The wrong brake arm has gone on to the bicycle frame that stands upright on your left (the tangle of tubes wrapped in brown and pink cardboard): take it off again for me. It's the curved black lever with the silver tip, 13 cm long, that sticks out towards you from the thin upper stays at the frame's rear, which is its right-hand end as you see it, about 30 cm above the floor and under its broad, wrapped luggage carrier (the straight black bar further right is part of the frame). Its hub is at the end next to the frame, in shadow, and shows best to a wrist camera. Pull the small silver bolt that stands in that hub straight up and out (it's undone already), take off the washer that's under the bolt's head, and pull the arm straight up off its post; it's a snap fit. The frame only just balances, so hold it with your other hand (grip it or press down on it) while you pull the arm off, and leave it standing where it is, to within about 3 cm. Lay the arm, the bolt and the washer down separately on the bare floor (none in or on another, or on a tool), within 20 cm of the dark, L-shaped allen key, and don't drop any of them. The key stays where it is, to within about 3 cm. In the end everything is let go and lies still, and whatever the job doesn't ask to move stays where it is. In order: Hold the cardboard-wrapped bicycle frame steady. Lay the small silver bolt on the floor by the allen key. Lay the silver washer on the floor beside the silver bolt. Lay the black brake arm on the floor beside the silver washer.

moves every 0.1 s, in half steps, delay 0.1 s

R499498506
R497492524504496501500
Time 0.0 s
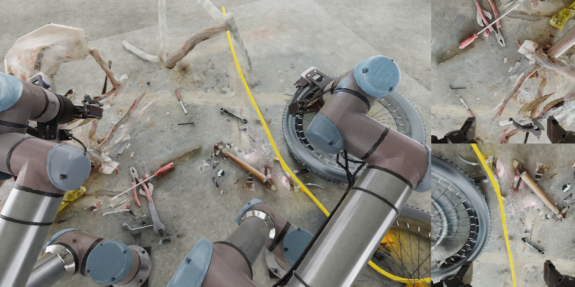C558 R572647365497588547400501491087 L400643357497586552400500495088

R491480551510492501500
R483468587516486500500
R468456623522480501500
R449446656528476504500
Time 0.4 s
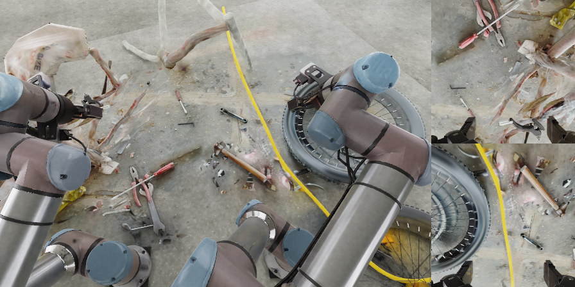C558 R570645372494586550401501487087 L400643357497586552400500495088

R424438687533470507500
R392434713539464510500
R355436732543458512500
R377452680533466511500
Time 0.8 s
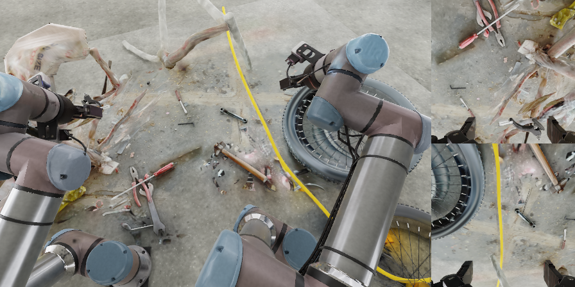C558 R563638391487579559403501477087 L400643357497586552400500495088

R342456683534460513500
R304462682536456517500
R336472644528464514500
R291476647532458519500
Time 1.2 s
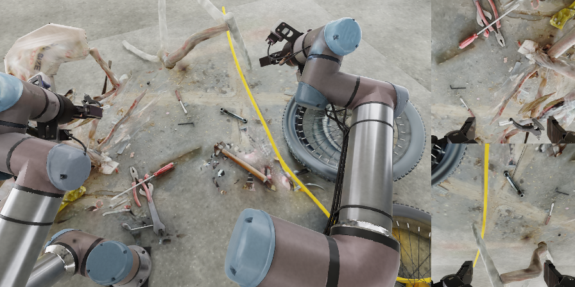C558 R545633415472569567408501461087 L400643357497586552400500495088

R247484639533452523500
R288490607526460518500
R243500598529454522500
R307504565520466517500
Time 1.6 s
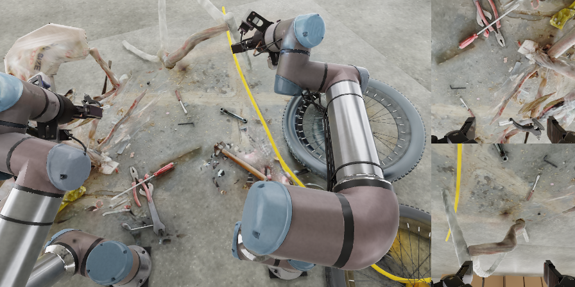C558 R516630433453556568417499444087 L400643357497586552400500495088

R257512556523458522500
R214524537525450524500
R262522524519458521500
R225536502521452523500
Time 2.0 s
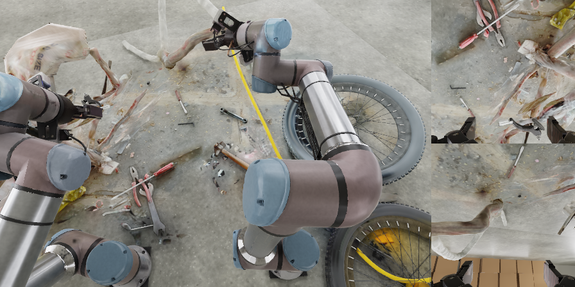C558 R491632439439546565427499432087 L400643357497586552400500495088

R297530493514464516500
R264540472515458520500
R241552446515454522500
R289544451512462518500
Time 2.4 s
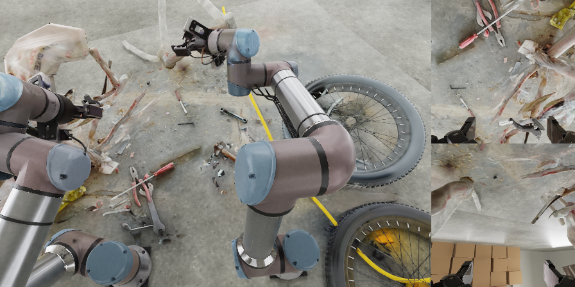C558 R462635439425536555440499420087 L400643357497586552400500495088

R274554429511458520500
R276562413511458520500
R277568397511456520500
R292568391510458518500
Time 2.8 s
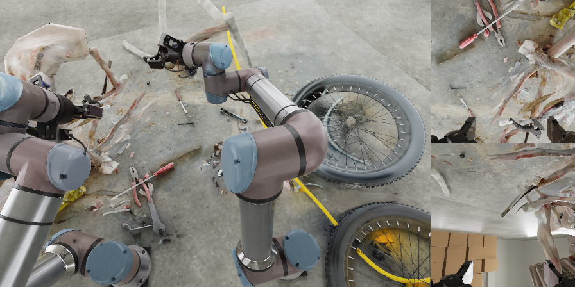C558 R434642431414526543455499411087 L400643357497586552400500495088

R327560398508464515500
R372546421506474511500
R417532445505484509500
R452520469503490505500
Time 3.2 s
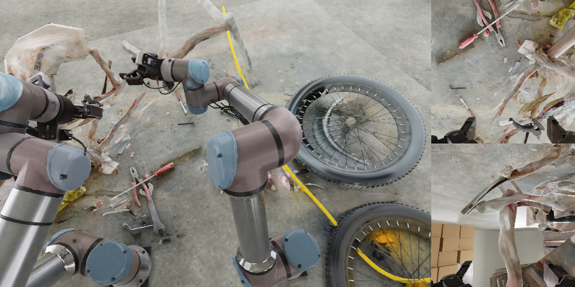C558 R413649419407519530469500405087 L400643357497586552400500495088

R476510484
R487506492
R494502497
R496502497
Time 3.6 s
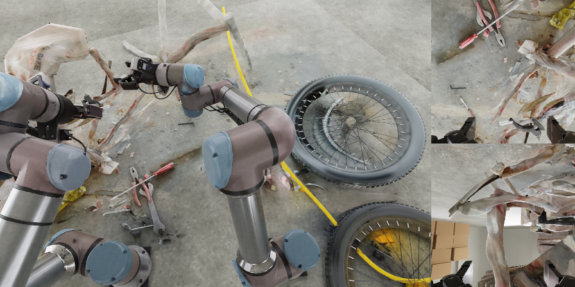C558 R409651417405517527472500404087 L400643357497586552400500495088

hold
hold
hold
R492502503500500500482 L500500500500500500460
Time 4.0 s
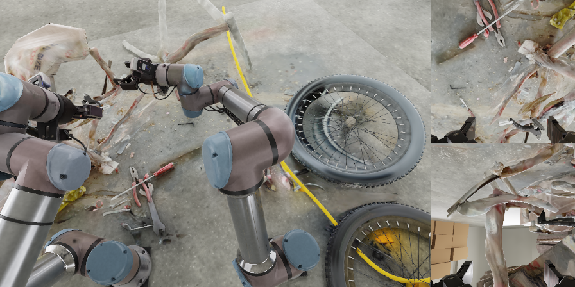C558 R408651416405517527473500404087 L400643357497586552400500495088

R485504506498500500482 L500500500500500500460
R481504507498500500482 L500500500500500500460
R478506511
R476506511498502500491 L500500500500500500460
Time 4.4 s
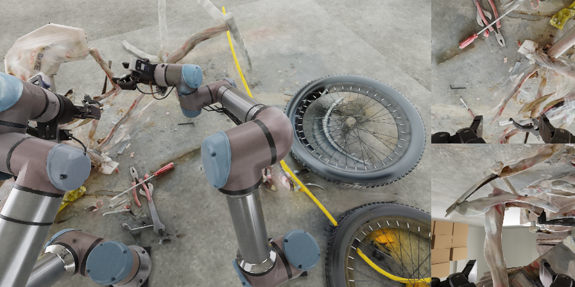C558 R406651417405517527473500404069 L400643357497586552400500495057

R476506511 L500500500500500500461
R478504509 L500500500500500500470
R481504507 L500500500500500500470
R483504508 L500500500500500500485
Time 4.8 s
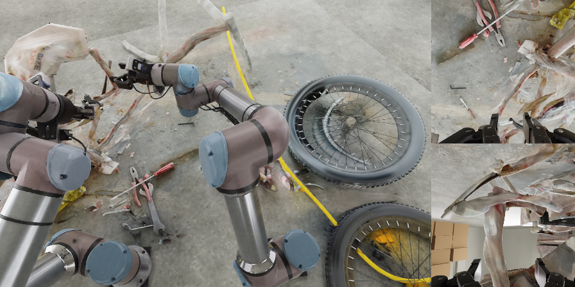C558 R404652418405518527473500404069 L400643357497586552400500495026

R485504506
R485504506
R487504506
R487504506
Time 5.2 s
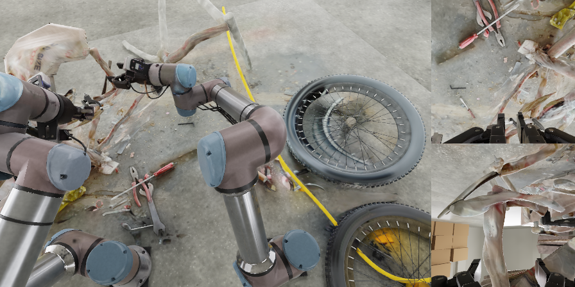C558 R402652418405518527472500404070 L400643357497586552400500495018

R489504504
R491504505
R491502505
R493502505
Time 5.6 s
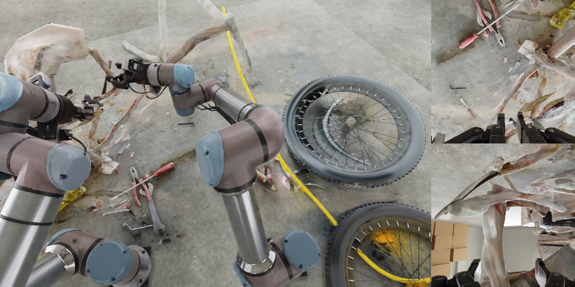C558 R400652419405518527472500404070 L400643357497586552400500495018

R493502505
R493502503
R493502503
R493502503
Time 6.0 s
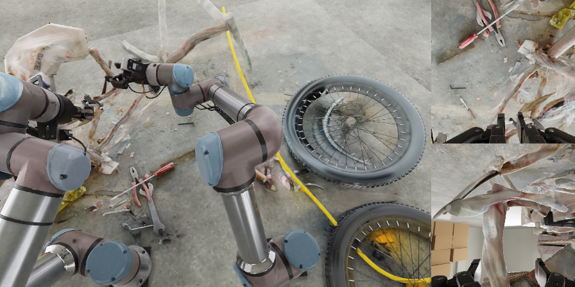C558 R399653419405518527472500404070 L400643357497586552400500495018

R493502503
R493502503
R493502505
R493502505
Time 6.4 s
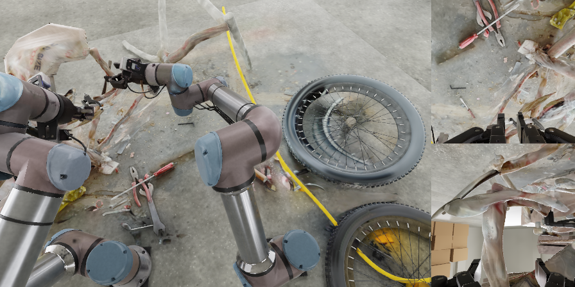C558 R398653419405518527472500404070 L400643357497586552400500495018

R493502503
R495502503500500500460
R498502502500500500460
R500502502500500500460
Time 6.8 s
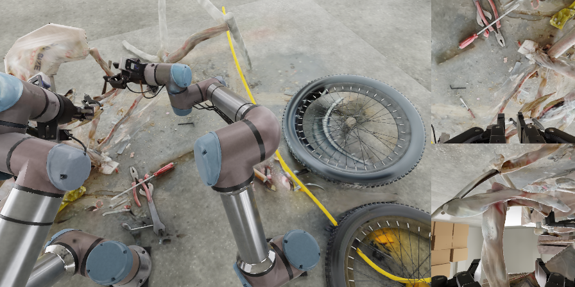C558 R398653420405518527472500404070 L400643357497586552400500495018

hold
R500500500500500500460
R500500500500500500460
R500500500500500500469
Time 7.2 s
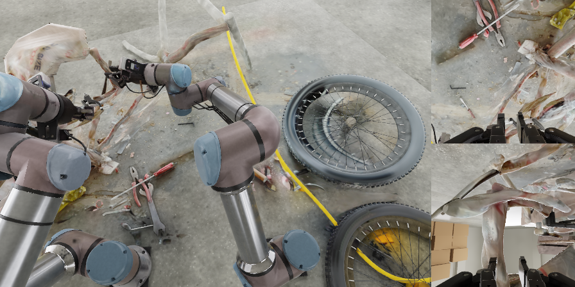C558 R397653420405518527472500404030 L400643357497586552400500495018

R500500500500500500470
R500500500500500500475
R500500500500500500486
hold
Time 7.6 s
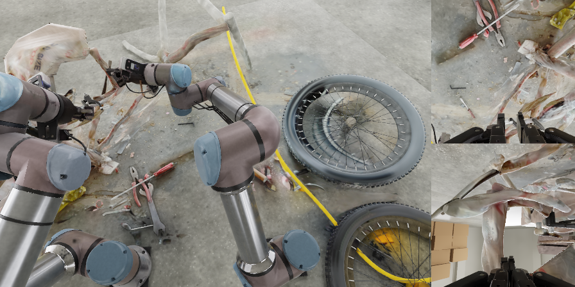C558 R397653420405518527472500404001 L400643357497586552400500495018

hold
hold
R501500504500496500540
R501500506500492500540
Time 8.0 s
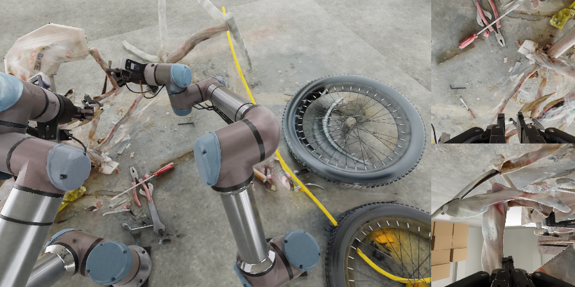C558 R397653420405518527473500404000 L400643357497586552400500495018

R503500508500488500540
R504500511500484500540
R504500513500484500540
R504500513500482500540
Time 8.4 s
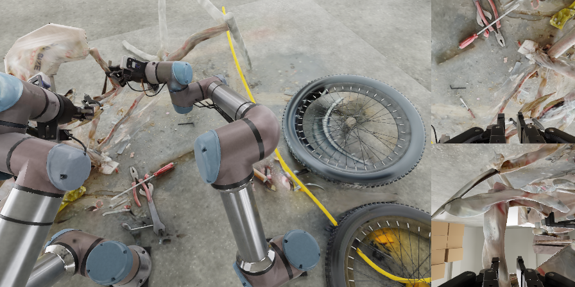C558 R398653421404517523477500403032 L400643357497586552400500495018

R504500513500482500540
R502500512500482500540
R498500514500484500540
R492500515500486500530
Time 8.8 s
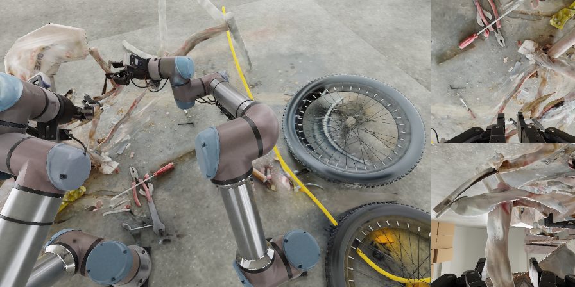C558 R398653422403517516484500401064 L400643357497586552400500495018

R490500515500488500515
R488500514500490500507
R488502514500492500505
R488502512500492500500
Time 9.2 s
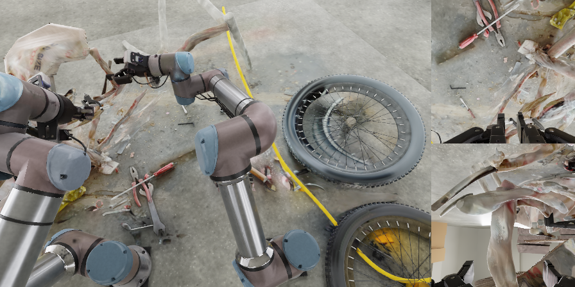C558 R397653424402517510490500401086 L400643357497586552400500495018

R488502512498492500500
R488500510498494500500
R490500511498494500500
R491500509
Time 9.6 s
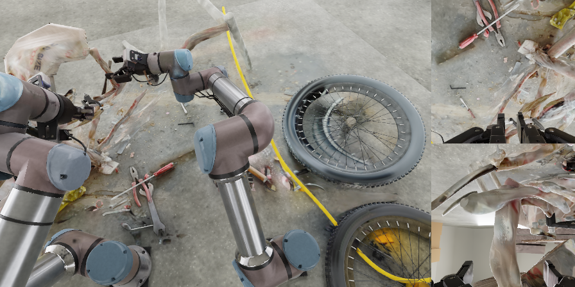C558 R395653425402517507493500400087 L400643357497586552400500495018

R493500507500496500500
R493500507
R493502507500496500500
R493502507
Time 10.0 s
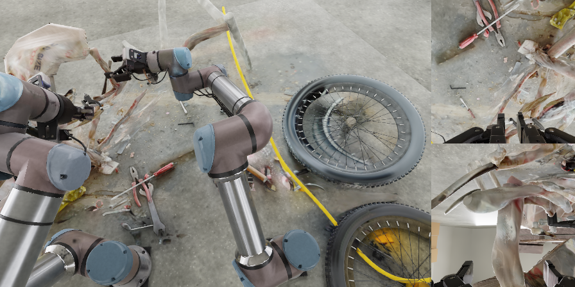C558 R394653426402517505494500400087 L400643357497586552400500495018

R493502505500496500500
R495502505
R495500505500496500500
R495500505
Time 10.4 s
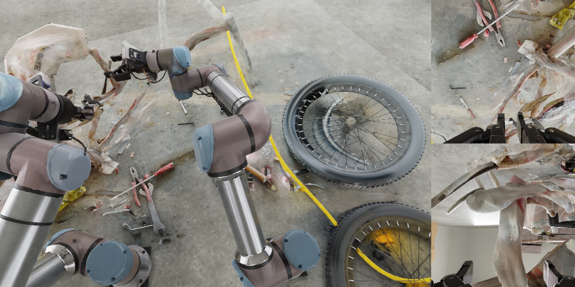C558 R393653427402517504496500400087 L400643357497586552400500495018

R495500505500496500500
R495500507
R495500507500496500500
R495502507
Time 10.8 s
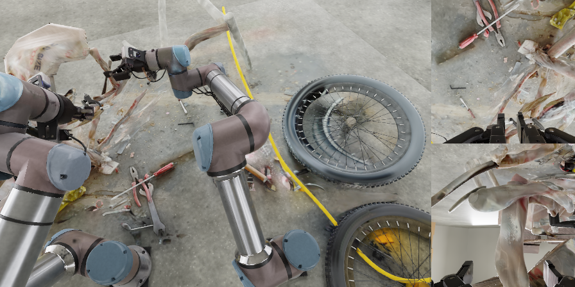C558 R393653427402517502498500400087 L400643357497586552400500495018

R495502505
R497502504
hold
hold
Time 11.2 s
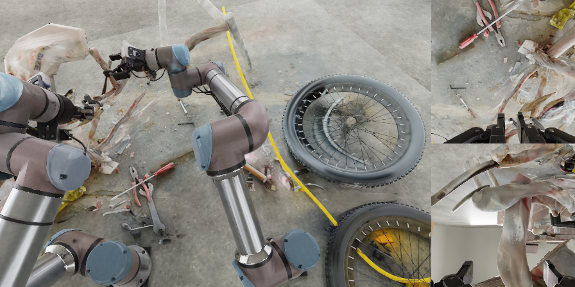C558 R392653428401517501499500400087 L400643357497586552400500495018

hold
hold
R500500498500498500483
R501500496500498500483
R501500494500500500483
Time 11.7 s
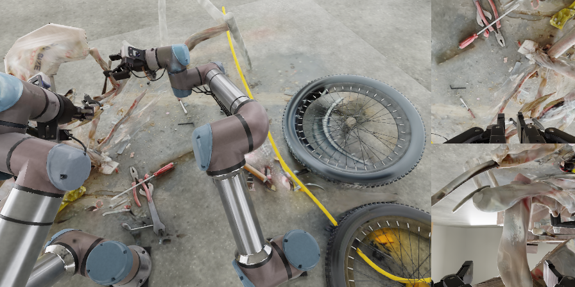C558 R392653428402517501499500400087 L400643357497586552400500495018

R501500494
R501500492500500500491
R499496490
R499494490
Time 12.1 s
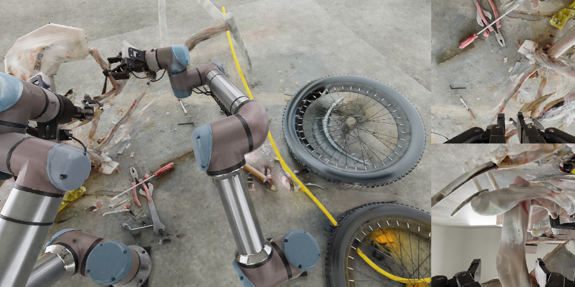C558 R392654427402517501499500400070 L400643357497586552400500495018

R499494490
R499494492500500500460
R501494492500500500460
R501494494500500500460
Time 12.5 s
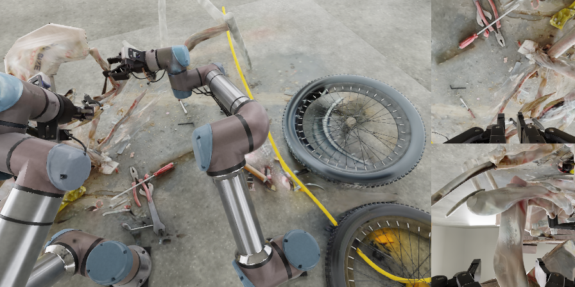C558 R392654426402517501499500400070 L400643357497586552400500495018

R501494496
R501494496500500500460
R501494496500500500460
R500494498500500500460
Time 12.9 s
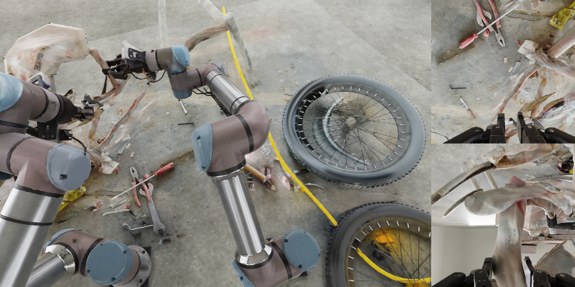C558 R392654426402517500499500400042 L400643357497586552400500495018

R500494498500500500460
R500494498500500500460
R500494498
R500494498
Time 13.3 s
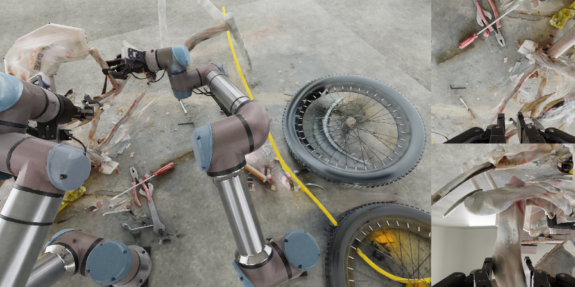C558 R392654426402518501499499400042 L400643357497586552400500495018

R500494498
R500494498
R500494498
R498496498
R498496500
R498494500
R498494500
R500496500
R500496498
R500496498
R500496498
R500496498
R500496498
R500496498
R500496500
R500496500
R500496500
R500496500
R500496500
R500496500
R500496498
R500496498 L499500506
R500496500 L497504522504498501500
R500496500 L492508543510494503500
R500496500 L488512571515490506500
R500496500 L480520596521486507500
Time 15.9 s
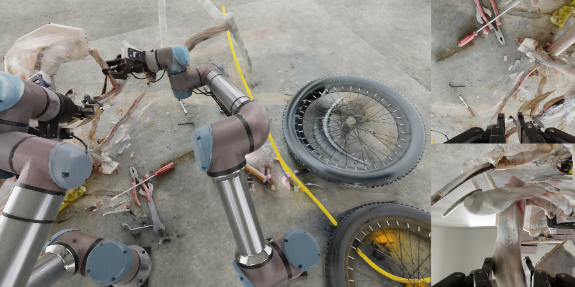C558 R392654426402518501499499400042 L400643359496585553400499494018

R500496500 L475526618527484510500
R500496498 L467532633531480511500
R500496498 L459536640535476511500
R500496500 L451540640539474512500
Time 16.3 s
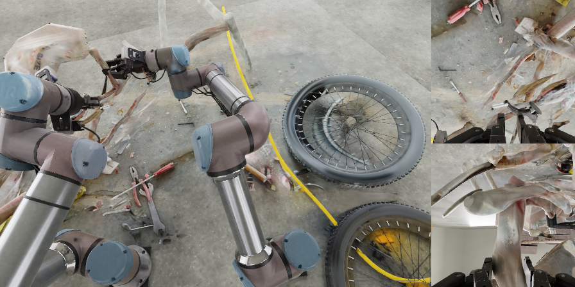C558 R392654426402518501499499400042 L397646373490579561401497488018

R500496500 L446542634541472512500
L440544623543470512500
R500496500 L436546606543468510500
L432546589541468510500
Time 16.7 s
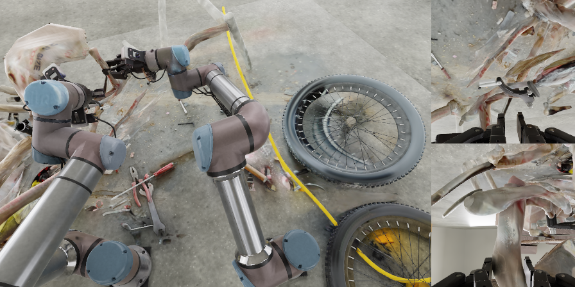C558 R392654426402518501499499400042 L391650389478567571403495476018

L433544569539468508500
L434542551537470507500
L438538535534474505500
L446534522530476504500
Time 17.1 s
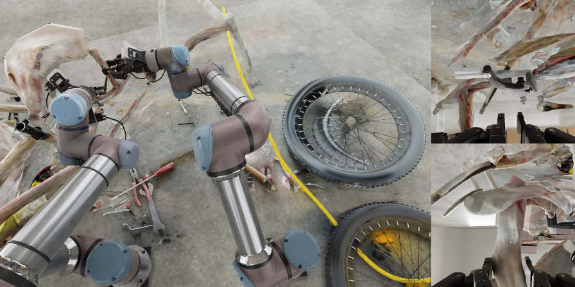C558 R392654426402518501499499400042 L383655399466553578407496463018

L456528514524480503500
L467520507518486503500
L477514503510490501500
L486508500506494501500
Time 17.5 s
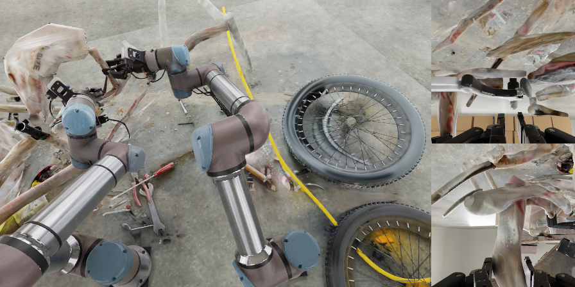C558 R392654426402518501499499400042 L378659401459544580411499455018

L492506499
L496504499
hold
hold
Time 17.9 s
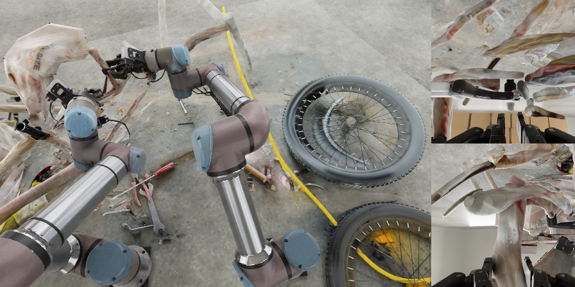C558 R392654426402518501499499400042 L377659401457542580412500453018

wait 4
L497502504
L497504510
L494506513
L492508515
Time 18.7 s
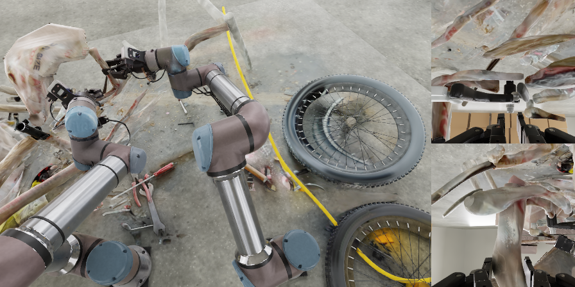C558 R392654426402518501499499400042 L376660401457542580412500453018

L491506517
L491508519
L492508515
L494508513
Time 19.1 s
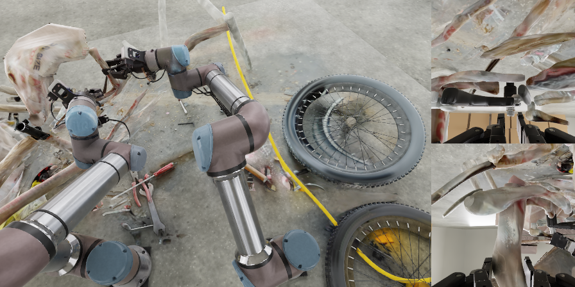C558 R392654426402518501499499400042 L375661403457542580412500453018

L495504509
L497502506
L497500504500500500482
L500498502500500500482
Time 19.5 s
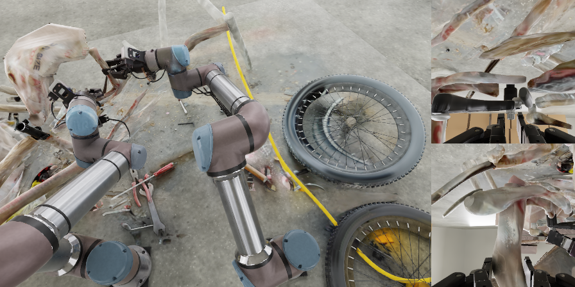C558 R392654426402518501499499400042 L375663404457542580412500453018

L500498502500500500482
hold
L500498502500500500492
L500498500500500500492
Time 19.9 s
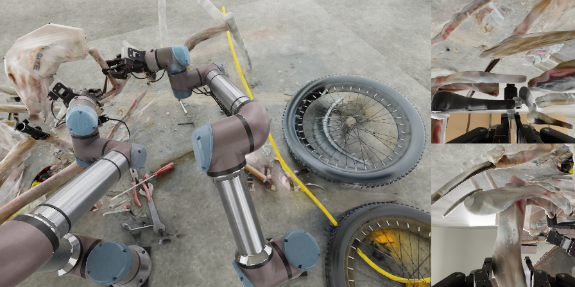C558 R392654426402518501499499400042 L375662405457542580412500453009

L500494500500500500492
L500490500
L500480500
L500472500
L500464500
L500462498
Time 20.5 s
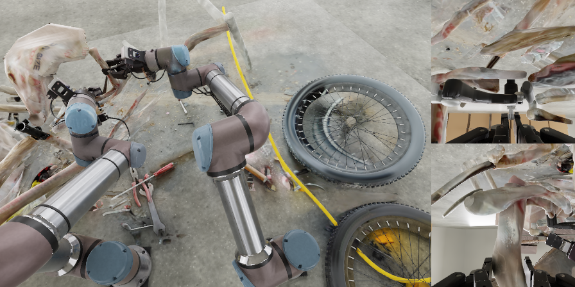C558 R392654426402518501499499400042 L375660405457543580412500453009

L500470498
L500478498
L500486498
L500492498
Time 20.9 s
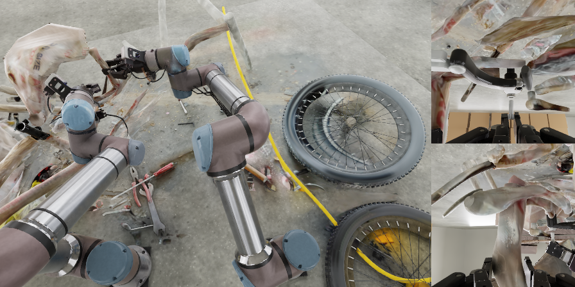C558 R392654426402518501499499400042 L375657405457543580412500453009

L500496498
hold
hold
hold
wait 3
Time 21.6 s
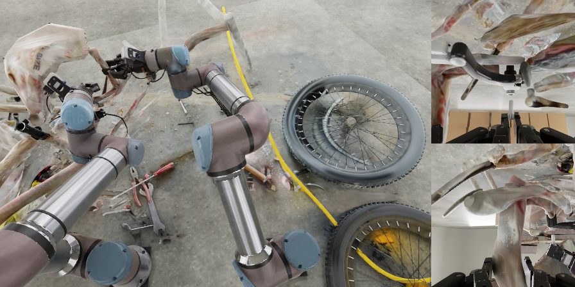C558 R392654426402518501499499400042 L375656405457542580412500453009

hold
L507498495500504500492
L527488482496510499492
L554476459494520499492
L585466431488530496492
L609462401486540496492
L626466371482548495492
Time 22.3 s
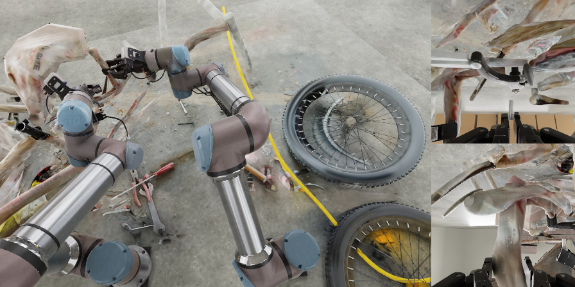C558 R392654426402518501499499400042 L380654401463544582409500459009

L631476347480554495492
L626490330479556495492
L612504326479556495492
L595518334480552497492
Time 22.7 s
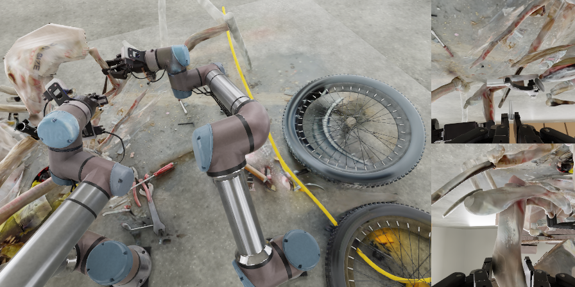C558 R392654426402518501499499400042 L396650384482551584402499479009

L574526355482544497492
L552524390488534498492
L533520428492522499492
L518512458496514499492
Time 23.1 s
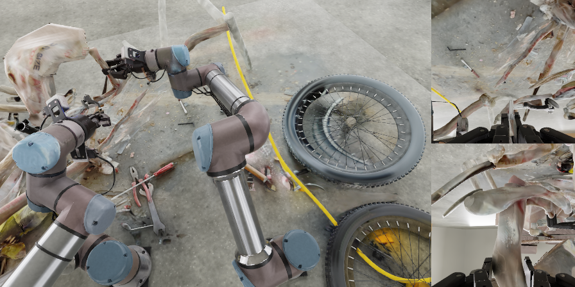C558 R392654426402518501499499400042 L405652366498558582400500498009

L509508477498508500492
L504504488
L503502494
hold
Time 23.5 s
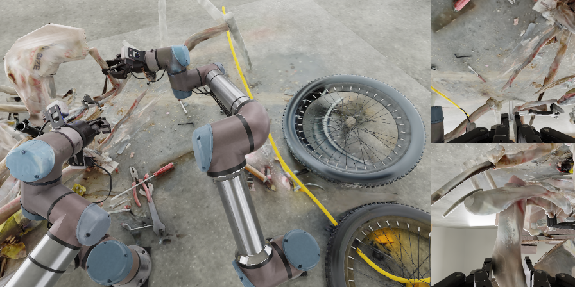C558 R392654426402518501499499400042 L407653362502558581400500503009

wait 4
L503502507
L512512518496500501492
L525526538490502503492
L542546561483504504492
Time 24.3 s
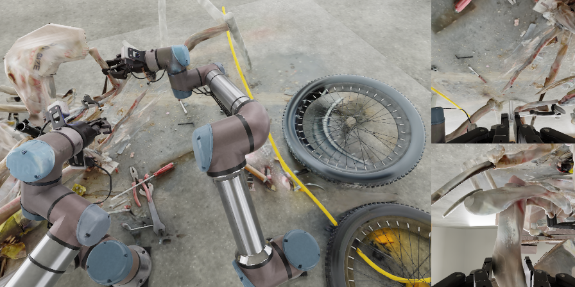C558 R392654426402518501499499400042 L408654362502559581400500503009

L559566583479506505492
L572592603473508506492
L582620619469510508492
L588650630465512507492
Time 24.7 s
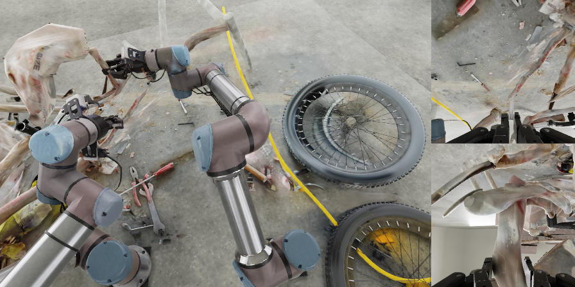C558 R392654426402518501499499400042 L414661371503566575400498506009

L590680634461512506492
L588706634459512506492
L566666601469510504492
L561682594467510503492
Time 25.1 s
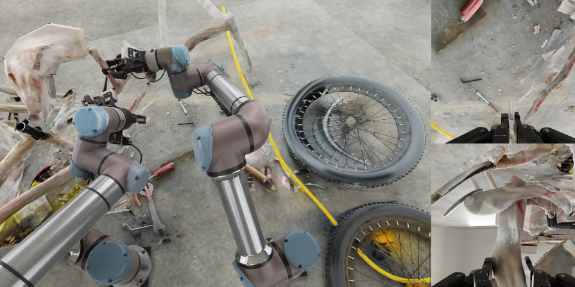C558 R392654426402518501499499400042 L425681387504577564401496511009

L554696585467510501492
L551718578465508501492
L546730569465508501492
L538726556467508501492
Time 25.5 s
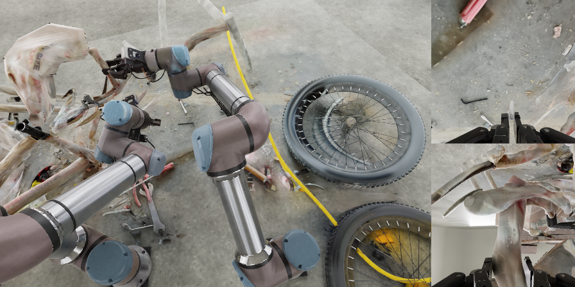C558 R392654426402518501499499400042 L432705397506585552401497516009

L530708543470506500492
L522676529476506501492
L516632518482504499492
L508586511488502500492
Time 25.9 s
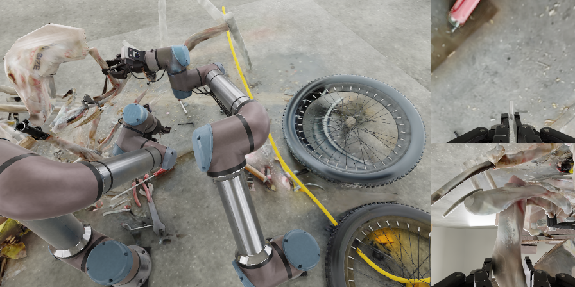C558 R392654426402518501499499400042 L436730403507591540402499519009

L505550507494500499492
L501526504
L499512504
L499504504
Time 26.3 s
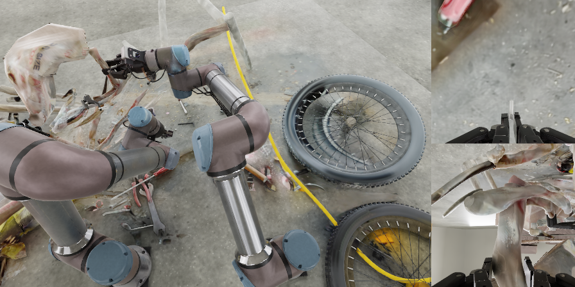C558 R392654426402518501499499400042 L437738404507593537402500520009

hold
hold
hold
hold
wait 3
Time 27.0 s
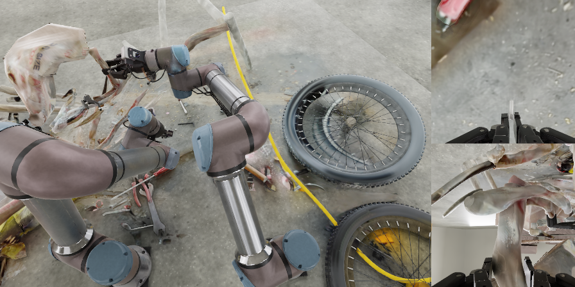C558 R392654426402518501499499400042 L437738404507593537402500520009

L500506498
L500512498
L500516498
L500518498
L498518498
L498518498
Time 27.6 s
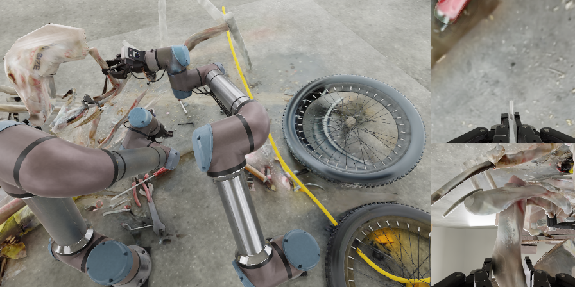C558 R392654426402518501499499400042 L437740404508593537402500520009

L498518498
L498514498
L498512498
L500510498
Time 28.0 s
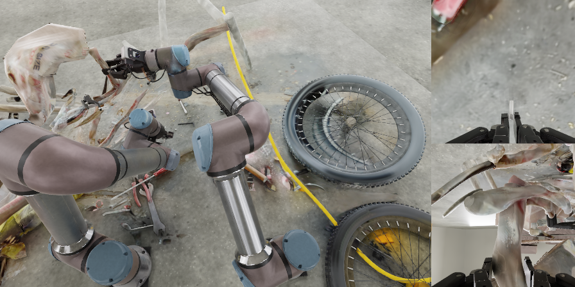C558 R392654426402518501499499400042 L437741404508593537402500520009

L501508496
L501506496
L501504496498502500514
L500504498498502500507
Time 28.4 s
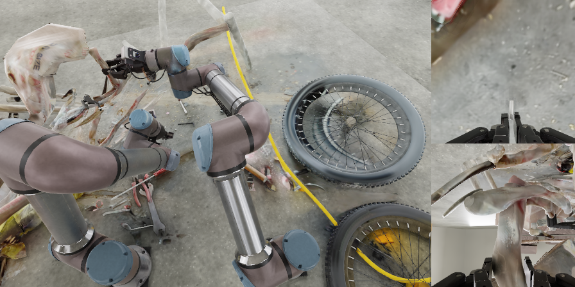C558 R392654426402518501499499400042 L437742404508593537402500520009

L500502498500500500507
L498502498500500502507
L498494500
L498486500
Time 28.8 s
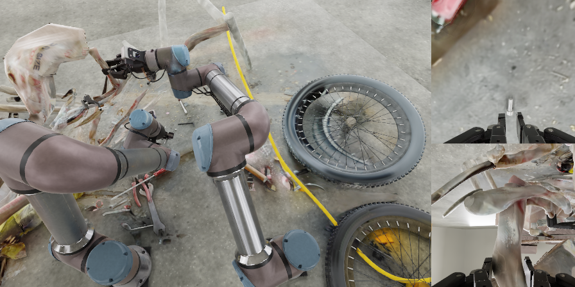C558 R392654426402518501499499400042 L437742404508593537402500520016

L500480498
L502474500
L502476500
L502482502
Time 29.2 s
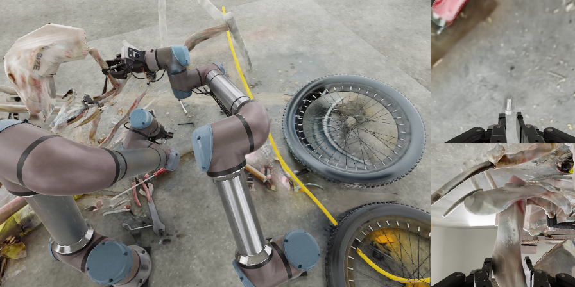C558 R392654426402518501499499400042 L437741404507593536402499520016

L502488502
L502492502
L502494502
L502494502
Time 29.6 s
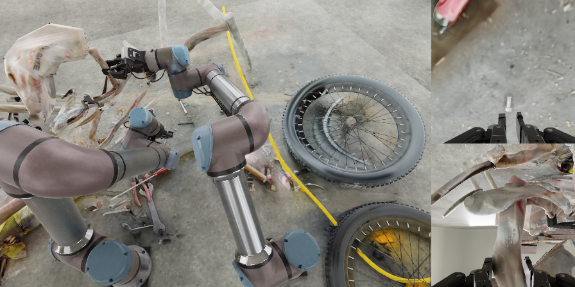C558 R392654426402518501499499400042 L437739404507593536402499520016

L502494502
L502496502
hold
hold
hold
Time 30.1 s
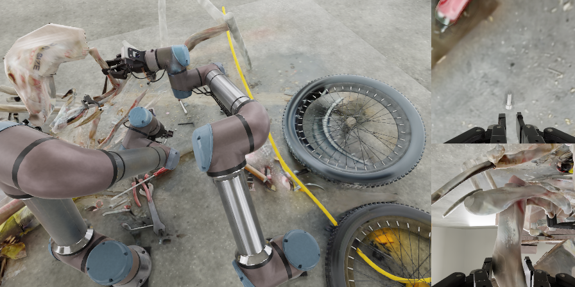C558 R392654426402518501499499400042 L437739404507593537402500520016

L498492498
L496468497504500499500
L493432493508498499500
L488388486516496500500
L479346475522496499500
L469308461528494500500
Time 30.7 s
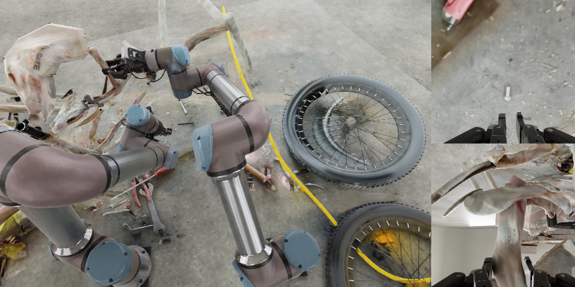C558 R392654426402518501499499400042 L437731404507591540402499519016

L459280446533492499500
L448262428536490499500
L437254408539490498500
L446314423531492498500
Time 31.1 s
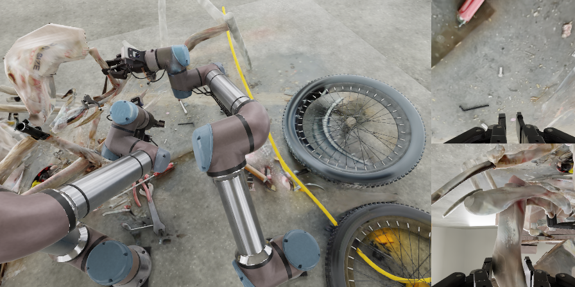C558 R392654426402518501499499400042 L432705399506585552401497516016

L438320410531490496500
L432328397533490497500
L420326381535488495500
L412330370537488493500
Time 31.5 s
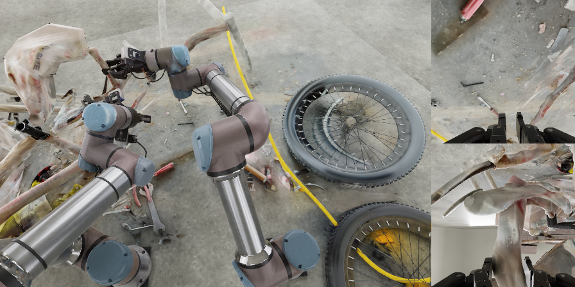C558 R392654426402518501499499400042 L424678386504576565401496511016

L408348367535488493500
L411370374533488493500
L420398385529490494500
L433424405523492493500
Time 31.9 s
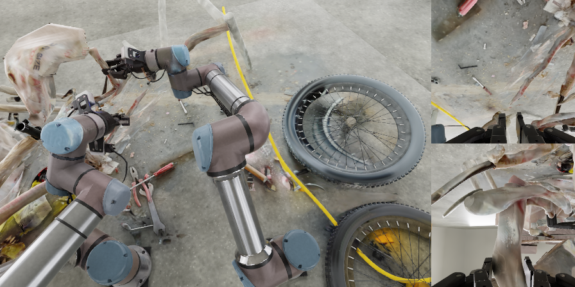C558 R392654426402518501499499400042 L415661373503566575400498506016

L450450430517494496500
L466470455510496497500
L482486473506498499500
L490494486
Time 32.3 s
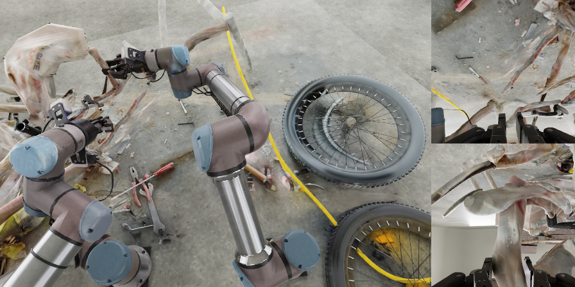C558 R392654426402518501499499400042 L408653363502559580400500503016

L495500493
L498502498
L498504500
L500504500
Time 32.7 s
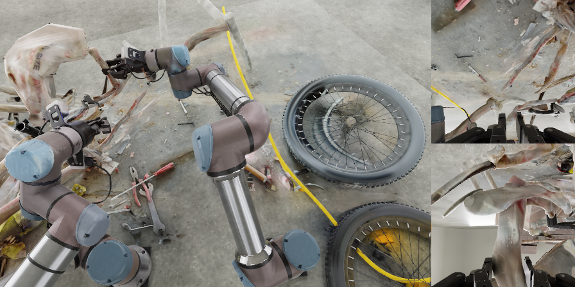C558 R392654426402518501499499400042 L407653362502558581400500503016

hold
hold
L497498508500498500500
L487494531502490500500
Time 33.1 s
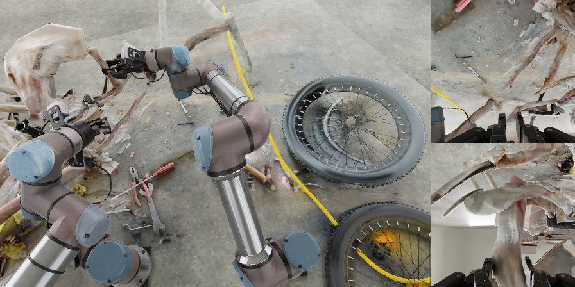C558 R392654426402518501499499400042 L407653362502559581400500503016

L475488563506482501500
L457484599512470502500
L436484632516460502500
L415494655518452503500
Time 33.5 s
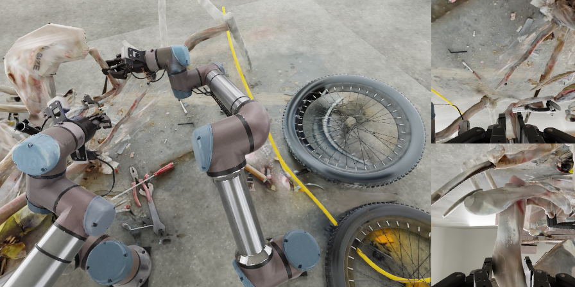C558 R392654426402518501499499400042 L405652368497557582400499496016

L393508668520446503500
L375524668521444505500
L364540658521444505500
L365550636520448505500
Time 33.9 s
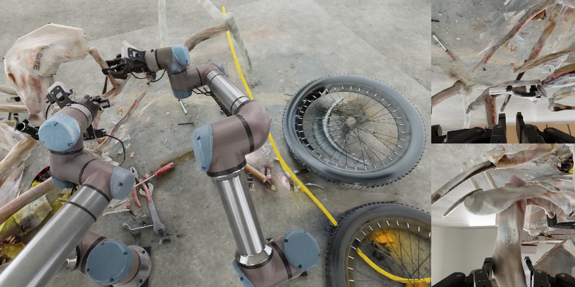C558 R392654426402518501499499400042 L393653388478550584403499475016

L377552609518454505500
L404544577512466504500
L434532549508478501500
L461518529506486501500
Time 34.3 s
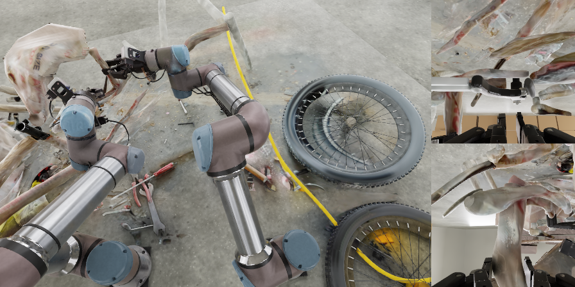C558 R392654426402518501499499400042 L378659402461544581410499457016

L480508515504494501500
L491502509
L495500505
hold
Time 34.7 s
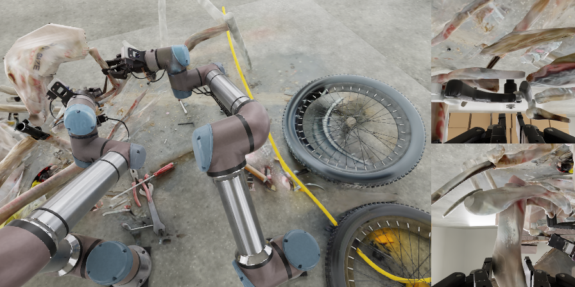C558 R392654426402518501499499400042 L375661404458542580412500453016

hold
hold
hold
hold
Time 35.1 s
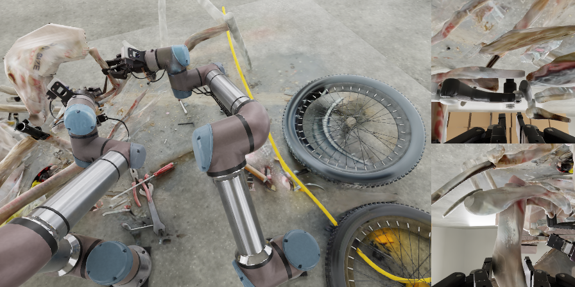C558 R392654426402518501499499400042 L375661404458542580412500453016

hold
L500502500
L500506500
L498508500
L498508502
L498510502
L498508502
L498510500
L498510500
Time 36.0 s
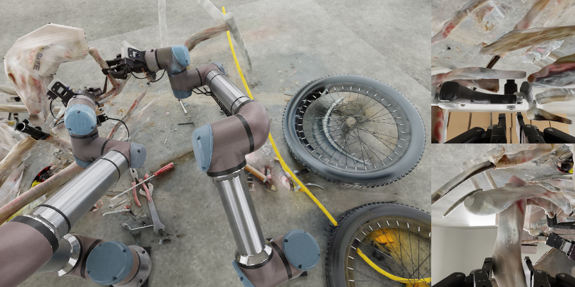C558 R392654426402518501499499400042 L374661405458542580411500453016

L498510500
L498510498
L500510498
L500510498
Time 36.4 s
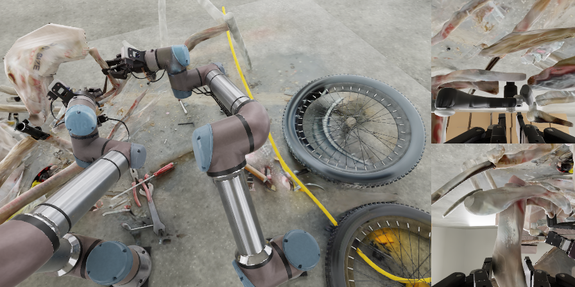C558 R392654426402518501499499400042 L374662405458542580411500453016

L500510498
L500512500
L500510500
L500508500
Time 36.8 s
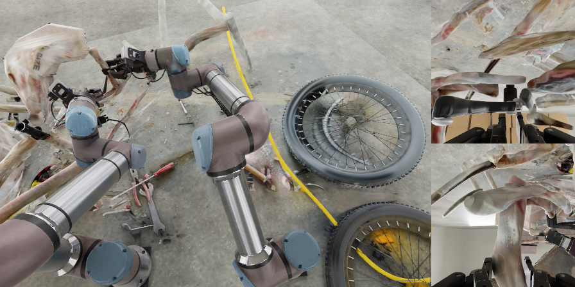C558 R392654426402518501499499400042 L374663405458542580411500453016

L500506500
L500504498
L500504498
L500504498
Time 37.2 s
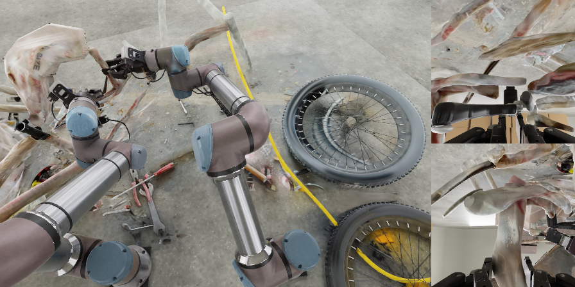C558 R392654426402518501499499400042 L374663405458542580411500453016

hold
hold
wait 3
L500504500498500500485
L500502500498500500485
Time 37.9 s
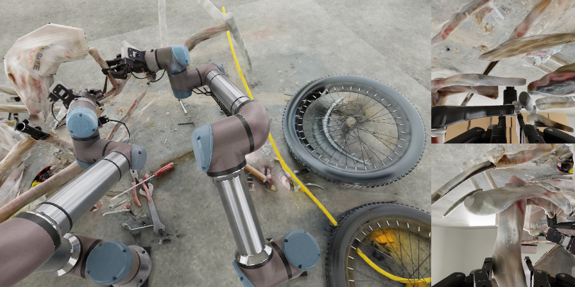C558 R392654426402518501499499400042 L374663405458541580412500453016

L500504500498500500485
hold
L500498500498500500490
L500498500498500500490
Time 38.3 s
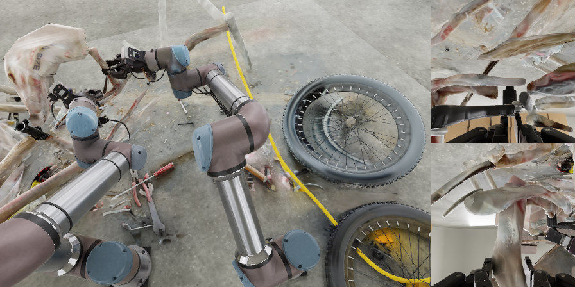C558 R392654426402518501499499400042 L374663405457542580412500453011

L500498500498500500490
hold
L500492500
L500488500
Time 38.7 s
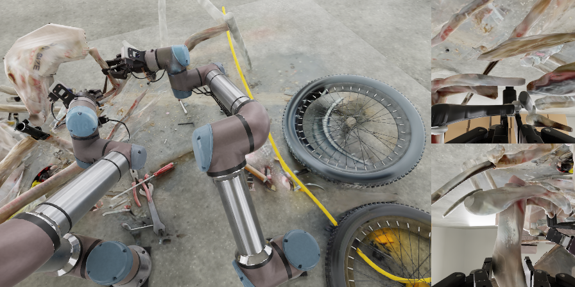C558 R392654426402518501499499400042 L374663405457542580412500453011

L500478500
L500470500
L500470502
L500476502
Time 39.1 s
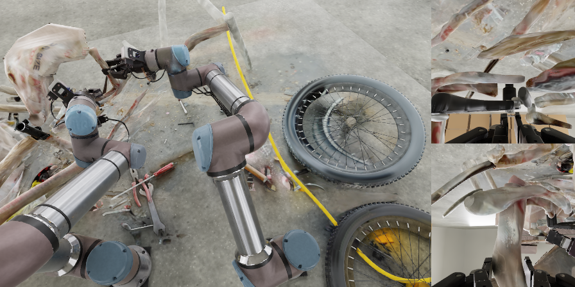C558 R392654426402518501499499400042 L374662405457543580412499453011

L500484502
L500488500
L500492500
L500492500
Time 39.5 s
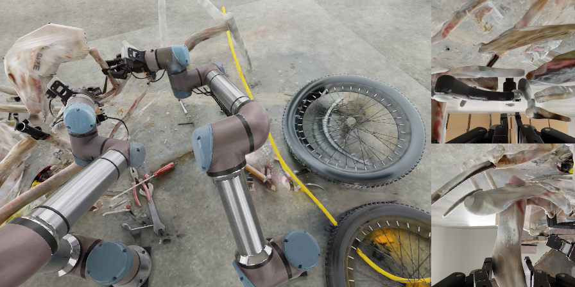C558 R392654426402518501499499400042 L374660405457543580412499453011

L500496500
hold
hold
hold
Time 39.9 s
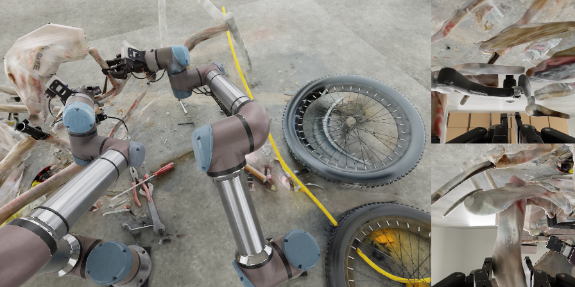C558 R392654426402518501499499400042 L374659405457542580412500453011

hold
L507496495500502500490
L527486482498508500490
L556472462494518497490
L589462432488530496490
L613456401484540496490
L630456371480550495490
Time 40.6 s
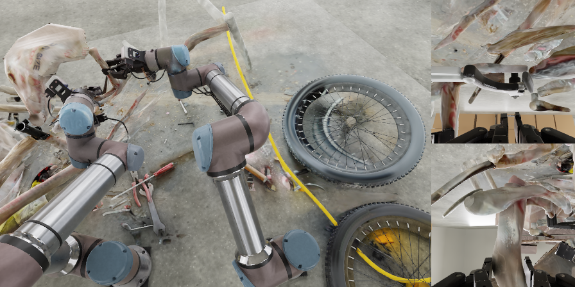C558 R392654426402518501499499400042 L381655399465545582408500460011

L633466348479554495490
L628480331478558497490
L614496325478556497490
L597510332480552497490
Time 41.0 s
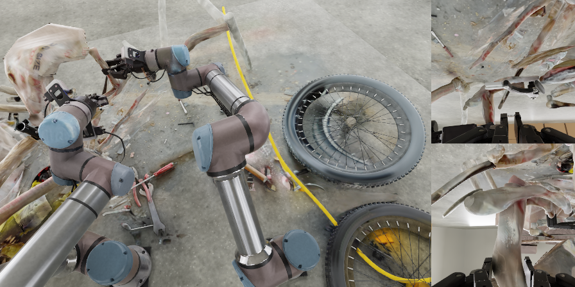C558 R392654426402518501499499400042 L396651384482551584402499479011

L576520353482544497490
L553522388486534498490
L533518426492522499490
L518514456494514499490
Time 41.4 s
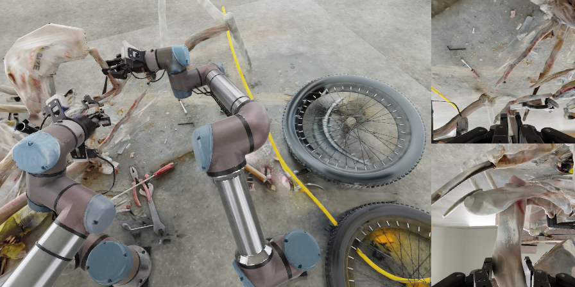C558 R392654426402518501499499400042 L406652365500558582400500499011

L509510477498508500490
L506506489
L503506494
L502504498
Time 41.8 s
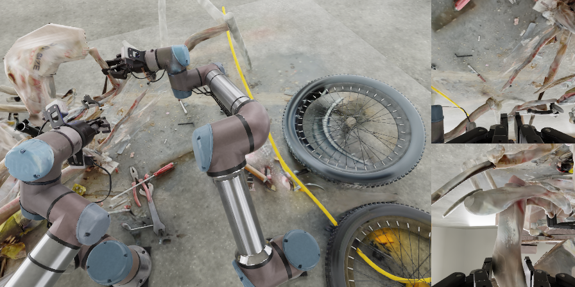C558 R392654426402518501499499400042 L407653362502558581400500502011

L502504498
hold
hold
hold
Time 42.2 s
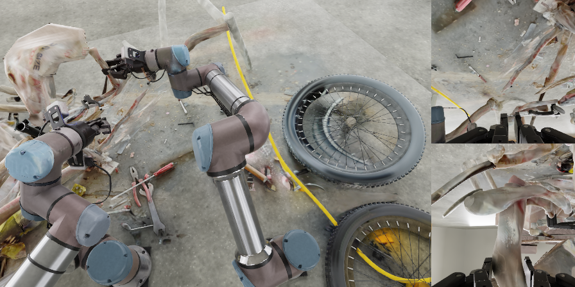C558 R392654426402518501499499400042 L407653362503559581400500503011

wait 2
L503502507
L515512520496500501490
L532530541492502501490
L555552565488506502490
L578578588484508502490
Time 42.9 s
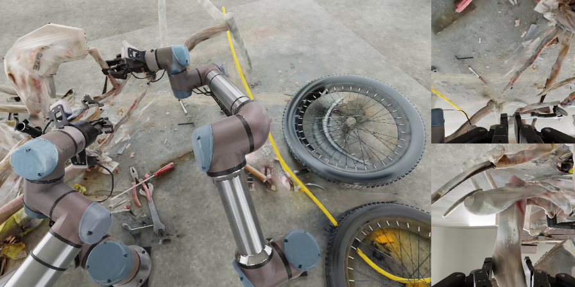C558 R392654426402518501499499400042 L409655364502560580400500503011

L598606607480510501490
L614636620477512503490
L626666623473512502490
L632696622471514504490
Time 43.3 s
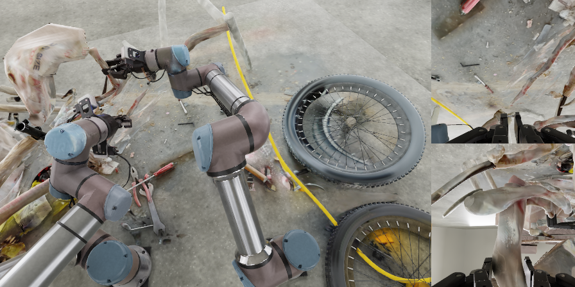C558 R392654426402518501499499400042 L420667376505566575400499507011

L602658590477510503490
L599678581475510502490
L597694571475510502490
L598720565473512502490
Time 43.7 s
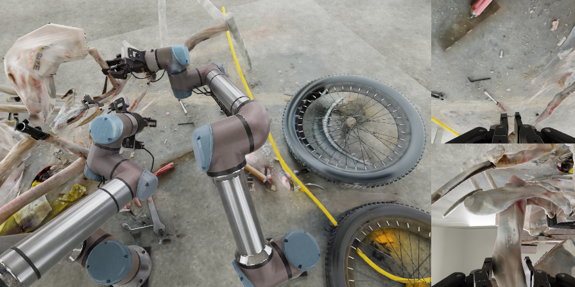C558 R392654426402518501499499400042 L433688388507574567401499512011

L595738552471512502490
L572688535477508503490
L561684523479508503490
L553676512482508501490
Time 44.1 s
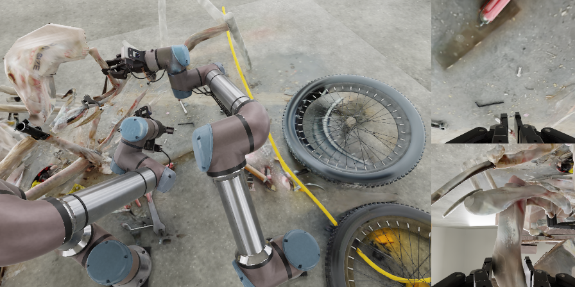C558 R392654426402518501499499400042 L444713395509581558401499516011

L546668505482506501490
L538652500484506502490
L529618496488504502490
L519578497492504501490
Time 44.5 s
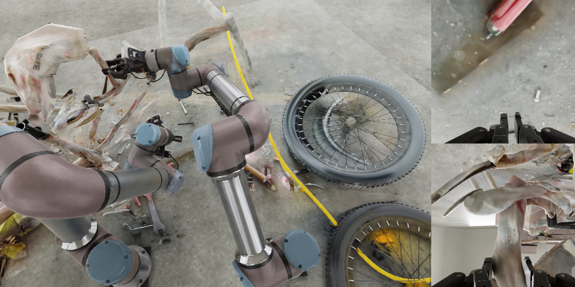C558 R392654426402518501499499400042 L450733396510585552402500519011

L510546497
L504524499
L502512498
L502506498
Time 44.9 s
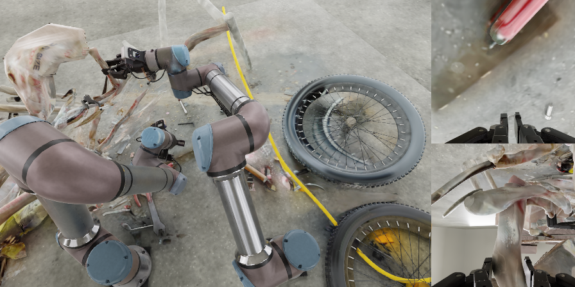C558 R392654426402518501499499400042 L452740396510586549402500520011

hold
hold
hold
hold
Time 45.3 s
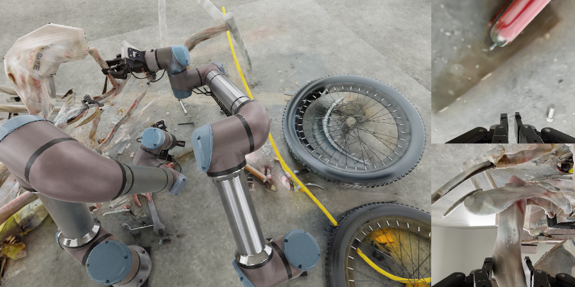C558 R392654426402518501499499400042 L452741396510587549402500520011

hold
L500504502
L500510502
L500514502
L498516500
L498516500
L498516500
L498516500
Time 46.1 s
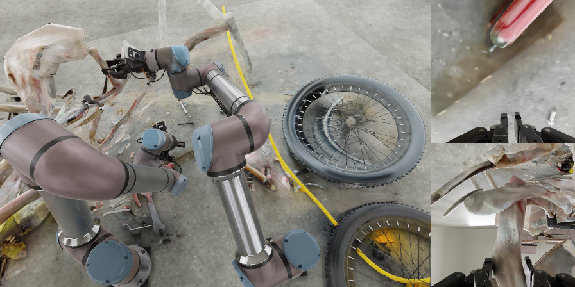C558 R392654426402518501499499400042 L452743396510587549402500520011

L498512500
L500510500
L500508500
L500506500
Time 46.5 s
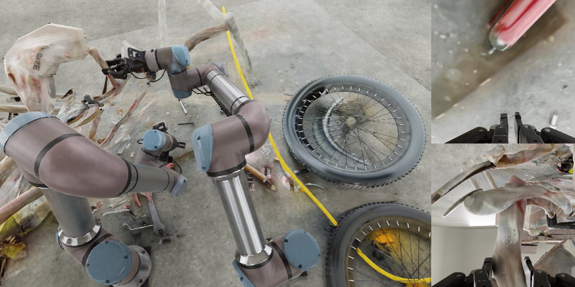C558 R392654426402518501499499400042 L452744396510587549402500520011

L500504500
L498502500500498500521
L500502500500498500521
L500500500500498500521
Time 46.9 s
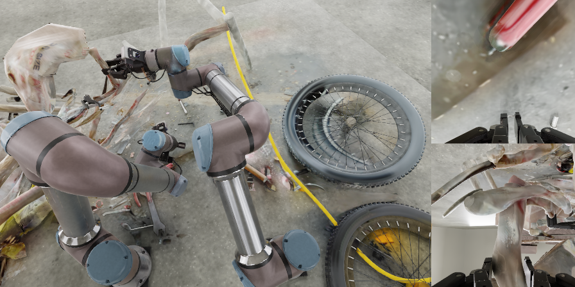C558 R392654426402518501499499400042 L452745396510587549402500520011

L500500502500500500521
L500492502500500500510
L500486500
L500478500
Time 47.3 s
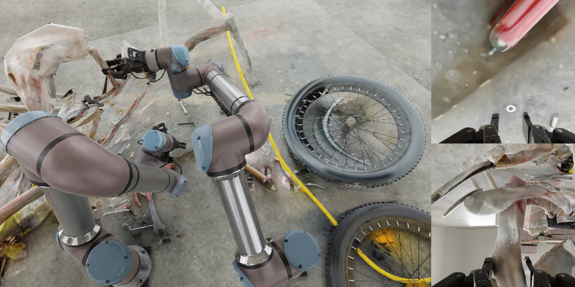C558 R392654426402518501499499400042 L452745396510587549402500520032

L500472502
L500476502
L500482502
L500488502
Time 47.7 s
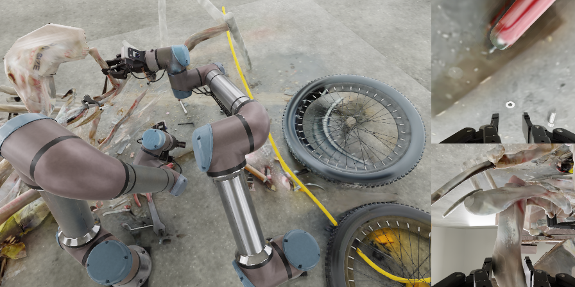C558 R392654426402518501499499400042 L452743396510587549402500520032

L500492502
L500494502
hold
hold
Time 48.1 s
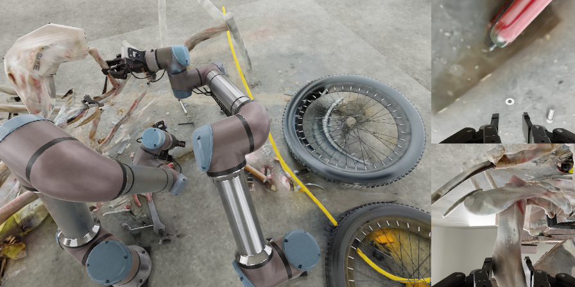C558 R392654426402518501499499400042 L452741396510587549402500520032

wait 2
L500494500
L495472503502500500500
L487436504506498499500
L475394504512496500500
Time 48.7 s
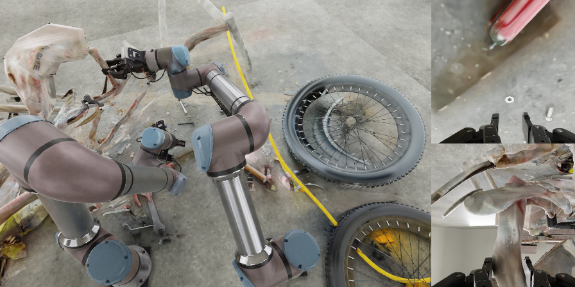C558 R392654426402518501499499400042 L451740396510586549402500520032

L462350500516494498500
L447312492521492497500
L432282480525490498500
L414260463527490496500
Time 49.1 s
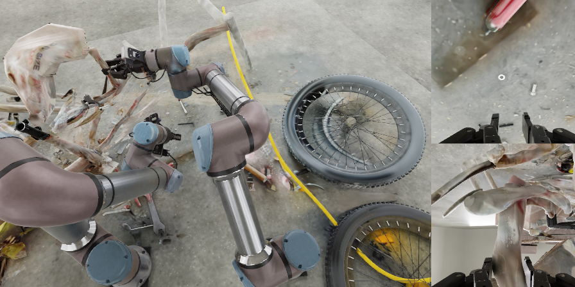C558 R392654426402518501499499400042 L448724396510583555402500518032

L430312466523492497500
L418306450525490498500
L407304432525490498500
L390294411527488498500
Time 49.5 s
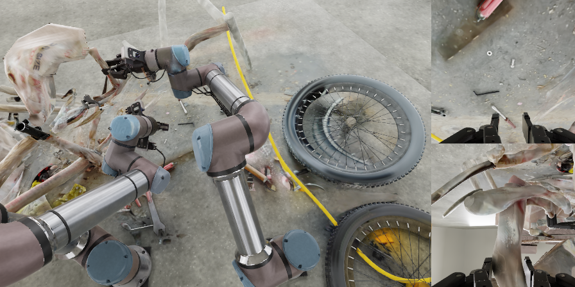C558 R392654426402518501499499400042 L439698392509577564401499514032

L376292393529488498500
L402342411523490497500
L399356404523490497500
L400372398521490497500
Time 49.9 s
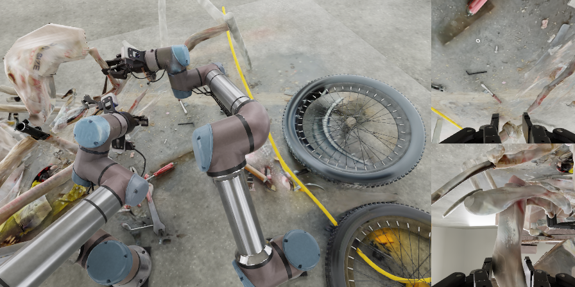C558 R392654426402518501499499400042 L424672380506568573400499509032

L398380392521490497500
L402394393520490499500
L415414405518492499500
L436438428512494500500
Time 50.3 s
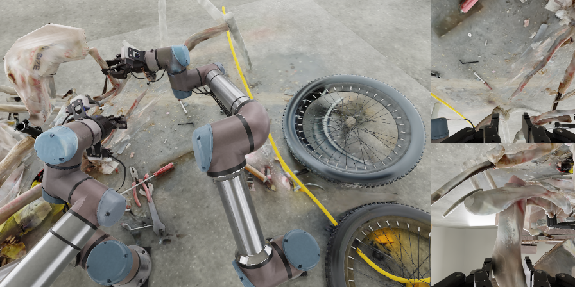C558 R392654426402518501499499400042 L414659369504563578400500505032

L457462451508496499500
L476480472
L488490486
L495496493
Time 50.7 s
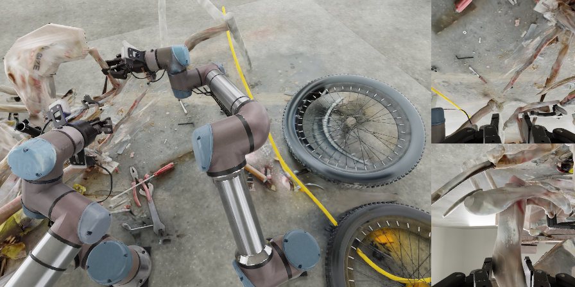C558 R392654426402518501499499400042 L408654362503559581400500503032

L496498497
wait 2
L497500508500496500500
L488496527500490500500
L474490557502480500500
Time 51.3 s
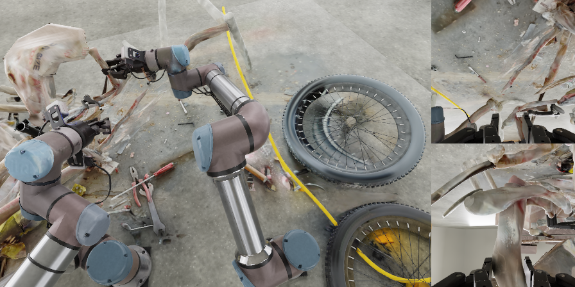C558 R392654426402518501499499400042 L407653362502559581400500503032

L454488592504468501500
L433490626506458501500
L411500651506448501500
L391514666506442501500
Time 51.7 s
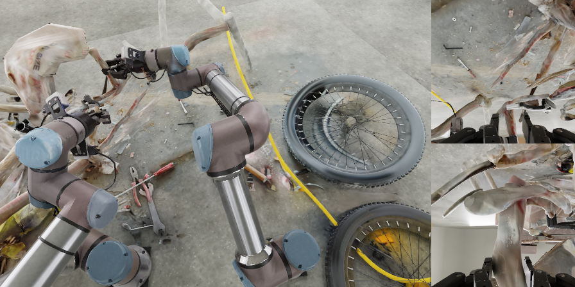C558 R392654426402518501499499400042 L402652371493558581400500491032

L374530672508440503500
L365546664508440503500
L365556648508444503500
L377558622506452503500
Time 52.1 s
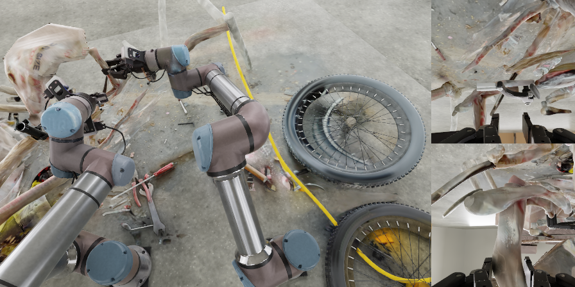C558 R392654426402518501499499400042 L388654391472555579406500467032

L404550589506464501500
L435536557504476501500
L461522533502486500500
L479512517502494500500
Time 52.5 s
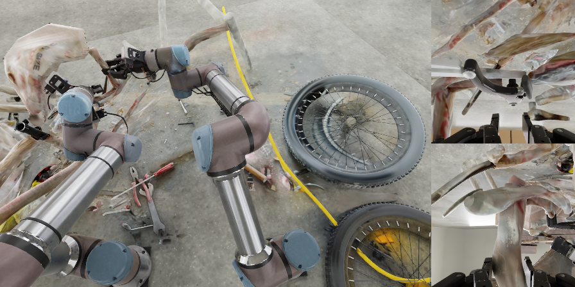C558 R392654426402518501499499400042 L376660403459553574412500452032

L491506509
L495504505
L499502504
hold
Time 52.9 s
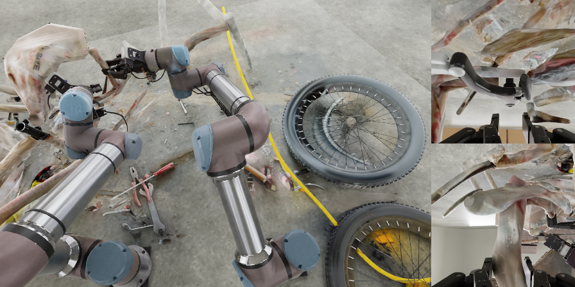C558 R392654426402518501499499400042 L374661405458553574413500450032

hold
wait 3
L500506500
L500512500
L498520502
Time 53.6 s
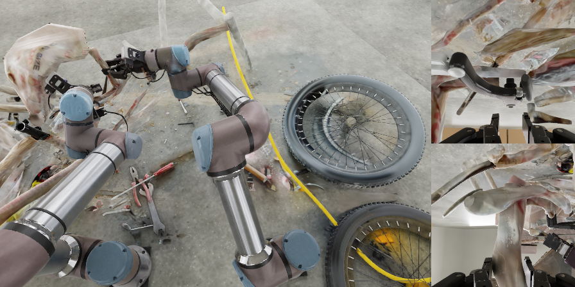C558 R392653426402518500499499400042 L374661405458553574413500450032

L498526502
L498528502
L496528501
L498524502
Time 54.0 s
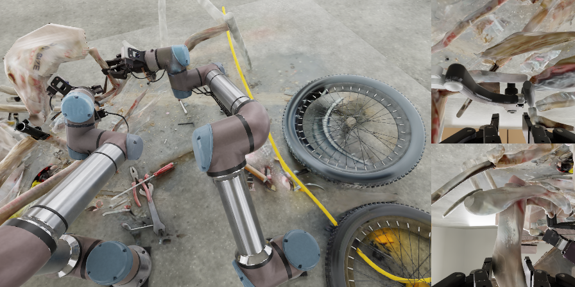C558 R392653426402518500499499400042 L374663406458553574413500450032

L498518500
L498514500
L498510498
L498506498
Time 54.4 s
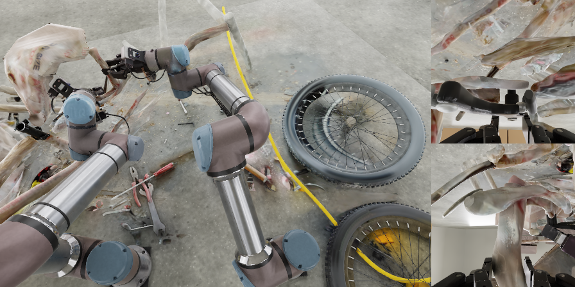C558 R392653426402518500499499400042 L374665406458553574413500450032

L498504498498498500469
L498504498498498500469
L498504498498498500469
hold
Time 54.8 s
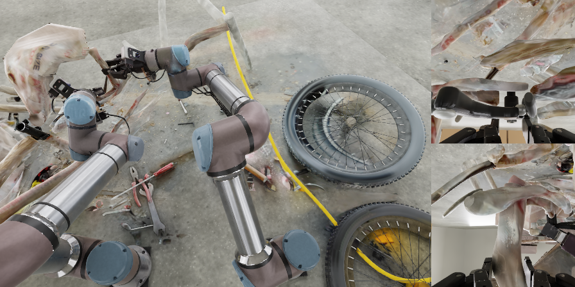C558 R392653426402518500499499400042 L374666406458553574413500450026

L500500500500500500480
L500500500500500500480
L500500500500500500480
hold
L500496500
L500490500
L500482500
L500474500
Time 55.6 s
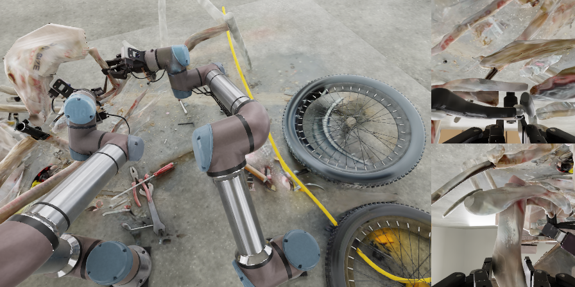C558 R392653426402518500499499400042 L374666406457553573414500450020

L500466500
L500460500
L500468500
L500476500
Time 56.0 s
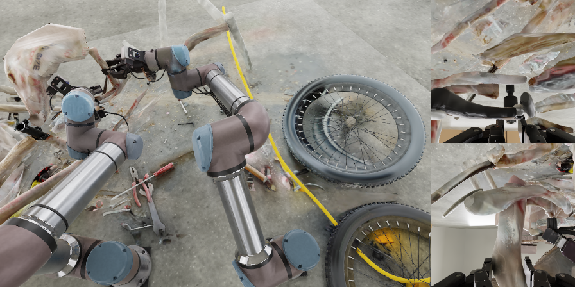C558 R392653426402518500499499400042 L374663405457554573414500450020

L500484500
L500490502
L500494502
hold
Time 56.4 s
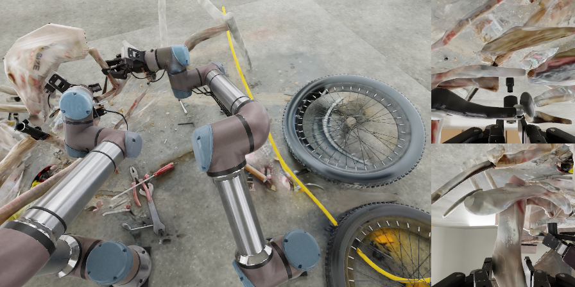C558 R392653426402518500499499400042 L374661405457553573414500450020

hold
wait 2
L509496491500504500490
L533484468496514499490
L564470435492530499490
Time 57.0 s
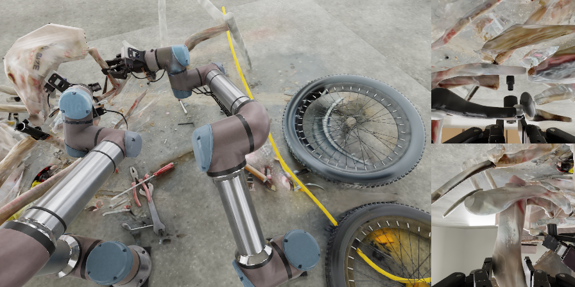C558 R392653426402518500499499400042 L374660405458553574413500450020

L599462391488546498490
L625460350484560498490
L640466316484570496490
L641482296484574496490
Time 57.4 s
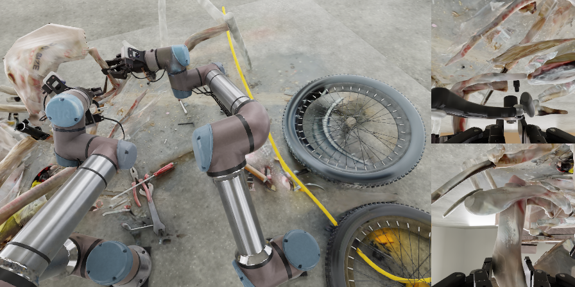C558 R392653426402518500499499400042 L384655394471556577406499465020

L629498292484574496490
L608512312486566498490
L580520352490552499490
L553518401492534499490
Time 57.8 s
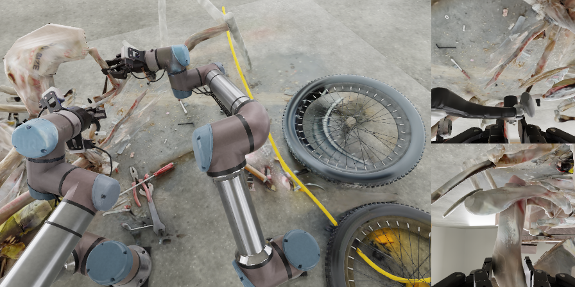C558 R392653426402518500499499400042 L401653368498561579400500497020

L531516440496520499490
L517512468498510500490
L509510483
L505508493
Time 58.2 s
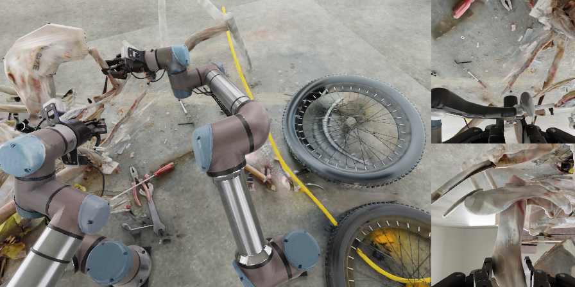C558 R392653426402518500499499400042 L405654361504562578400500505020

L503506496
L502506498
L500504500
hold
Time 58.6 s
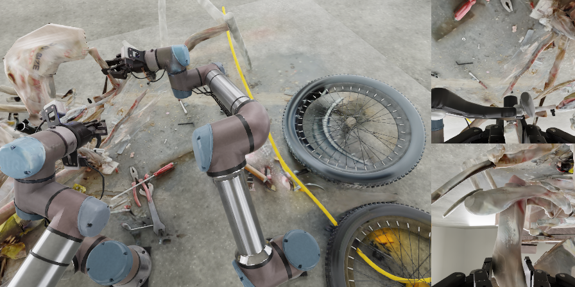C558 R392653426402518500499499400042 L405655361505563578400500506020

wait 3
L505504509
L518518527498502500490
L538542556496502499490
L562574586492504499490
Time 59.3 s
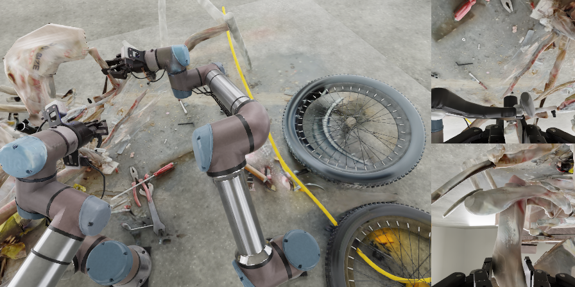C558 R392653426402518500499499400042 L406656362505563578400500506020

L587610614490504499490
L607646629488504500490
L624680633488504500490
L599648599490504501490
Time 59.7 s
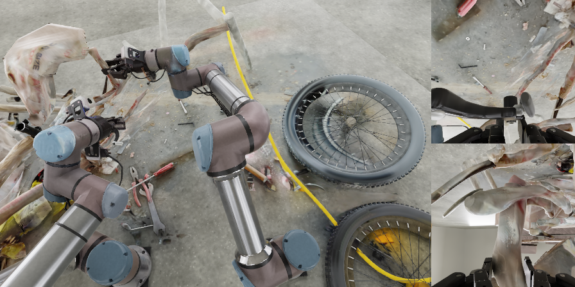C558 R392653426402518500499499400042 L415668375506566575400501507020

L604666590490504501490
L606682576490504501490
L612706565488504502490
L610718550488504502490
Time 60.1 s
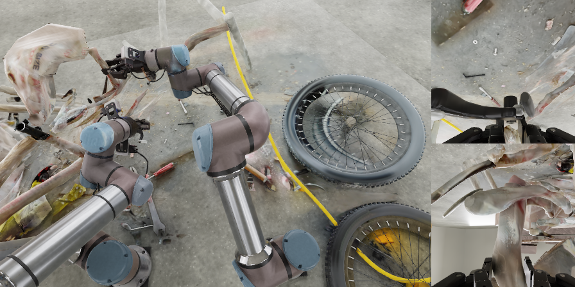C558 R392653426402518500499499400042 L428688387507569572400501509020

L600716533488504502490
L585696516490504503490
L566664504492504503490
L547622497494502501490
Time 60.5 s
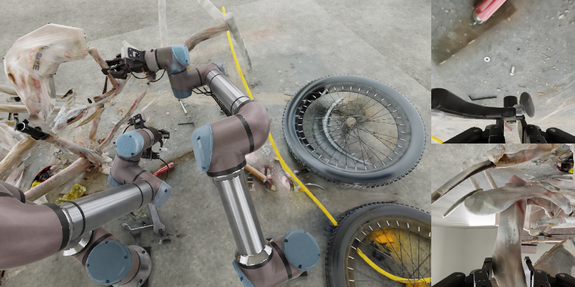C558 R392653426402518500499499400042 L440714392508573568401500511020

L529578494
L517544496
L508522497
L504510499
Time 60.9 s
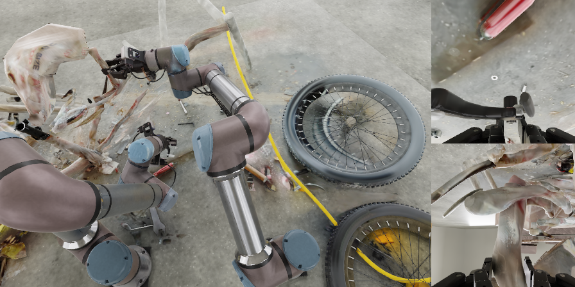C558 R392653426402518500499499400042 L444725392508575566401500511020

L504504499
L502500500
hold
hold
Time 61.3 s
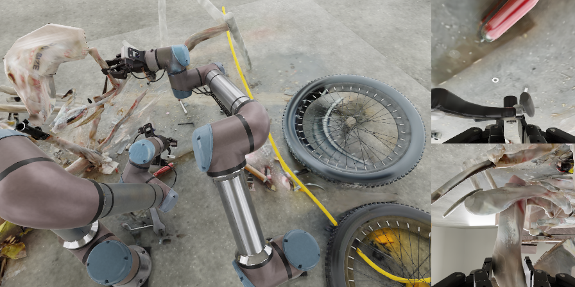C558 R392653426402518500499499400042 L445726391508575566401500511020

hold
L508500515504498501490
L528504555514490502490
L554514603528480504490
L581530639540470504490
L597546652548464501490
L597558637549464499490
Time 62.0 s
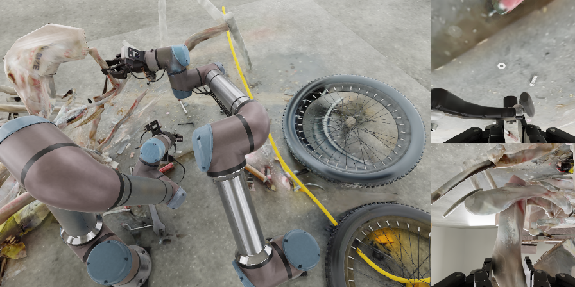C558 R392653426402518500499499400042 L450728402502568573400498504020

L580556605543470496490
L555542567529478496490
L533528537519486497490
L517516519510492499490
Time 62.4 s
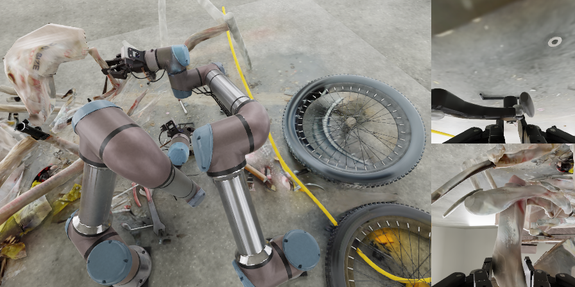C558 R392653426402518500499499400042 L460734416492554584400499491020

L509508509
L503504505
hold
hold
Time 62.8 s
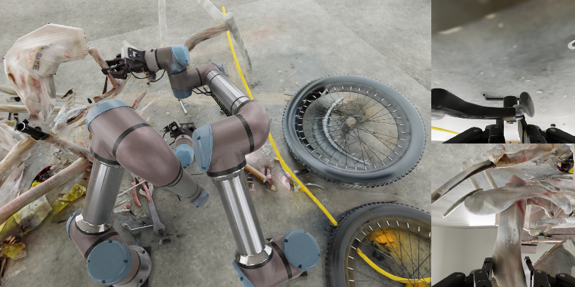C558 R392653426402518500499499400042 L462735417490551585401500488020

hold
hold
hold
R500500500502500500536 L500508500
R500500500502500500536 L500516500
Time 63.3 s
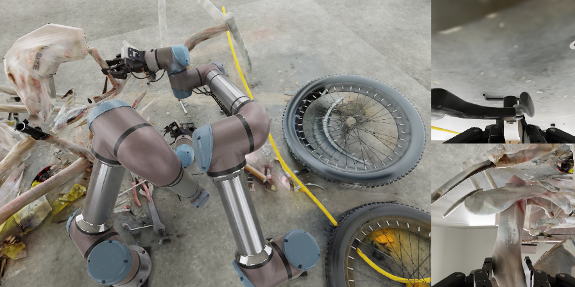C558 R392653426402518500499499400042 L462735417490551585401500488020

R500500500502500500536 L500522500
R500500500502500500536 L500526500
R500500500500500500536 L498522500
R499510504498502500520 L498516500
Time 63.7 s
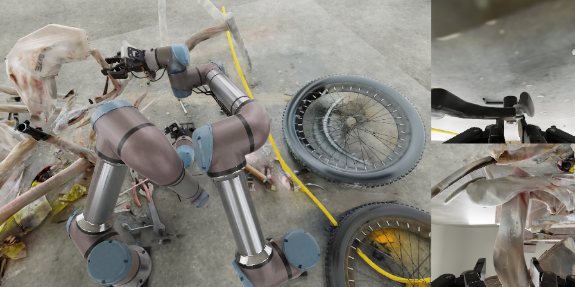C558 R392652425401517500500501400073 L462738417490551585401500488020

R506510503498502500505 L498510500
R514506504 L500506500
R522504503 L500504500500500500517
R528498502 L500502500500500500517
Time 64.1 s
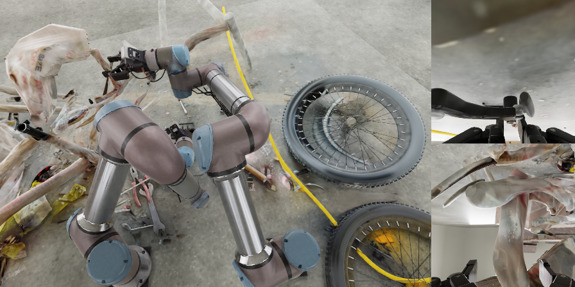C558 R393653426401517501499500400078 L462739417490551585401500488020

R530490500 L500500500500500500517
R530490500 L500498500500500500517
R524492499 L500498500500500500509
R520494501 L500492500
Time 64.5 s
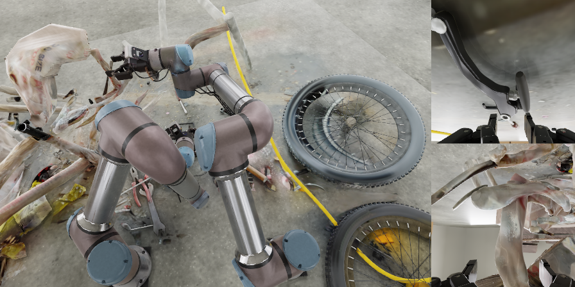C558 R396652426401517501499500400078 L462739417490551585401500488037

R518494501 L500486500
R516496500 L500482500
R514496500 L498478500
R512496500 L498480500
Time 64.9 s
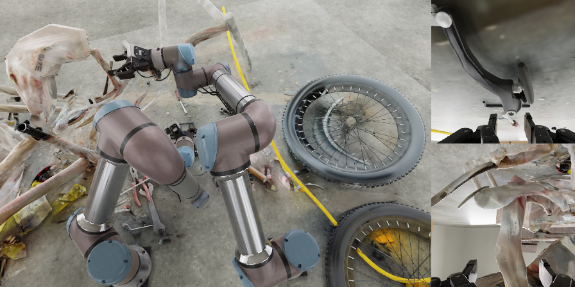C558 R398651426401517501499500400078 L462738417490551585401500488037

R512496500 L498482498
R512496500 L498482498
R510496499 L500484498
R510496499 L500484498
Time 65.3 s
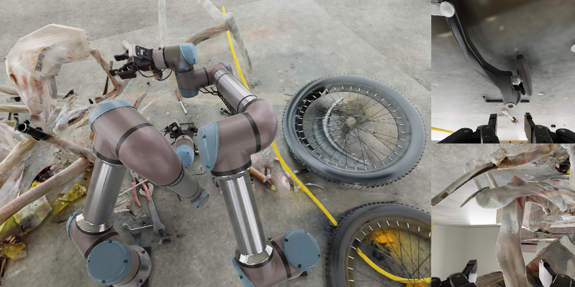C558 R399651426401517501499500400078 L462736417490551585401500488037

R508498499 L500486500
R508498499 L500488500
R508498499 L500488500
R508498499 L500488500
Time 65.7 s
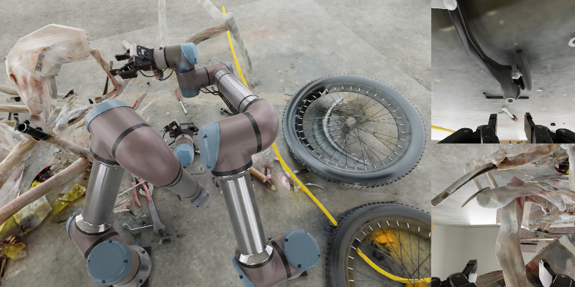C558 R400651426401517501499500400078 L462734417490551585401500488037

R506498501 L500490498
R508498501 L500492498
R508498501 L498494498
R508498499
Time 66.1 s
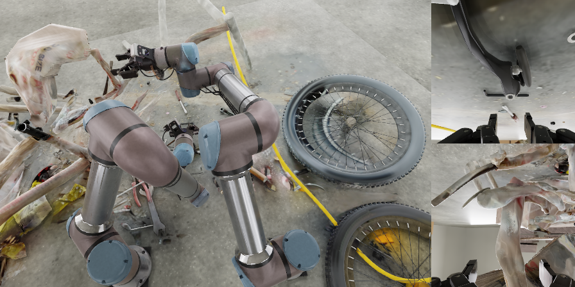C558 R401650426401517501499500400078 L462733417490551585401500488037

R508496499
R508496499
R508496499
R510496499
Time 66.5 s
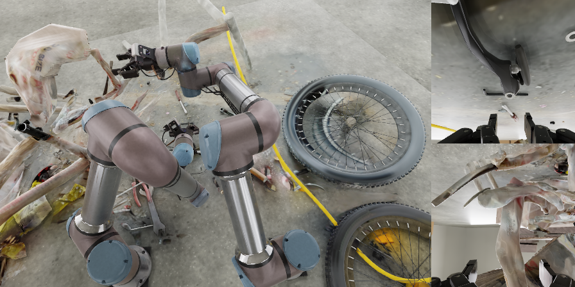C558 R402650426401517501499500400078 L461733417490551585401500488037

R508498499
R508498501
R506498501
hold
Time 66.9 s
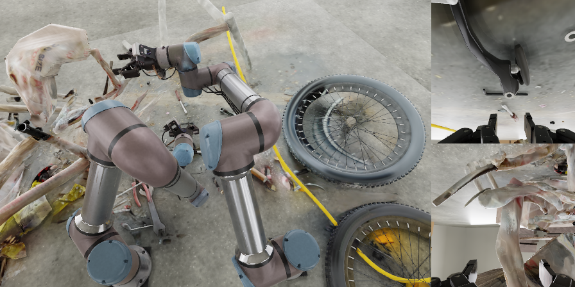C558 R403650426401517501499500400078 L461733417490551585401500488037

hold
L504498499498502500500
L509488491496502497500
L517472480492502497500
L526454463488504496500
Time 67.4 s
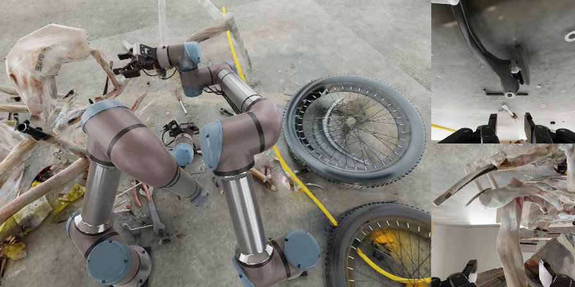C558 R403650426401517501499500400078 L462732417490552585401500489037

L530438446484504496500
L529426427480504495500
L523418408476504497500
L516418393474502496500
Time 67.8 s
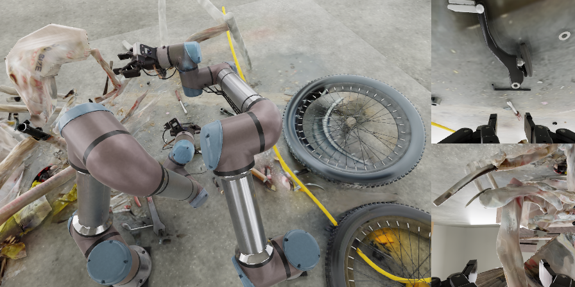C558 R403650426401517501499500400078 L465726411492557582400501490037

L503422379472502498500
L490430371472502498500
L479440370474500498500
L468452374476500499500
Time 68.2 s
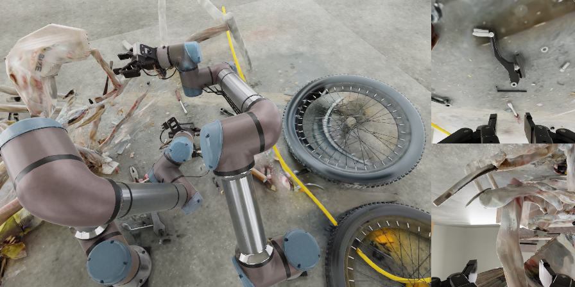C558 R403650426401517501499500400078 L466716398494566575400501491037

L464464386478500501500
L463476404482498501500
L470484429486500500500
L481492453492500501500
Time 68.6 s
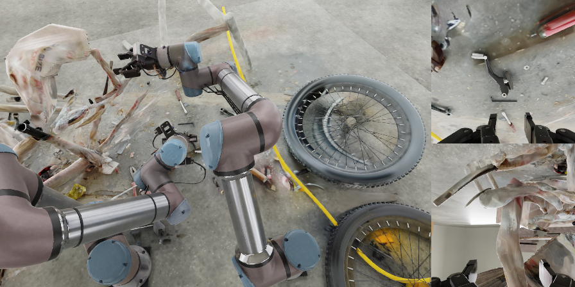C558 R403650426401517501499500400078 L462710383494573568400500491037

L488496472
L494500485
L497500493
hold
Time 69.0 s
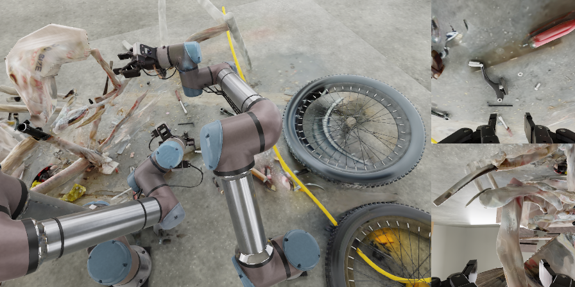C558 R403649426401517501499500400078 L461710380494574567400500491037

hold
hold
hold
hold
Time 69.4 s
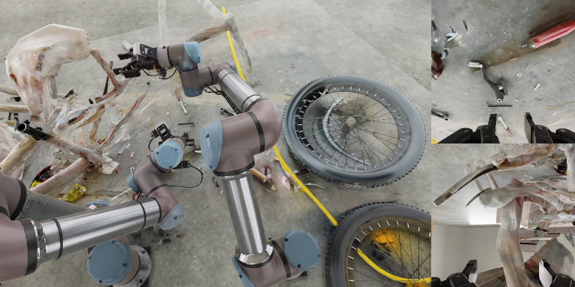C558 R403650426401517501499500400078 L460710379494574567400500491037

hold
hold
hold
hold
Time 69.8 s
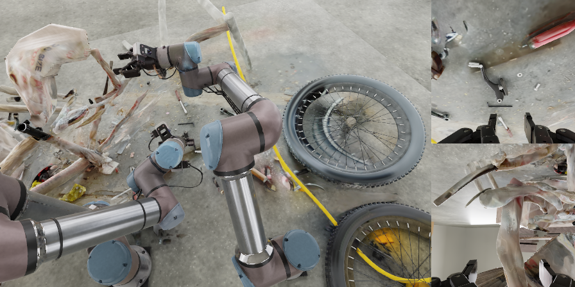C558 R403650426401517501499500400078 L460710379494574567400500491037

hold
hold
hold
hold
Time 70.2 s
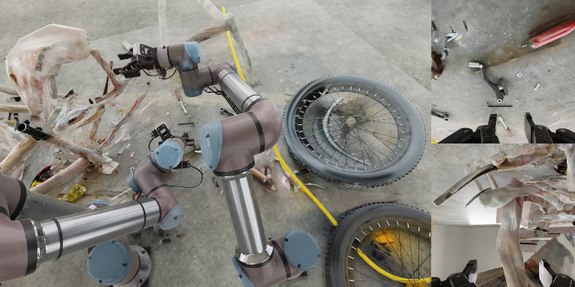C558 R403650426401517501499500400078 L460710379494574567400500491037

done
